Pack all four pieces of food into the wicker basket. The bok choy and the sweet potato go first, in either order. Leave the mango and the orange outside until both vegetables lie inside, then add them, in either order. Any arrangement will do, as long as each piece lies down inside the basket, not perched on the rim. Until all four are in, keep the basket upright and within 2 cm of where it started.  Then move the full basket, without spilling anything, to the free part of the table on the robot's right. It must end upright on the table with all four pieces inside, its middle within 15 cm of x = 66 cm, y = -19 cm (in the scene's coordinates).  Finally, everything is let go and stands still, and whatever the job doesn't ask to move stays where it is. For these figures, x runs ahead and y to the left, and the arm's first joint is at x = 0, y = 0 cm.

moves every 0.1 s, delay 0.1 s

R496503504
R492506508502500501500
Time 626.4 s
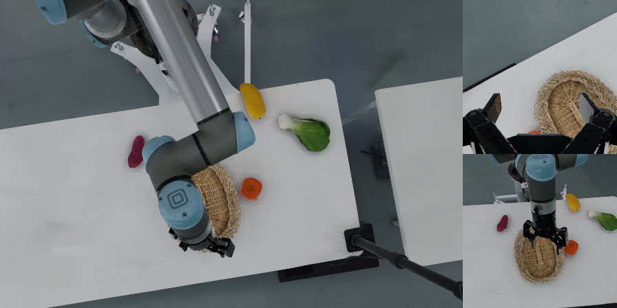C586 R488740205510590458594478474088

R481514518504499501500
R471519527506499502500
R458529539509498503487
R449536548511498503487
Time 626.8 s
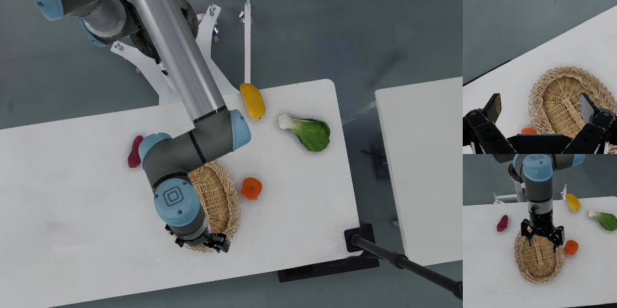C586 R483743210509592462594480473088

R442541555513497504487
R438544560514497504490
R435546562515497504493
R434546563515497504500
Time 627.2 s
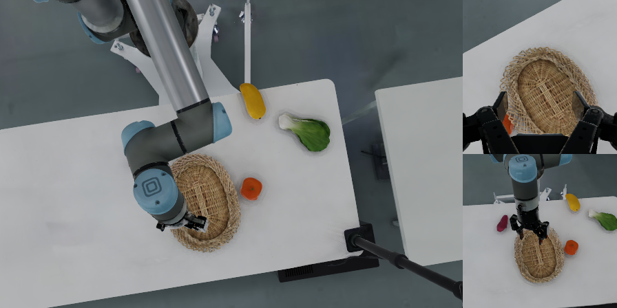C586 R471752221507595471595485474075

R434547564515497504500
R434547564515497504500
R434547564515497504500
R434547564515497504500
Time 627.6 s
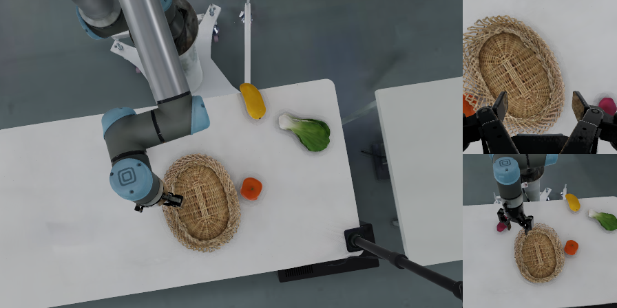C586 R453765238504599485597493475075

R435551563514497503500
R437556561513497503500
R445558554510498502500
R452559547507499502500
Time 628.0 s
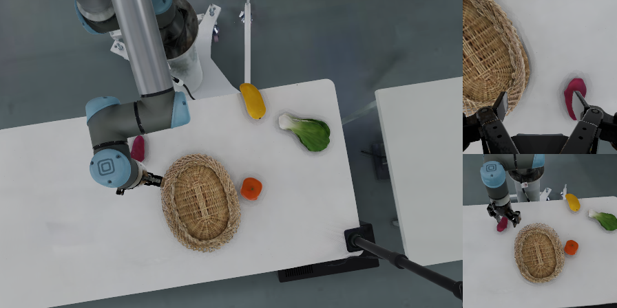C586 R438778252501600496597498477075

R464550535504499501500
R474542526
R483529516
R490518510
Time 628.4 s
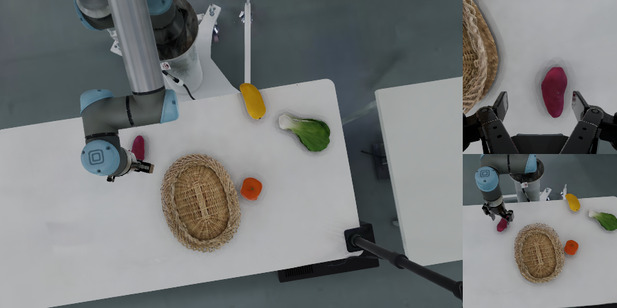C586 R430788260500600499597500477075

R494510505
R497505502
R498502501
hold
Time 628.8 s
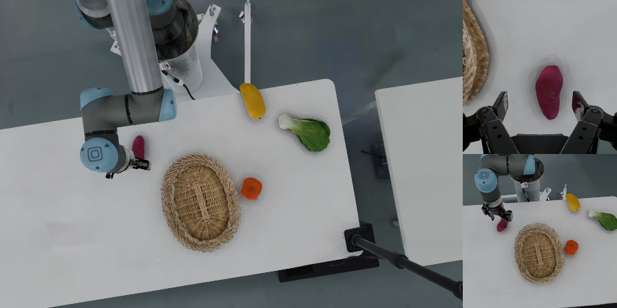C586 R428791262500600500597500478075

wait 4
R499503507
R497507514
R496519521
R495530526
R496539521
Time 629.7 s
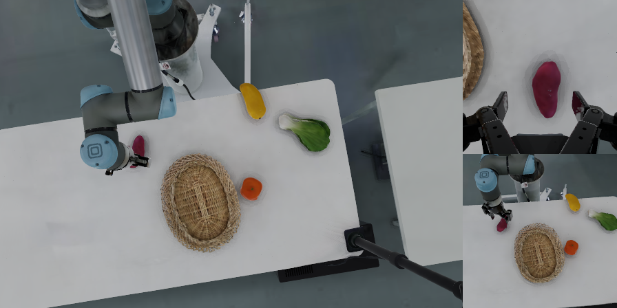C586 R427795265500600500597500478075

R497545515
R498547509
R499548505
R499543502
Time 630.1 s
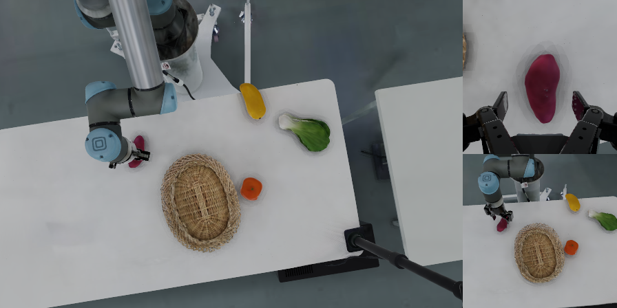C586 R427804269500600500597500478075

R500537501
R500526501
R500516500
R500510500500500500460
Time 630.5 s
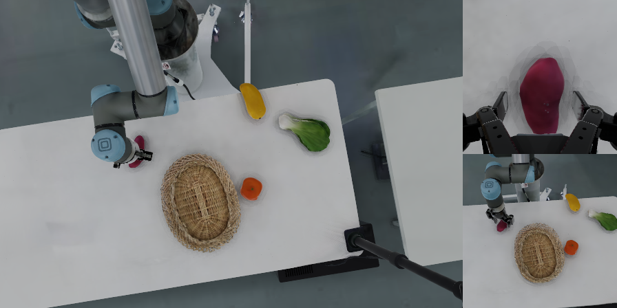C586 R426814269500600500597500478075

R500505500500500500460
R500503500500500500460
hold
R500501500500500500460
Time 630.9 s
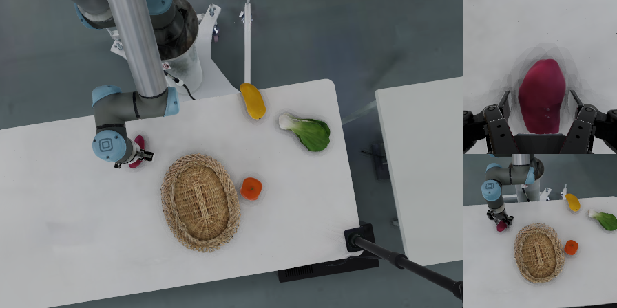C586 R426815269500600500597500478050

R500500500500500500460
R500500500500500500460
R500500500500500500460
R500492500500500500460
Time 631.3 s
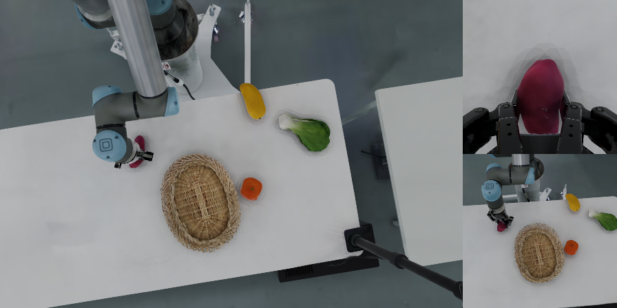C586 R426815269500600500597500478045

R500484500
R500464500
R500446499
R504428496500502500490
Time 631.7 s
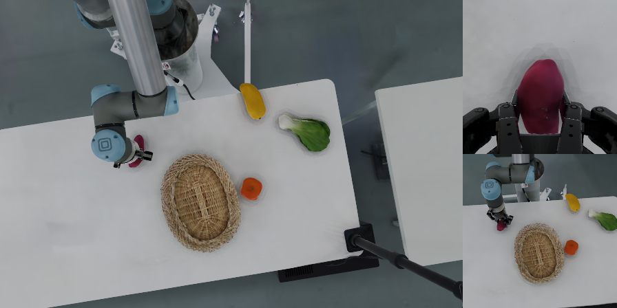C586 R426810269500600500597500478045

R507415493
R519421481500508500490
R530431470500512500490
R545452455500519500490
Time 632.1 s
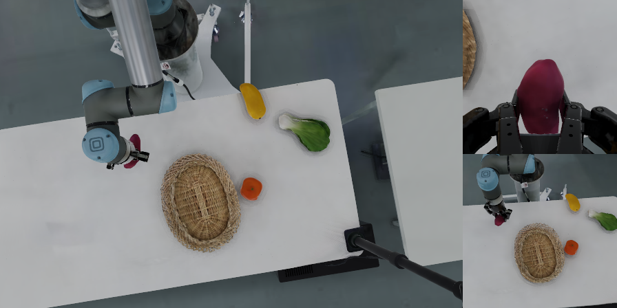C586 R428794267500600500597500475045

R556469444500523500490
R565484435500527500490
R570493430500529500490
R573497427500530500490
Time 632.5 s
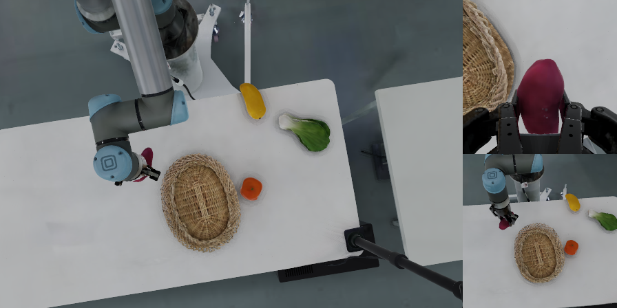C586 R442785253500600500589500455045

R575500426500530500490
R575501425500531500490
R576501425500531500490
R576503425500531500490
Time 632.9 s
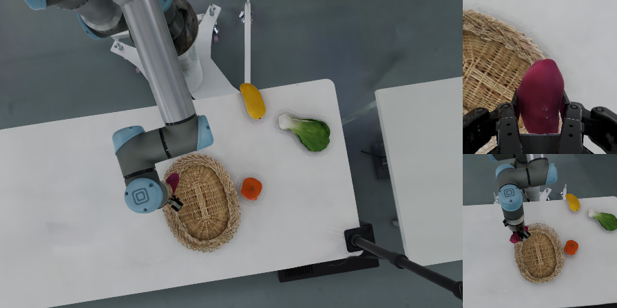C586 R458785237500600500577500436045

R576504425500530500490
R570511431500526500490
R564518437500522500490
R550521451500516500490
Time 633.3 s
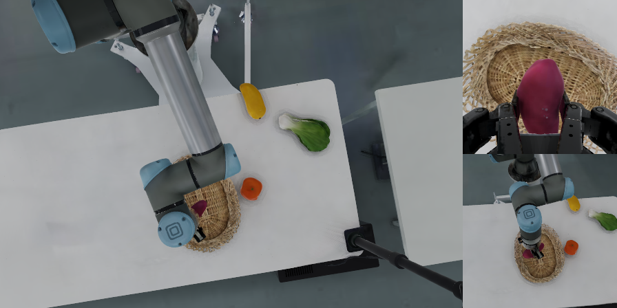C586 R477786217500600500557500418045

R538523463500510500490
R524518477500506500490
R515512487500503500490
R508506493
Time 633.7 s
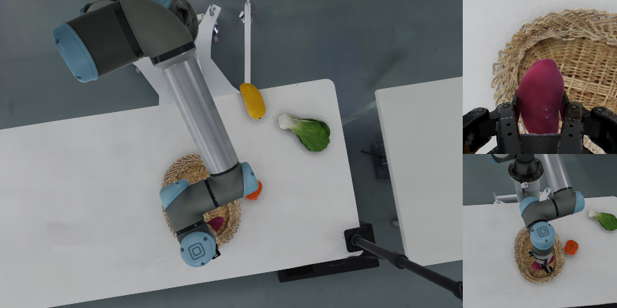C586 R485791209500600501550500413045

R505503496
R503501498
R502500499
hold
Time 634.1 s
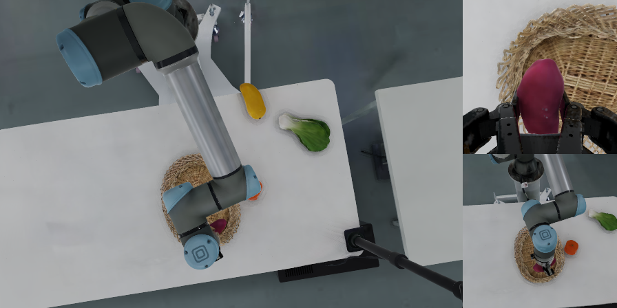C586 R486792208500600500549500413045

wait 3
R499507500
R499514500
R499528500
R499541500
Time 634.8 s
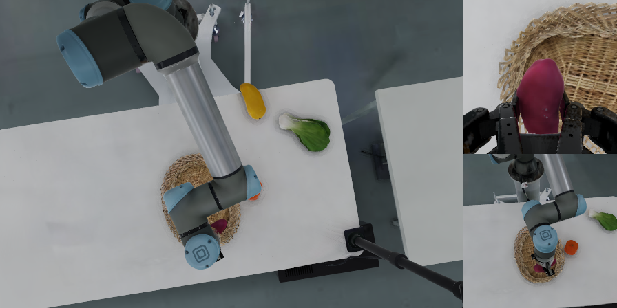C586 R487794208500600500550500413045

R499544500
R499544500
R499538500
R499533500
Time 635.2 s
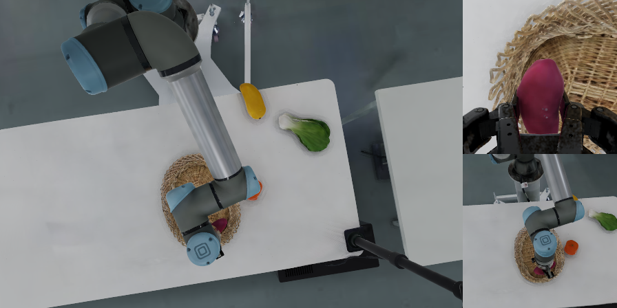C586 R487804207500600500550500413045

R499524501
R499516501
R499509501
R499505501
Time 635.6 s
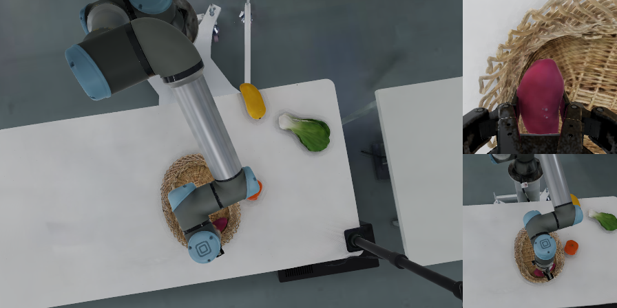C586 R487809207500600500550500413045

R499503501
R499502500
hold
hold
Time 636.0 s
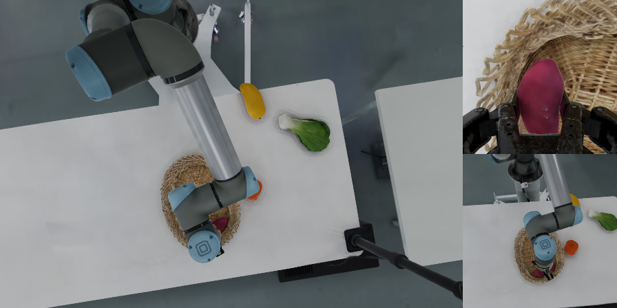C586 R487810208500600500550500413045

hold
hold
hold
R500499500500500500514
R500500500500500500512
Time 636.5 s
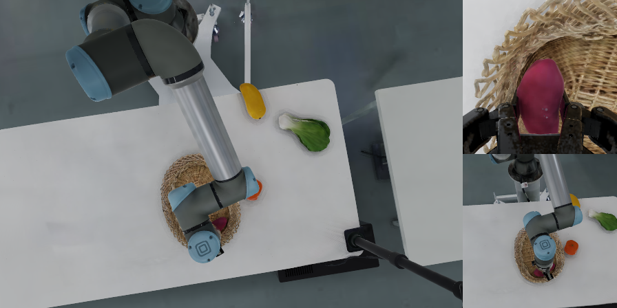C586 R487810208500600500550500413045

R500500500500500500512
R500500500500500500512
R500500500500500500512
hold
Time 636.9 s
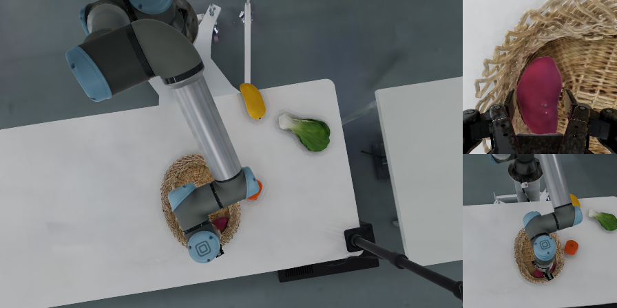C586 R487810208500600500550500413057

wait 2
R500493500
R500486500
R500467500
R501450500
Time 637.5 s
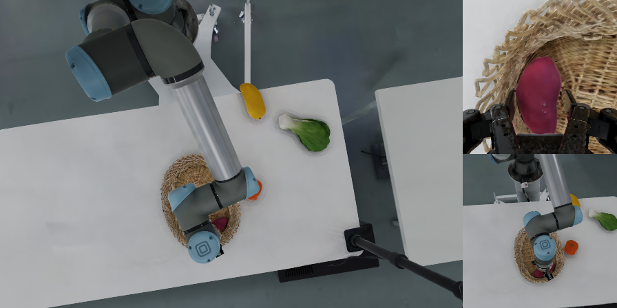C586 R487808208500600501550501413057

R504436504499501500500
R507427508499503500500
R519437522499508500500
R529449534500512500500
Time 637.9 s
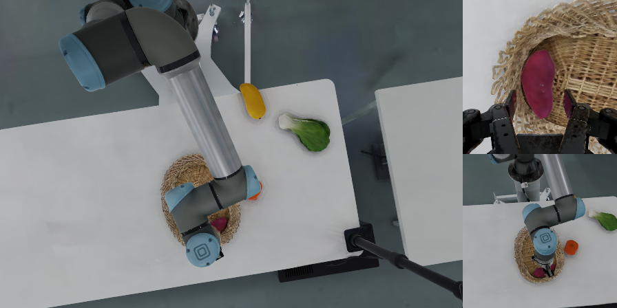C586 R487793209500600500548500412057

R542466550500517500525
R552481562500521500525
R559490571500524500525
R563496575500526500525
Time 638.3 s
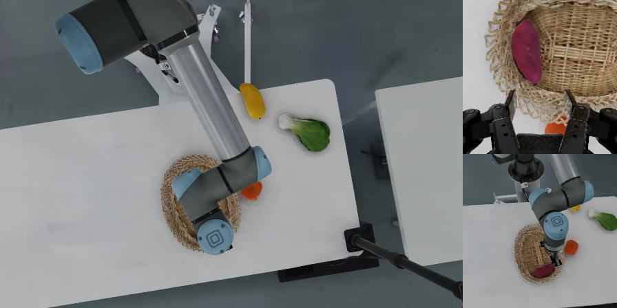C586 R496786219500600500537500407061

R565499578500528500517
R566500579500528500500
R566501580500528500500
R566501580499528500500
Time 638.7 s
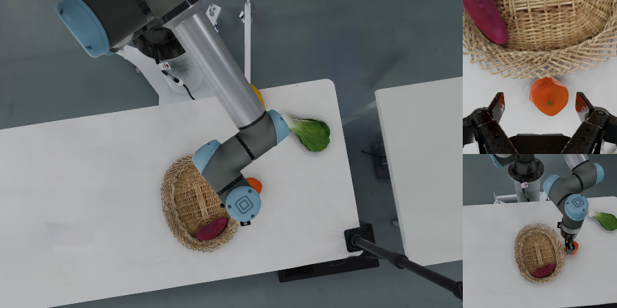C586 R514785239500600501512501401081

R566501581499528500500
R566501581499528500500
R566500581500528500500
R566500581500528500500
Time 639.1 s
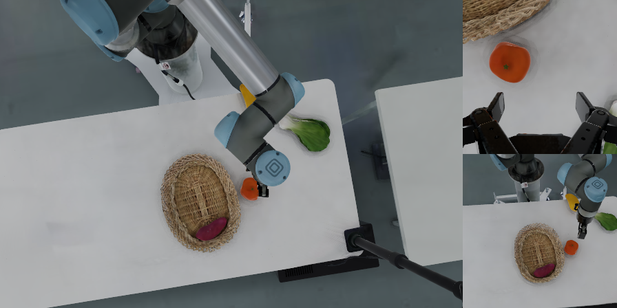C586 R530786259500600500488500401082

R566503580500527500500
R566506580500527500500
R561514573500522500500
R555522567500518500500
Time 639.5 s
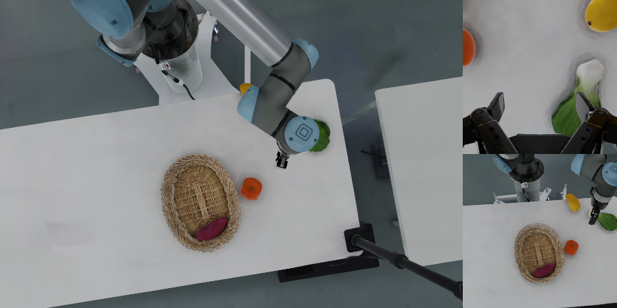C586 R546787278500600500466500406082

R543524552500512500500
R532525540500508500500
R520519526500504500500
R512513516
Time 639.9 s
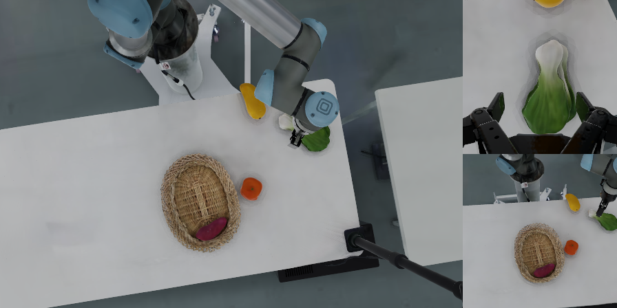C586 R556792290500600500457500410082

R506508509
R503504505
R501502503
hold
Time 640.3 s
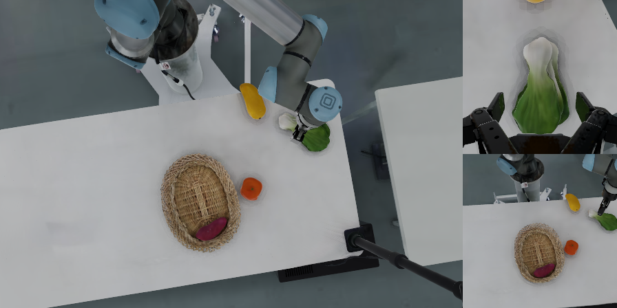C586 R557794292500600500457500410082

hold
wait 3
R500506499
R500512500
R500526500
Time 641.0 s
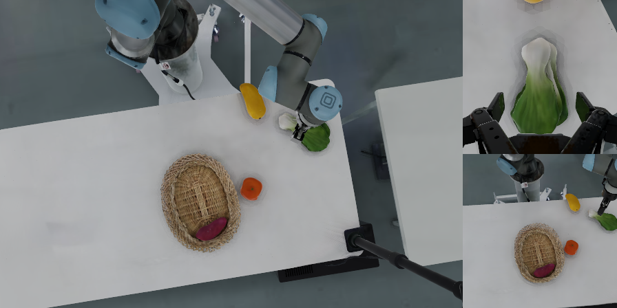C586 R557794292500600500457500410082

R500538500
R500544500
R499547500
R499541500
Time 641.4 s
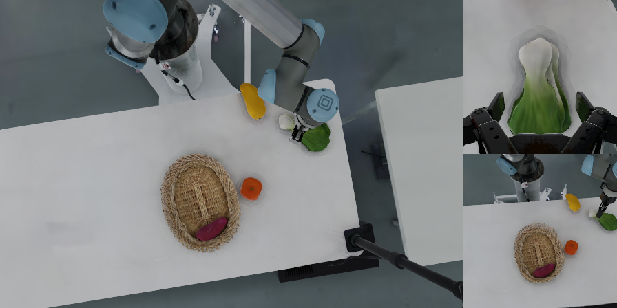C586 R557803292500600500457500410082

R499535500
R499524500
R500515500
R500509500500500500460
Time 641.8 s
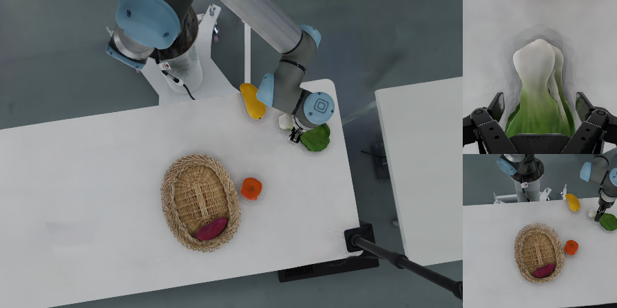C586 R557811292500600500457500410082

R500506500500500500460
R500504500500500500460
R500502500
R500501500500500500460
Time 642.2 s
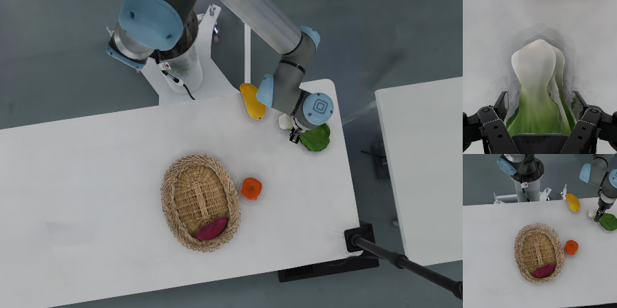C586 R557812292500600500457500410057

R500501500500500500460
R500501500500500500460
R500501500500500500460
R500500500500500500460
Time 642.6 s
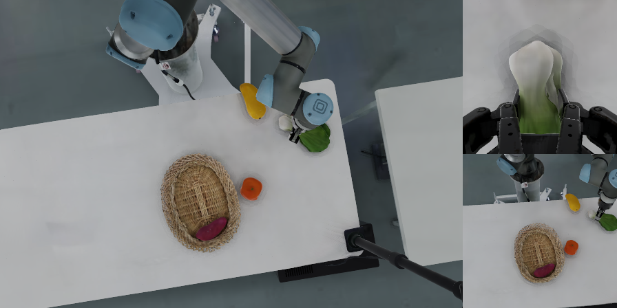C586 R557812292500600500457500410042

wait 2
R500492500
R500485500
R500465500
R501447499
R498428497500499499490
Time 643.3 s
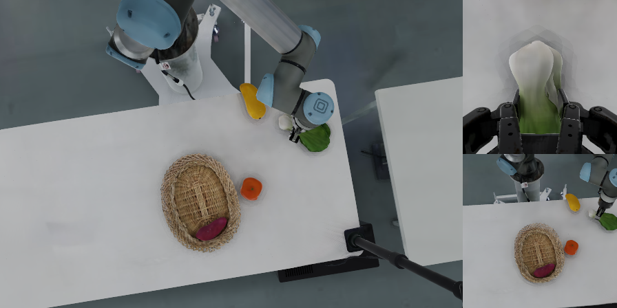C586 R557809292499600500457500410042

R494415494500498499490
R482420483500493499490
R470429473500488500490
R454450460500481500490
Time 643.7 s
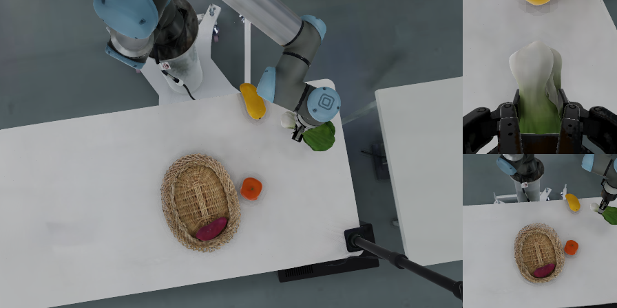C586 R556792291500600500459500409042

R442468449500476500490
R433482441500472500490
R427490436500470499490
R424495434500469499490
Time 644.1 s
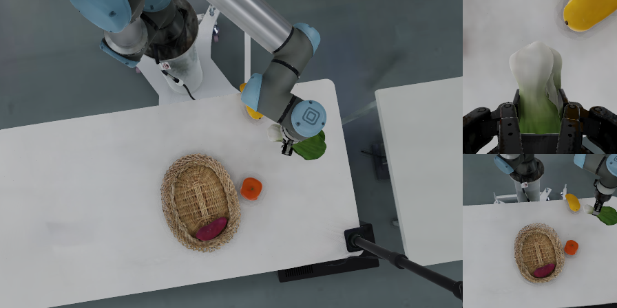C586 R541783277499600500479500402042

R423497433500469499490
R423498432500469499490
R423499432500469500490
R422500431500468500490
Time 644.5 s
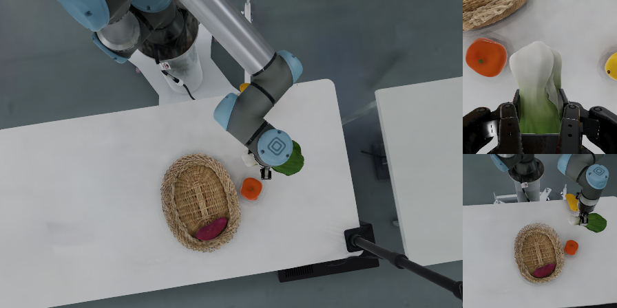C586 R525782263500600500502500400042

R422500432500468500490
R422500432500468500490
R422500432500468500490
R422502432500469500490
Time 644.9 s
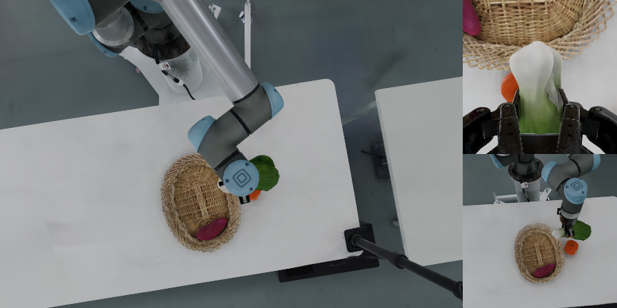C586 R504782245500600500532501405042

R421503432500469500490
R427510437500473499490
R433517442500477499490
R448520455500484499490
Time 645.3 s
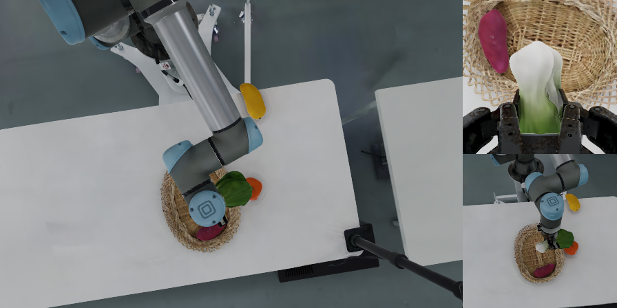C586 R488784231500600501552501415042

R461522466499489500490
R475517478499494500490
R485511487499497500490
R492506493
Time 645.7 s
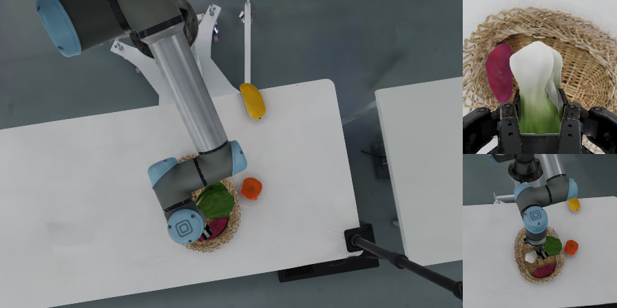C586 R477789221500600500561500421042

R496502496
R498500498
hold
hold
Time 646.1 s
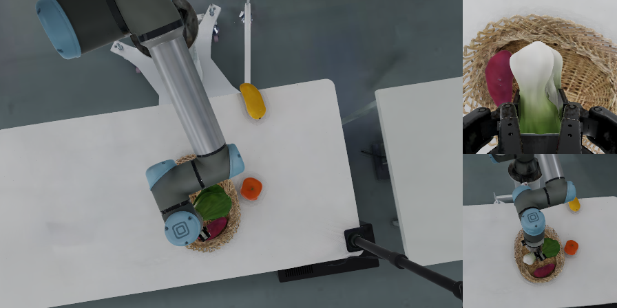C586 R476790220500600500562500421042

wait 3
R501507500
R501514500
R501529500
R500542501
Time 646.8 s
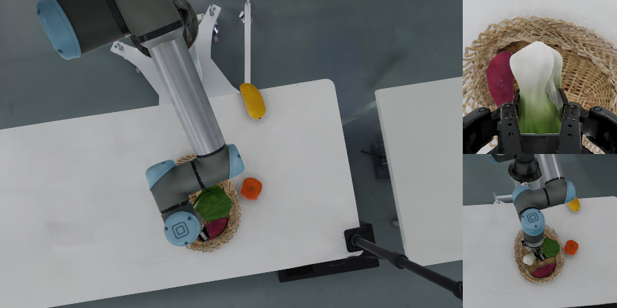C586 R476791220500600499562500421042

R500545501
R500544501
R500539501
R500534501
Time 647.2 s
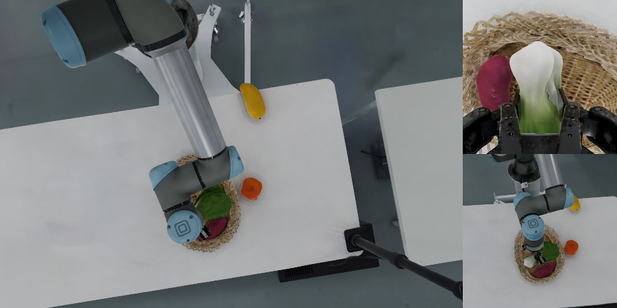C586 R476801220500600499562500421042

R500524501
R500516501
R500510501
R500506501
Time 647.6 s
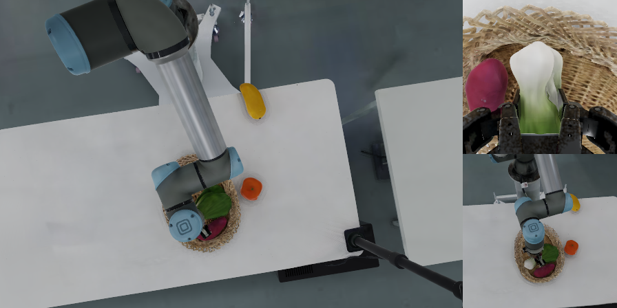C586 R476806220500600499562500421042

R500504501
R500502501
hold
hold
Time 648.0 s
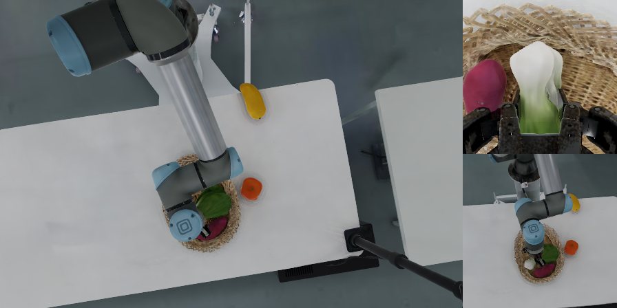C586 R476808220500600500562500421042

hold
hold
R501500500500500500517
R500500500500500500517
R500500500500500500517
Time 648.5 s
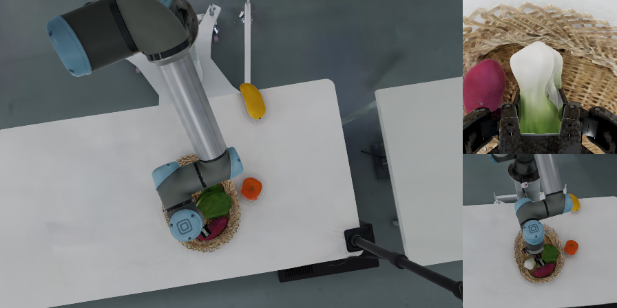C586 R476808220500600500562500421042

R500500500500500500517
R500500500500500500517
hold
hold
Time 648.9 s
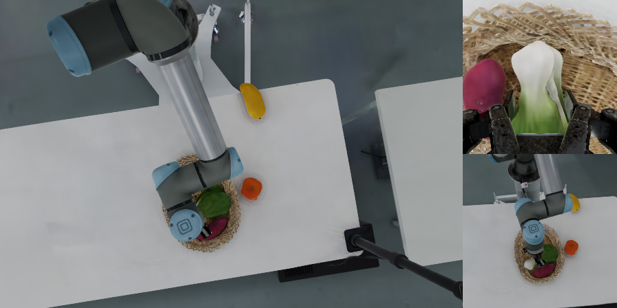C586 R476808220500600500562500421058

hold
R500494500
R500487500
R500470500
R501454499
R506442502
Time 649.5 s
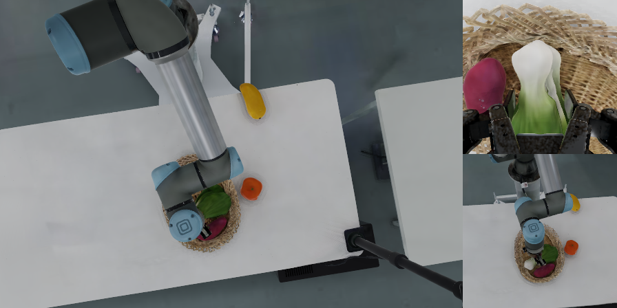C586 R476804220500600500562500421058

R512435505
R527444512500502500529
R541455519500504500529
R559473527500506500529
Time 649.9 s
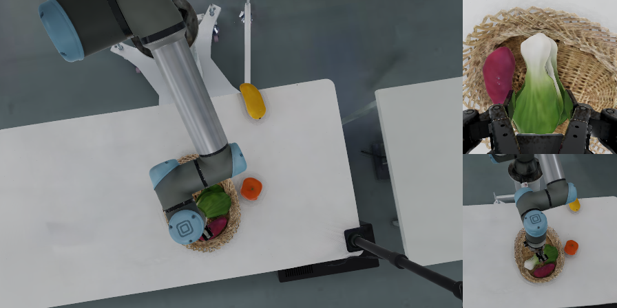C586 R479791222500600500561500421058

R572488533500507500529
R574501534500506500521
R571511534500505500505
R558514527500504500500
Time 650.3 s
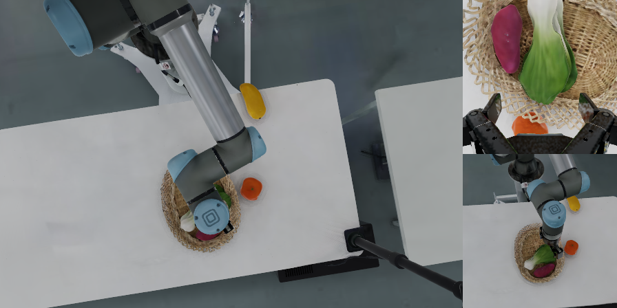C586 R497788230500600500557501418087

R545515521
R529511514
R517509508
R509505504
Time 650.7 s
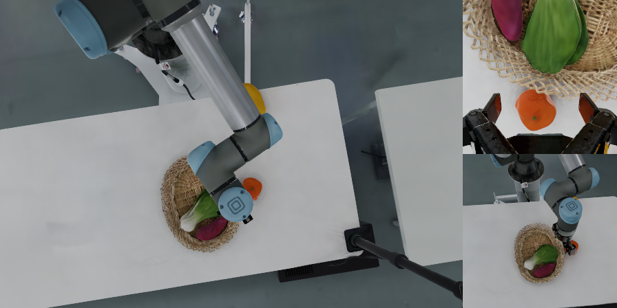C586 R507791235500600500555500416088

R504503502
R501502501
hold
hold
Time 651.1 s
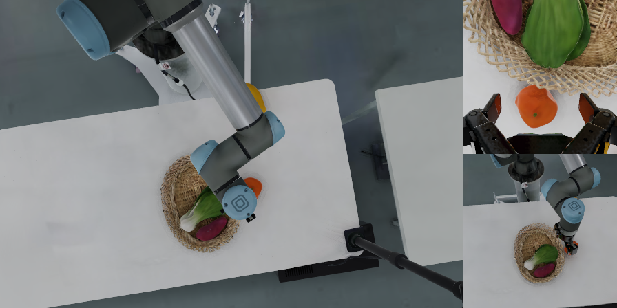C586 R508791235500600500555500416088

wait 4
R507501503
R514503506
R527511512
R538518517
R535529516
R529539513
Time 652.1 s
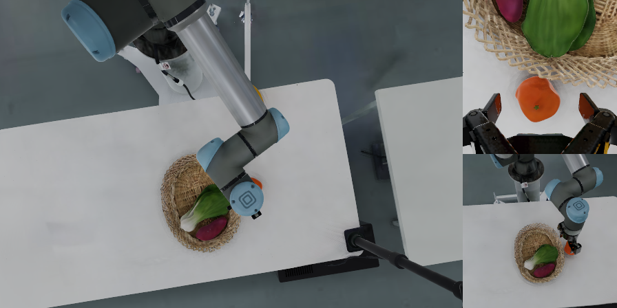C586 R514794238500600500555500416088

R519544509
R511547505
R506542503
R503537502
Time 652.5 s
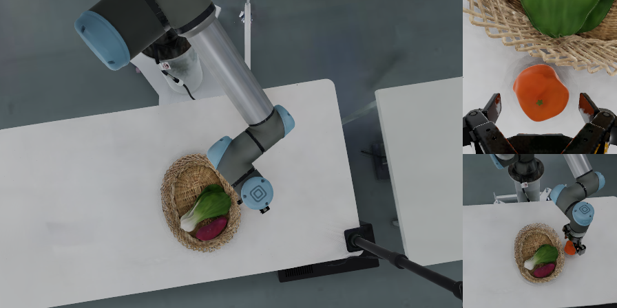C586 R519805240500600500555500416088

R501526501
R501516501
R500509500500500500460
R500505500500500500460
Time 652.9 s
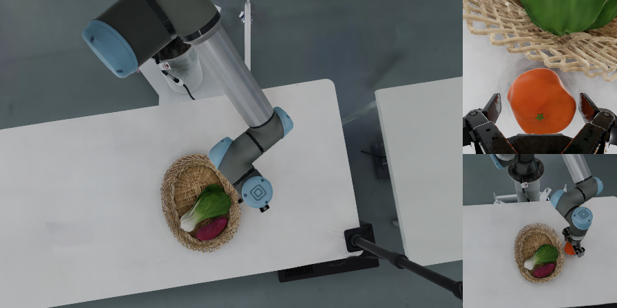C586 R519811240500600500555500416088

R500503500500500500460
hold
R500501500500500500460
R500501500500500500460
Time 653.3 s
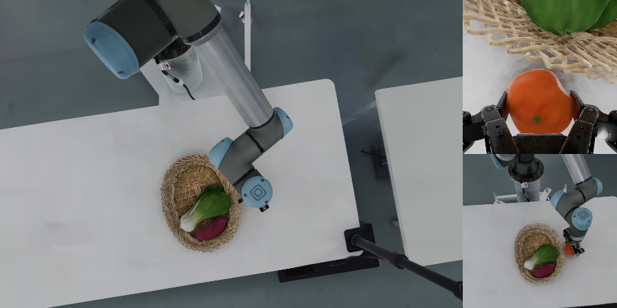C586 R519812240500600500555500416069

R500500500500500500460
R500500500500500500460
hold
R500493500
R500486500
R500469500
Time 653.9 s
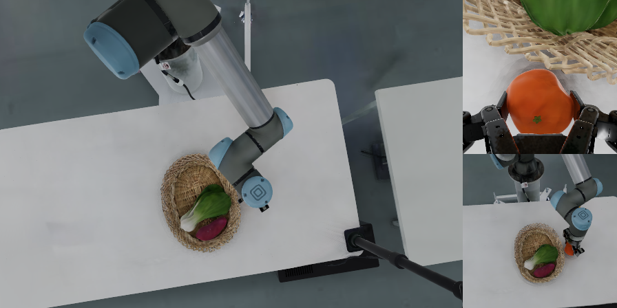C586 R519812240500600501555501416069

R501453499
R499434499
R497420499499502499490
R485421498499507500490
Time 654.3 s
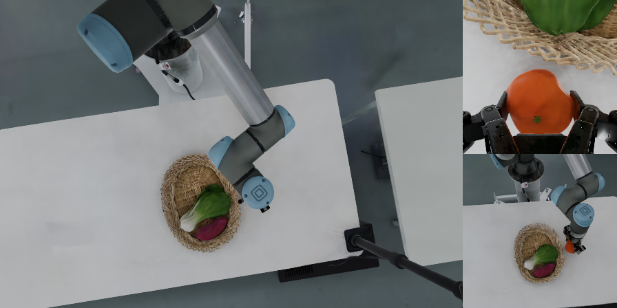C586 R519800240500600501555501416069

R474426496499512500490
R456444493500520500490
R441461491500527500490
R430477490500532499490
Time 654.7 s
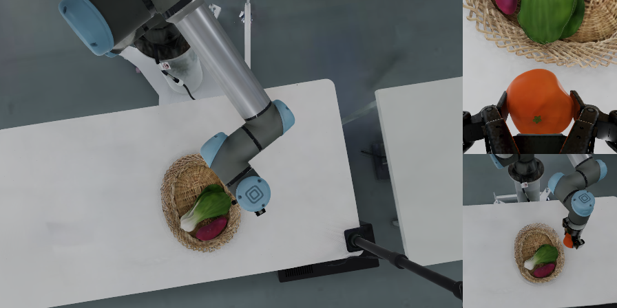C586 R512784239499600500545501411069

R422487489500535499490
R418494489500537500490
R416498489500538500490
R416501488499538500490
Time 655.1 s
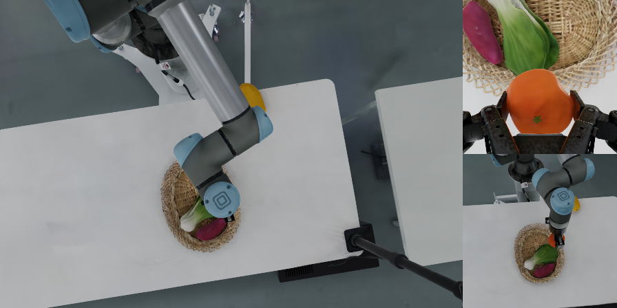C586 R496782237500600501520501402069

R415504488499538500490
R422511489499532500490
R429517490499527500490
R444519493500519500490
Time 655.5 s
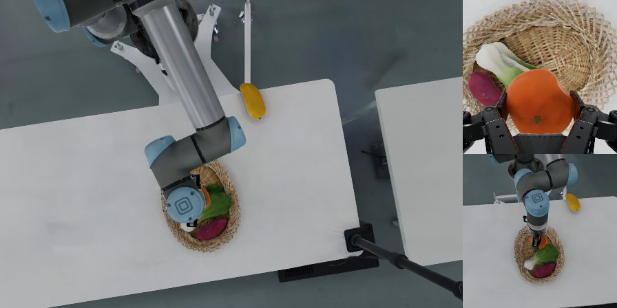C586 R474783234500600500487500401069

R458521495500512500490
R473516497500507500490
R484511498500504500490
R491506499
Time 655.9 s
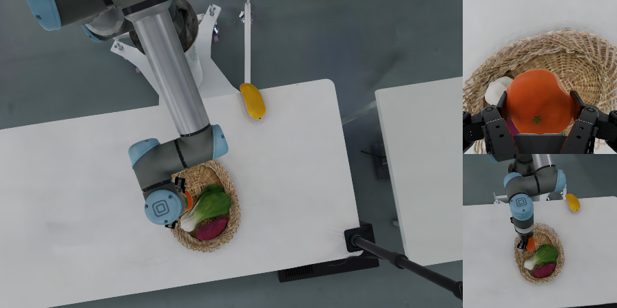C586 R464788232500600500477500403069

R496503499
R498501500
hold
hold
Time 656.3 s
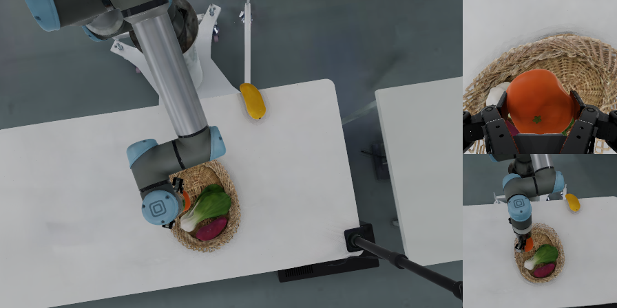C586 R463789232500600500476500403069

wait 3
R500506500
R500514500500501500490
R500528500
R500541500
R500544500
R500543500
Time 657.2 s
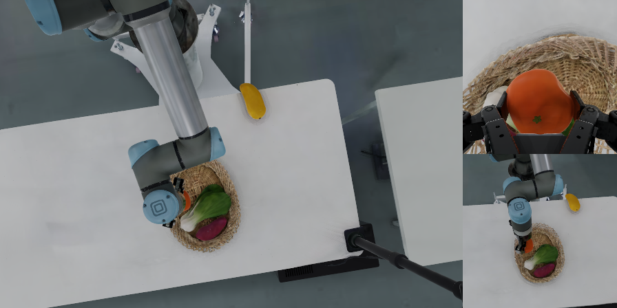C586 R463796232500600500475500403069

R500538500
R500533500
R500523500
R500515500
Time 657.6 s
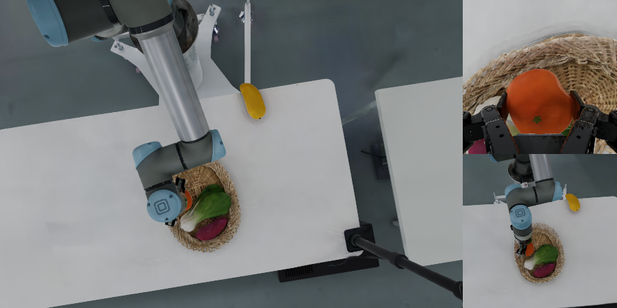C586 R463804232500600500475500403069

R500509500
R500505500
R500503500
hold
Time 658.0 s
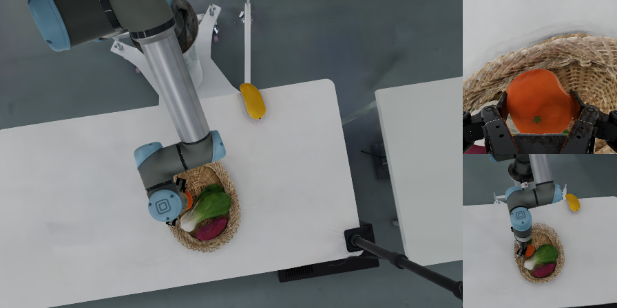C586 R463807232500600500475500403069

hold
hold
hold
hold
R500499500500501500514
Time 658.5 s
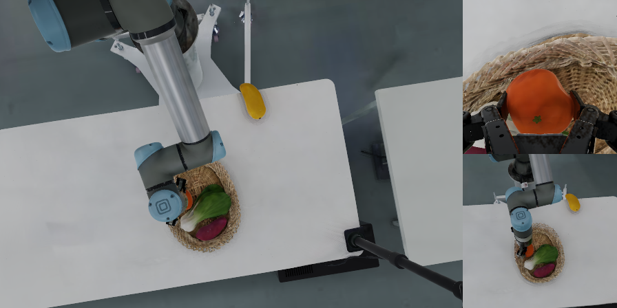C586 R463807232500600500475500403069

R500500500500501500512
R500500500500501500512
R500500500500500500512
R500500500500500500512
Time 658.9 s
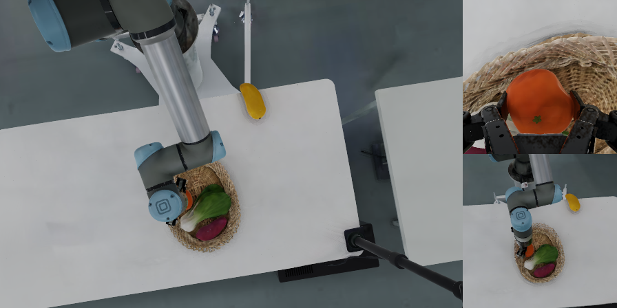C586 R463807232500600500475500403082

hold
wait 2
R500492500
R500485500
R500466500
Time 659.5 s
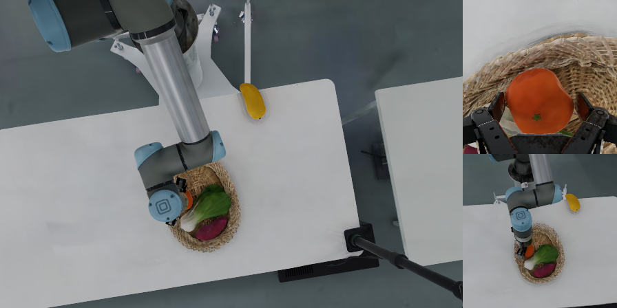C586 R463806232500600501475500403081

R501450500
R506440507499503500500
R510435514499505500500
R522447530500511500500
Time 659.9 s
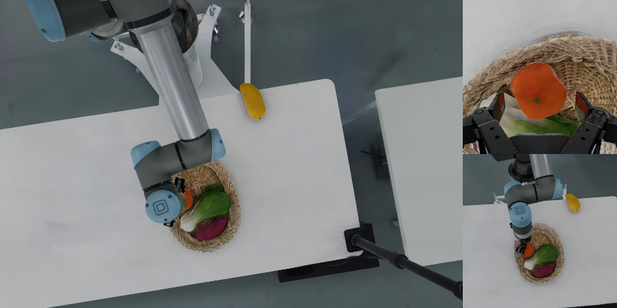C586 R463795233500600500474500404081

R533461544500516500500
R544476559500522500507
R551488570500526500507
R555495576500528500507
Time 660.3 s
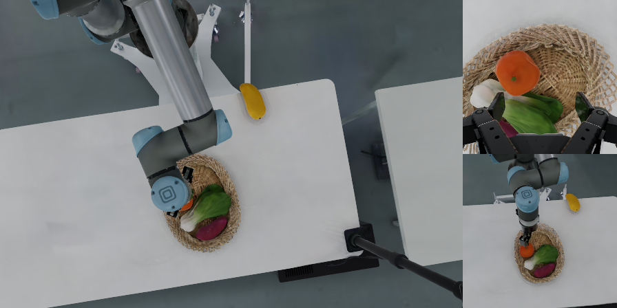C586 R472786244500600500460500408081

R557499580500530500507
R558500581500530500500
R559501582500530500500
R559501583499531500500
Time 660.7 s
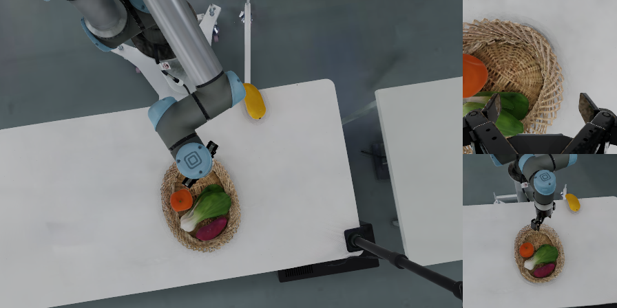C586 R486785263500600501438500421088

R559502583499531500500
R559502583499531500500
R559502583500531500500
R559504583500530500500
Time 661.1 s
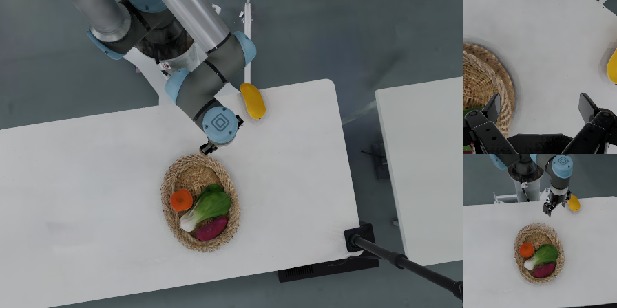C586 R499785281500600500422500437088

R559507583500529500500
R554515576500524500500
R549522570500520500500
R538524554500513500500
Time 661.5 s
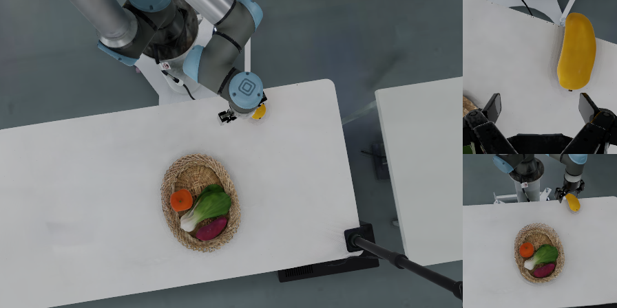C586 R514788302500600500409500459088

R529524542500508500500
R518518527500504500500
R511513516
R506507509
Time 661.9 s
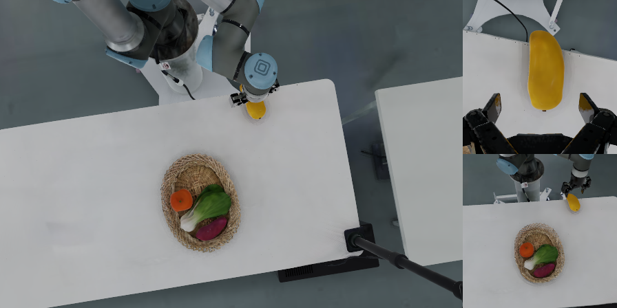C586 R521793312500600500406500466088

R503504504
R501502502
R501501501
hold
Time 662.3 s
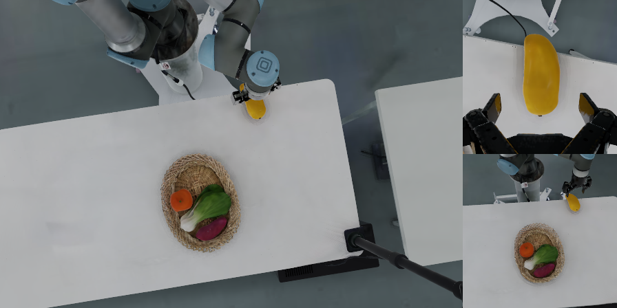C586 R522794313500600500406500466088

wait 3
R499506500
R499513500
R499527501
R499539501
R499544501
R499546500
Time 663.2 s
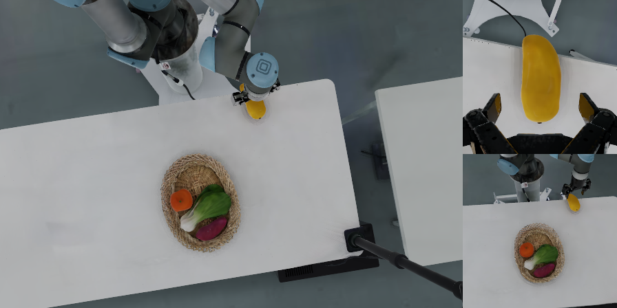C586 R521801313500600500406500466088

R499541500
R500535500
R500524500
R500515500
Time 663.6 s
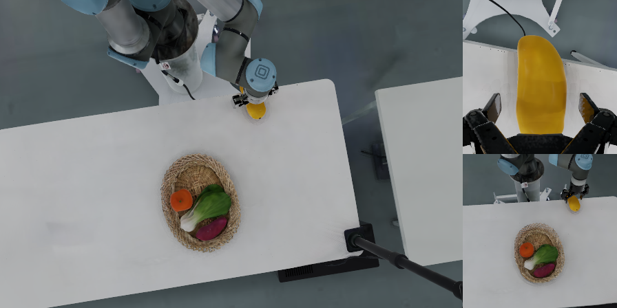C586 R521810313500600500406500466088

R499509500500500500460
R499505500500500500460
R499502500500500500460
hold
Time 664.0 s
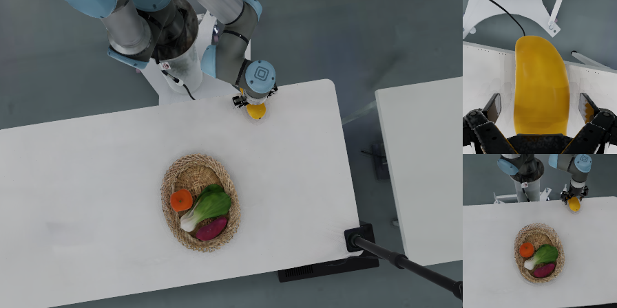C586 R521813313500600500406500466079

R500499500500500500460
R500499499500500500460
R500499499500500500460
R500499500500500500460
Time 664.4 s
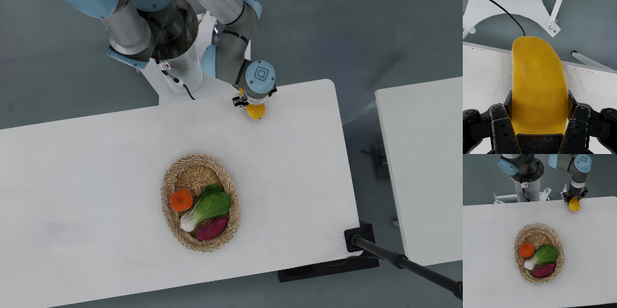C586 R521813313500600500406500466058

R500492500500501500460
R501485500
R501467500
R501452500
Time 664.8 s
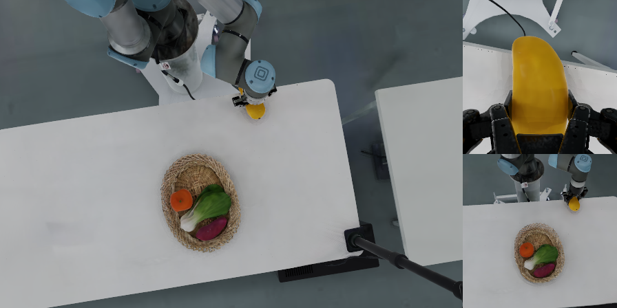C586 R521811313499600500406500466058

R499433497500499499490
R497419495500497499490
R489422486500490499490
R481429477500484500490
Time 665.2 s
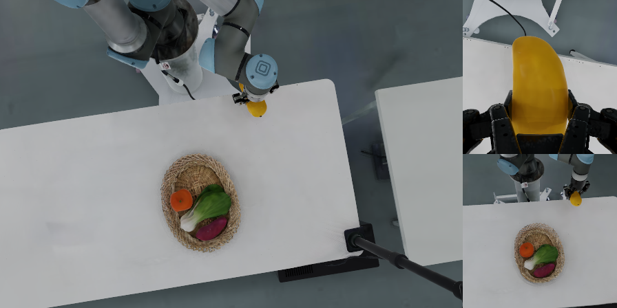C586 R521794312500600500406500465058

R470449463500476500490
R462467452500469500490
R455482443500464500490
R452492438500460500490
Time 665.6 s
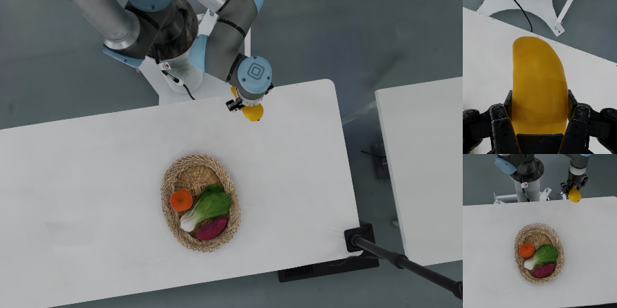C586 R514783303500600500416500446058

R449497435500458500490
R448500433500457500490
R448501433500457500490
R448502432500457499490
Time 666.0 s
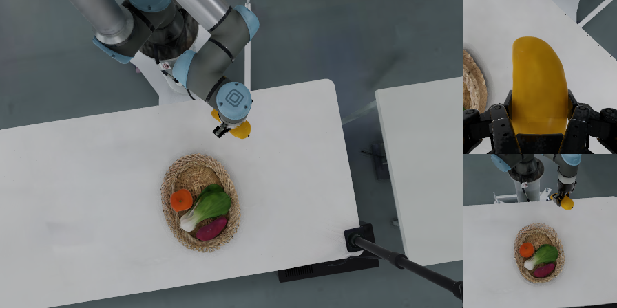C586 R503782289500600500436500423058

R448502432500457499490
R448502432500457499490
R447504432500458500490
R447505432500458500490
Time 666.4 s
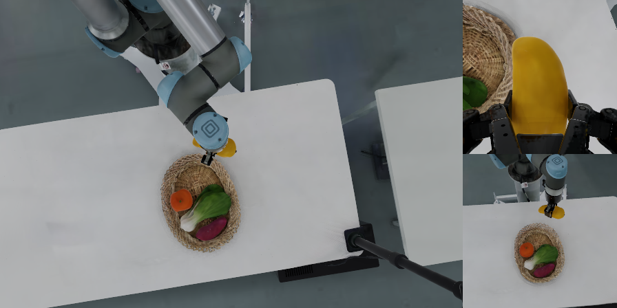C586 R490782273500600500468500405058

R451512437500464500490
R455519442500469500490
R465522455500478500490
R473524465500486500490
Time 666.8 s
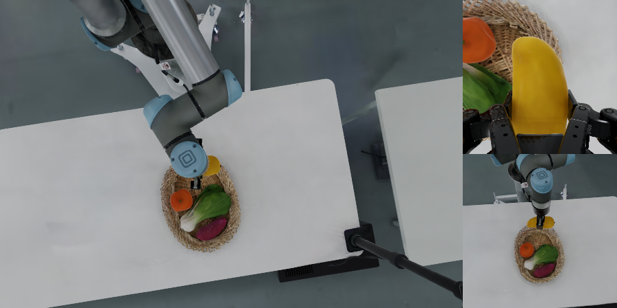C586 R477785256500600500501500400058

R483518478500492500490
R490513487500496500490
R495507493
R498504496
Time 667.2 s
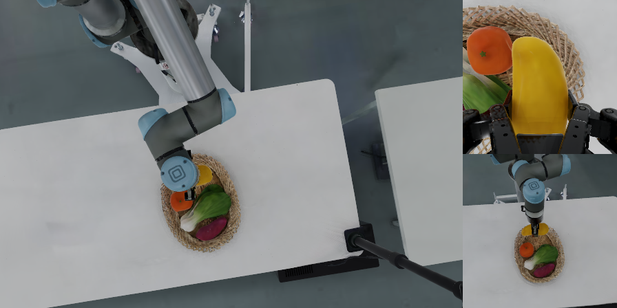C586 R473789251500600501508501400058

R500502498
R500502498
R501501499
hold
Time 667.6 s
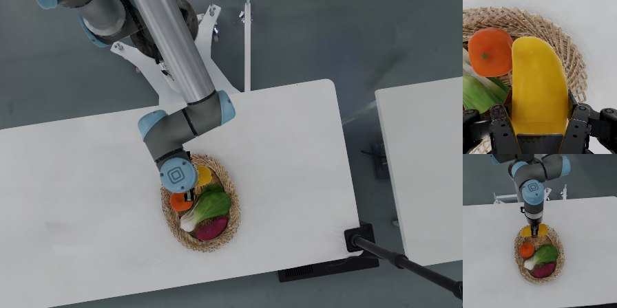C586 R473790250500600500508501400058

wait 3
R500507500
R500514500
R500529501
R500541501
R500544501
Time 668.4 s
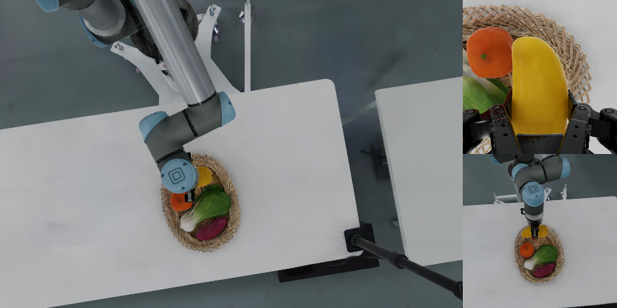C586 R473794250500600500508500400058

R500543501
R499538501
R499533502
R499523502
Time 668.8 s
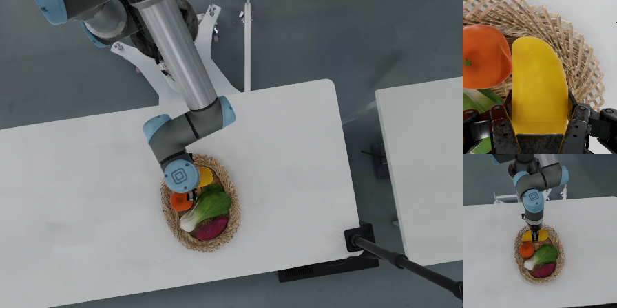C586 R473803250500600500508500400058

R499515502
R500509501
R500505501
R500503501
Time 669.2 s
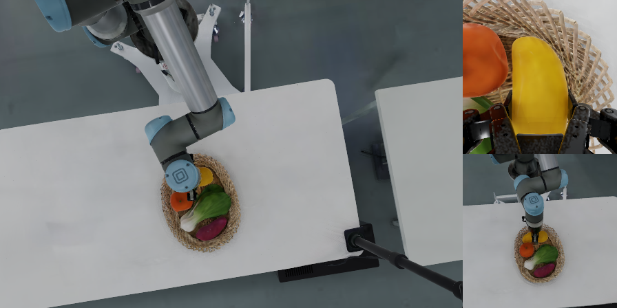C586 R473807250500600500508500400057

hold
hold
hold
hold
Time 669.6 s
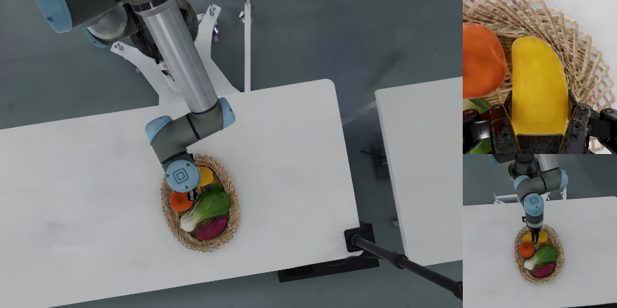C586 R473808250500600500508500400057

hold
R500499500499500500514
R500500500500500500512
R500500500499500500512
R500499499499500500512
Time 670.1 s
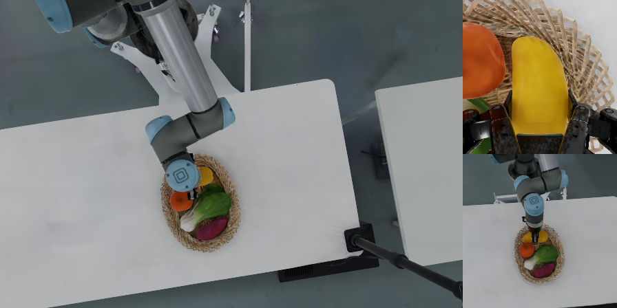C586 R473808251500600500508500400057

R500499499500500500512
hold
hold
hold
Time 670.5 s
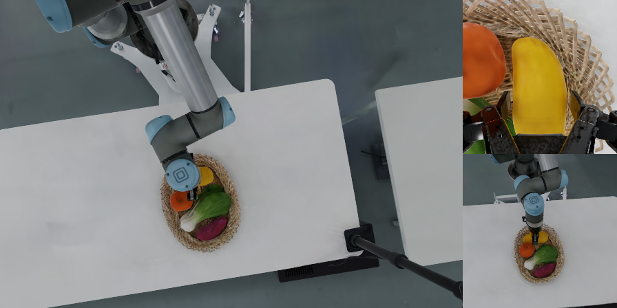C586 R473808250500600500508500400069

hold
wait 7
R500494500
R500487500
R500469500
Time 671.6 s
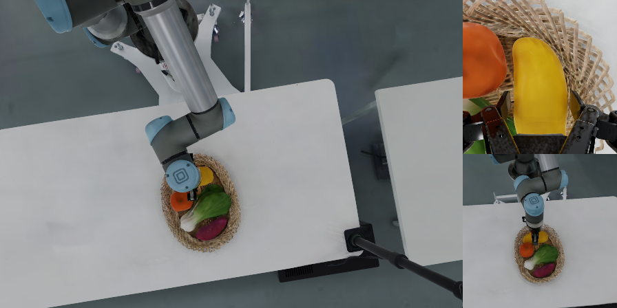C586 R473808250500600501508501400069

R500453500
R504440499499504501500
R507432498498507502500
R517442496497516505500
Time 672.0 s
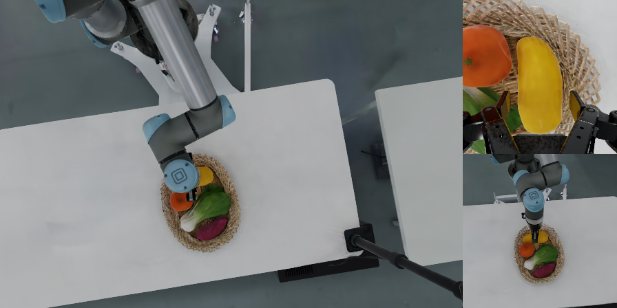C586 R473796250499600500507501400069

R525455495495523508500
R535471493493532511467
R542484492491538513467
R547492491489543513467
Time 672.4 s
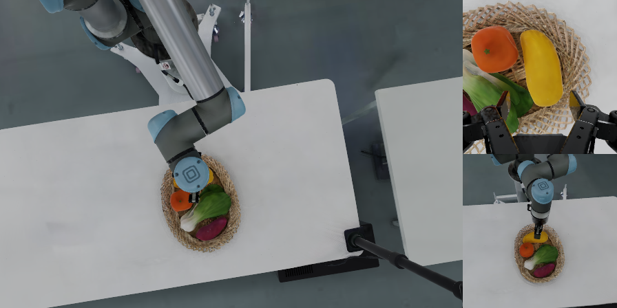C586 R480786249492600497486496401069

R550497490487545514490
R551500490485546513475
R552501489484546513491
R552501489482546513500
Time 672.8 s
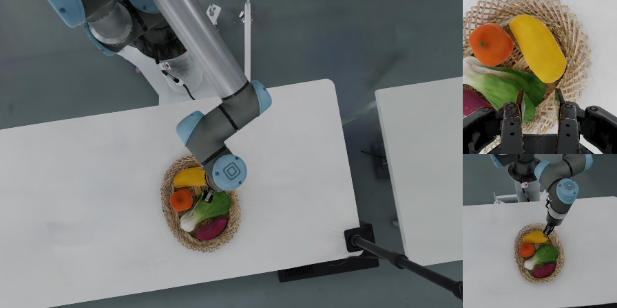C586 R491786246478597493451483414036

R552501489480545513500
R551502490479543512500
R550502490478542511500
R540509490479536509500
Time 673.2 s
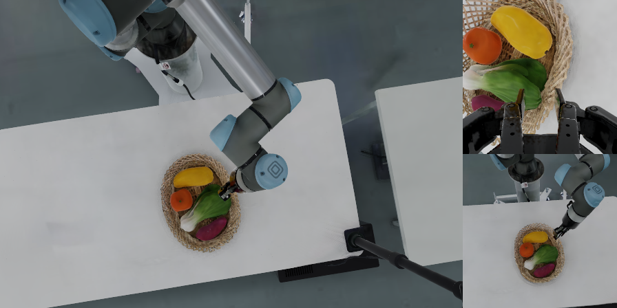C586 R503786244464593488427464442036

R531515490481531508500
R517520492486522505500
R507523493490514504500
R502518495494508502500
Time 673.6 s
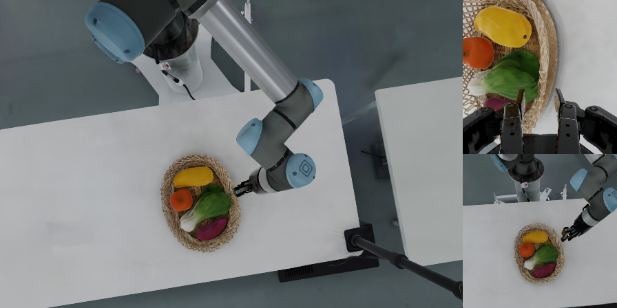C586 R510789242456589485418454465036

R500512497497504501500
R500507498
R500504499
hold
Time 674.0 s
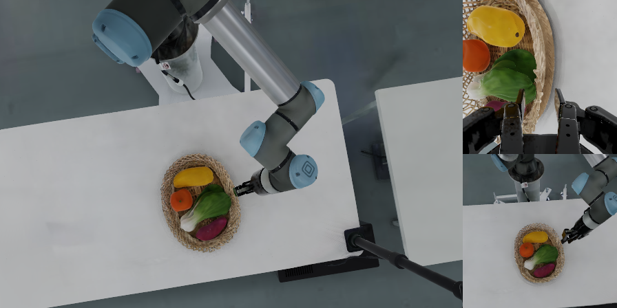C586 R510793241454588484417452471036

hold
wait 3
R498504500
R495508499
R491516498
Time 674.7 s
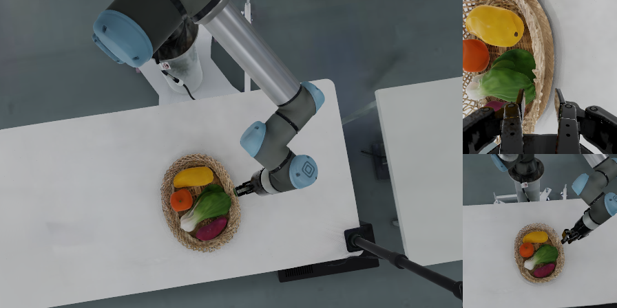C586 R510794241454587484417452471036

R487523497
R485527496
R484529495
R486527496
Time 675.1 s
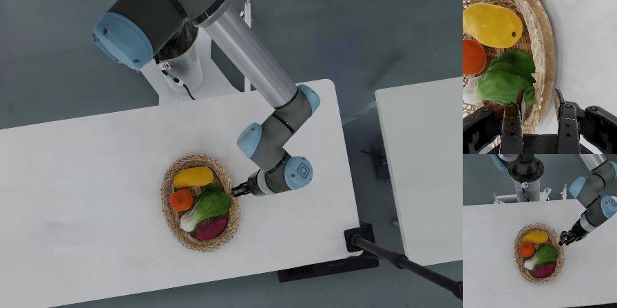C586 R507798240454587484417452471036

R487524496
R491517497
R494511499
R496507499500500500464
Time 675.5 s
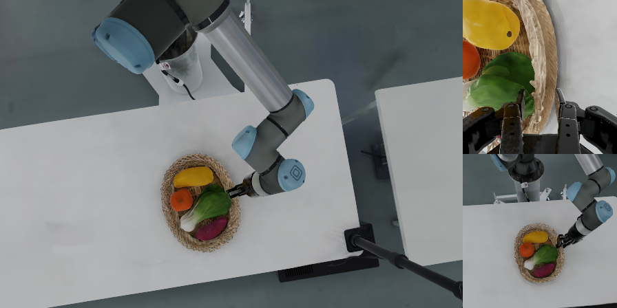C586 R504804239454587484417452471036

R498505500500500500464
R498503500500500500464
R499502501
R499501501500500500473
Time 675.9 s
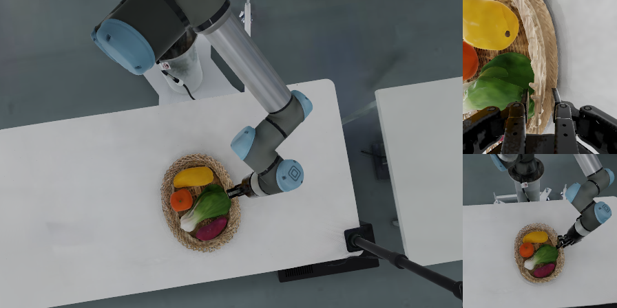C586 R504805238454588484417452472013

R499501501500500500487
R499500501500500500487
R500500501500500500488
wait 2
R500494500
R500488500
R495476501
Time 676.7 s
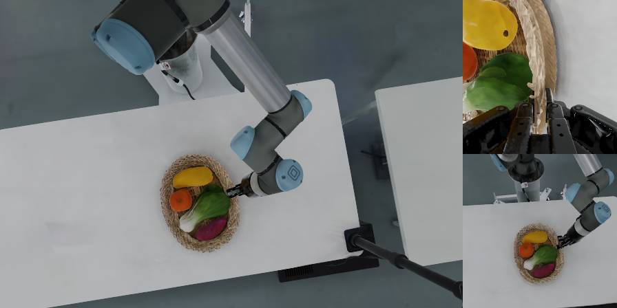C586 R504805239454587484417451472013

R491465500
R475464501
R462466501
R442475503
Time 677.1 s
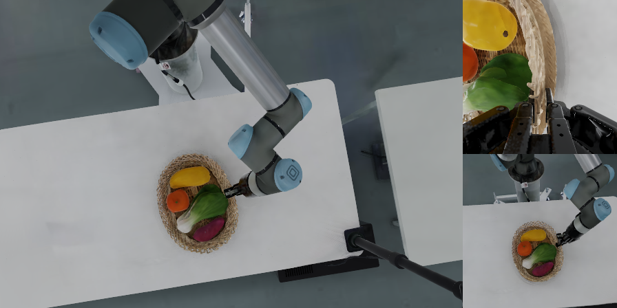C586 R500798239454588484417452472013

R426484504
R413491505
R406495505
R401497506
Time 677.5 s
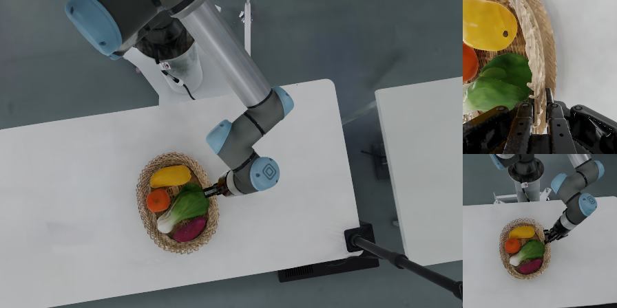C586 R482794240454588484417452472013

R399498506
R398498506
R398498506
R398498506
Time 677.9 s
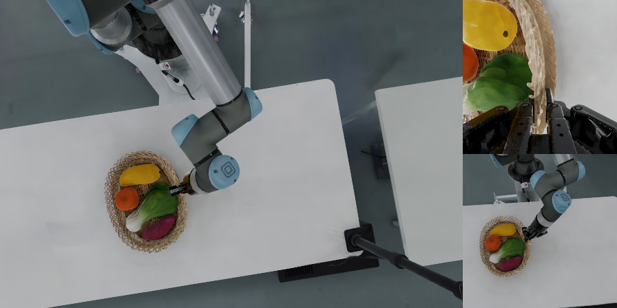C586 R457794241454588484417452472013

R398498506
R398498506
R397498506
R397498506
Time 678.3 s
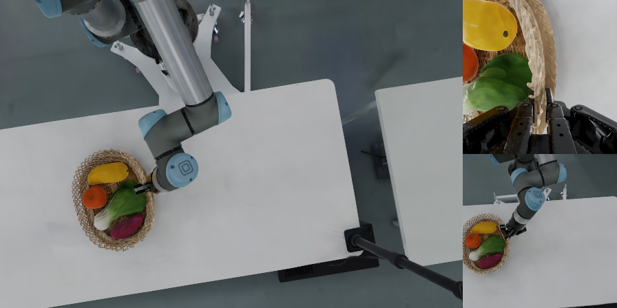C586 R433794242454588484417452472013

R397498506
R397498507
R397498507
R400499507
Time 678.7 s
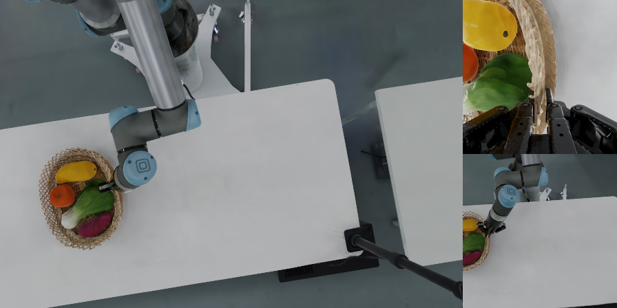C586 R411794243454588484417452472013

R402500506
R414508505
R426514504
R446523503
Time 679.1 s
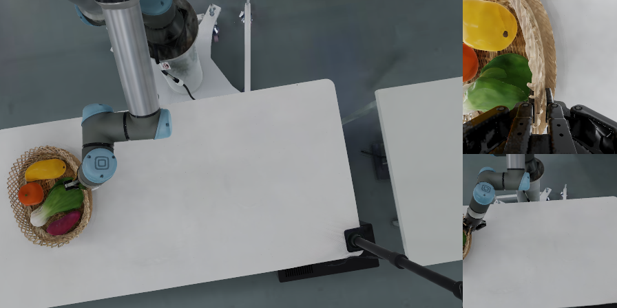C586 R385795245454588484417452472013

R462530502
R478529500
R488527500
R494519500
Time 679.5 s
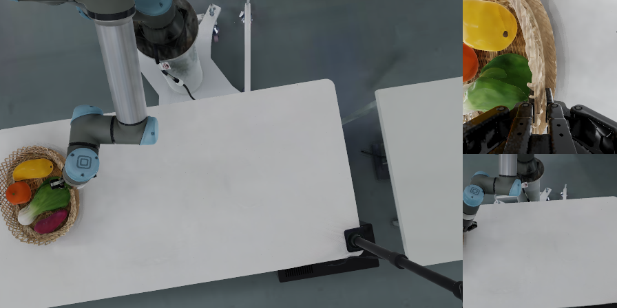C586 R376802245454588484417452472013

R497512500
R499507500
R500503500
hold
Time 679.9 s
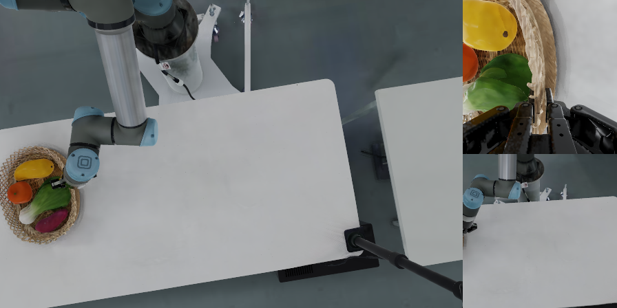C586 R376805246454587484417452472013

hold
hold
hold
R500500500501500500524
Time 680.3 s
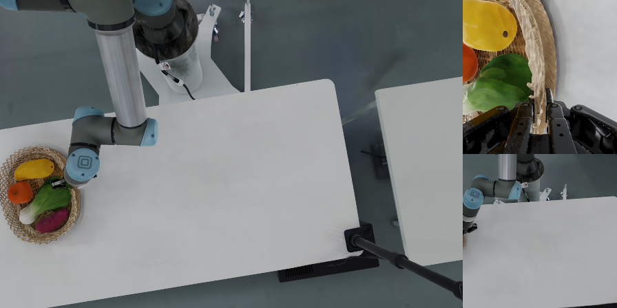C586 R376805245454587484417452472013

R500500500501500500524
R500500499500500500524
R500500499500500500524
R503493500500500500521
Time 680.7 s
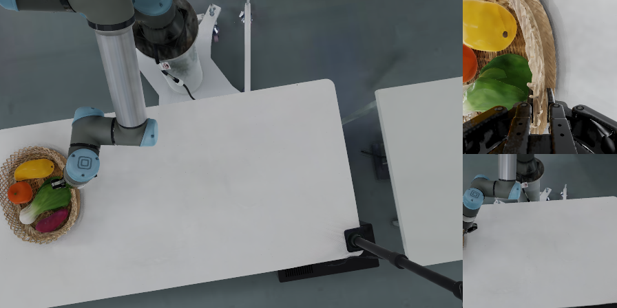C586 R376805246454588485417452471032

R506488501
R515472504
R522458507
R527447509
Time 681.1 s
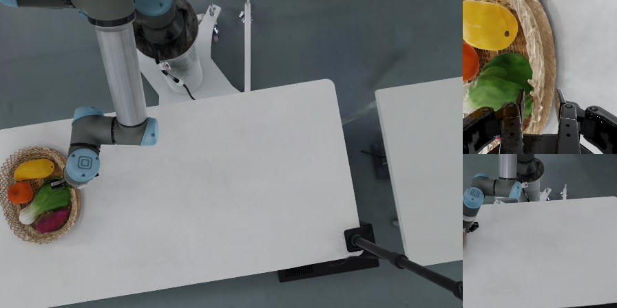C586 R378801246455588485417452471037

R531441511
R527447510
R523455508
R516469506
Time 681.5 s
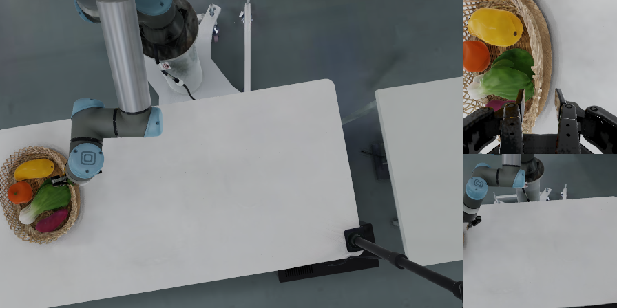C586 R384789248455588485417452471037

R510481504
R505489502
R502495501
R501497500
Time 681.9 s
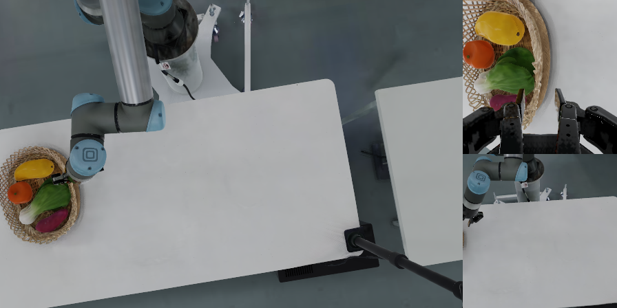C586 R387784249455588485417452471037

hold
hold
hold
hold
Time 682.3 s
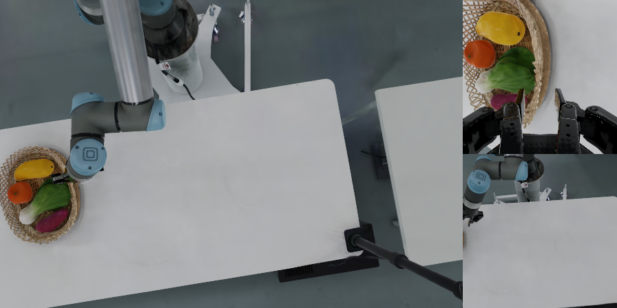C586 R387783249454588485417452471037

hold
hold
hold
hold
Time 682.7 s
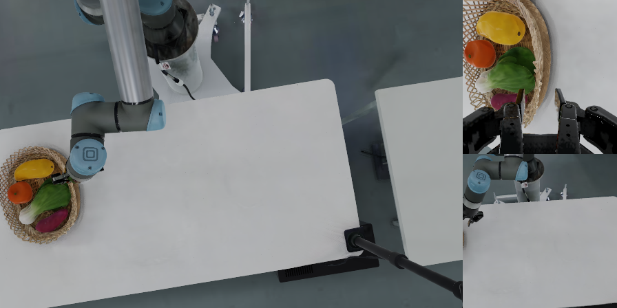C586 R387783249454588484417452471037

hold
hold
hold
hold
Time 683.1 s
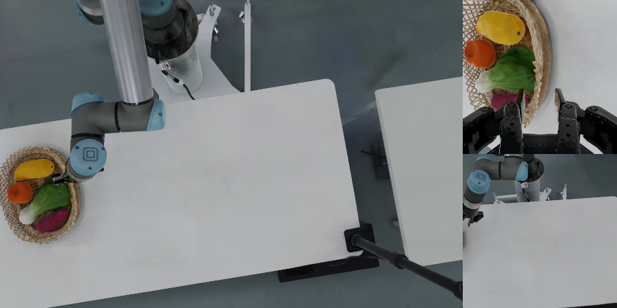C586 R387783249454588484417452471037

hold
hold
hold
hold
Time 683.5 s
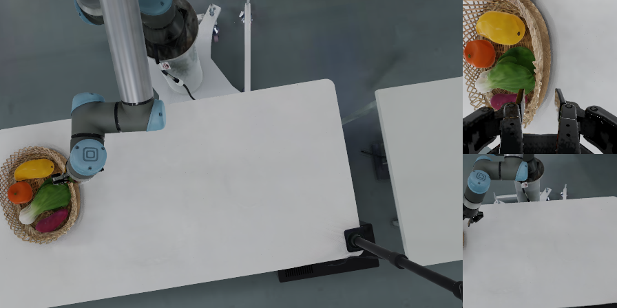C586 R387783249454588484417452471037

done
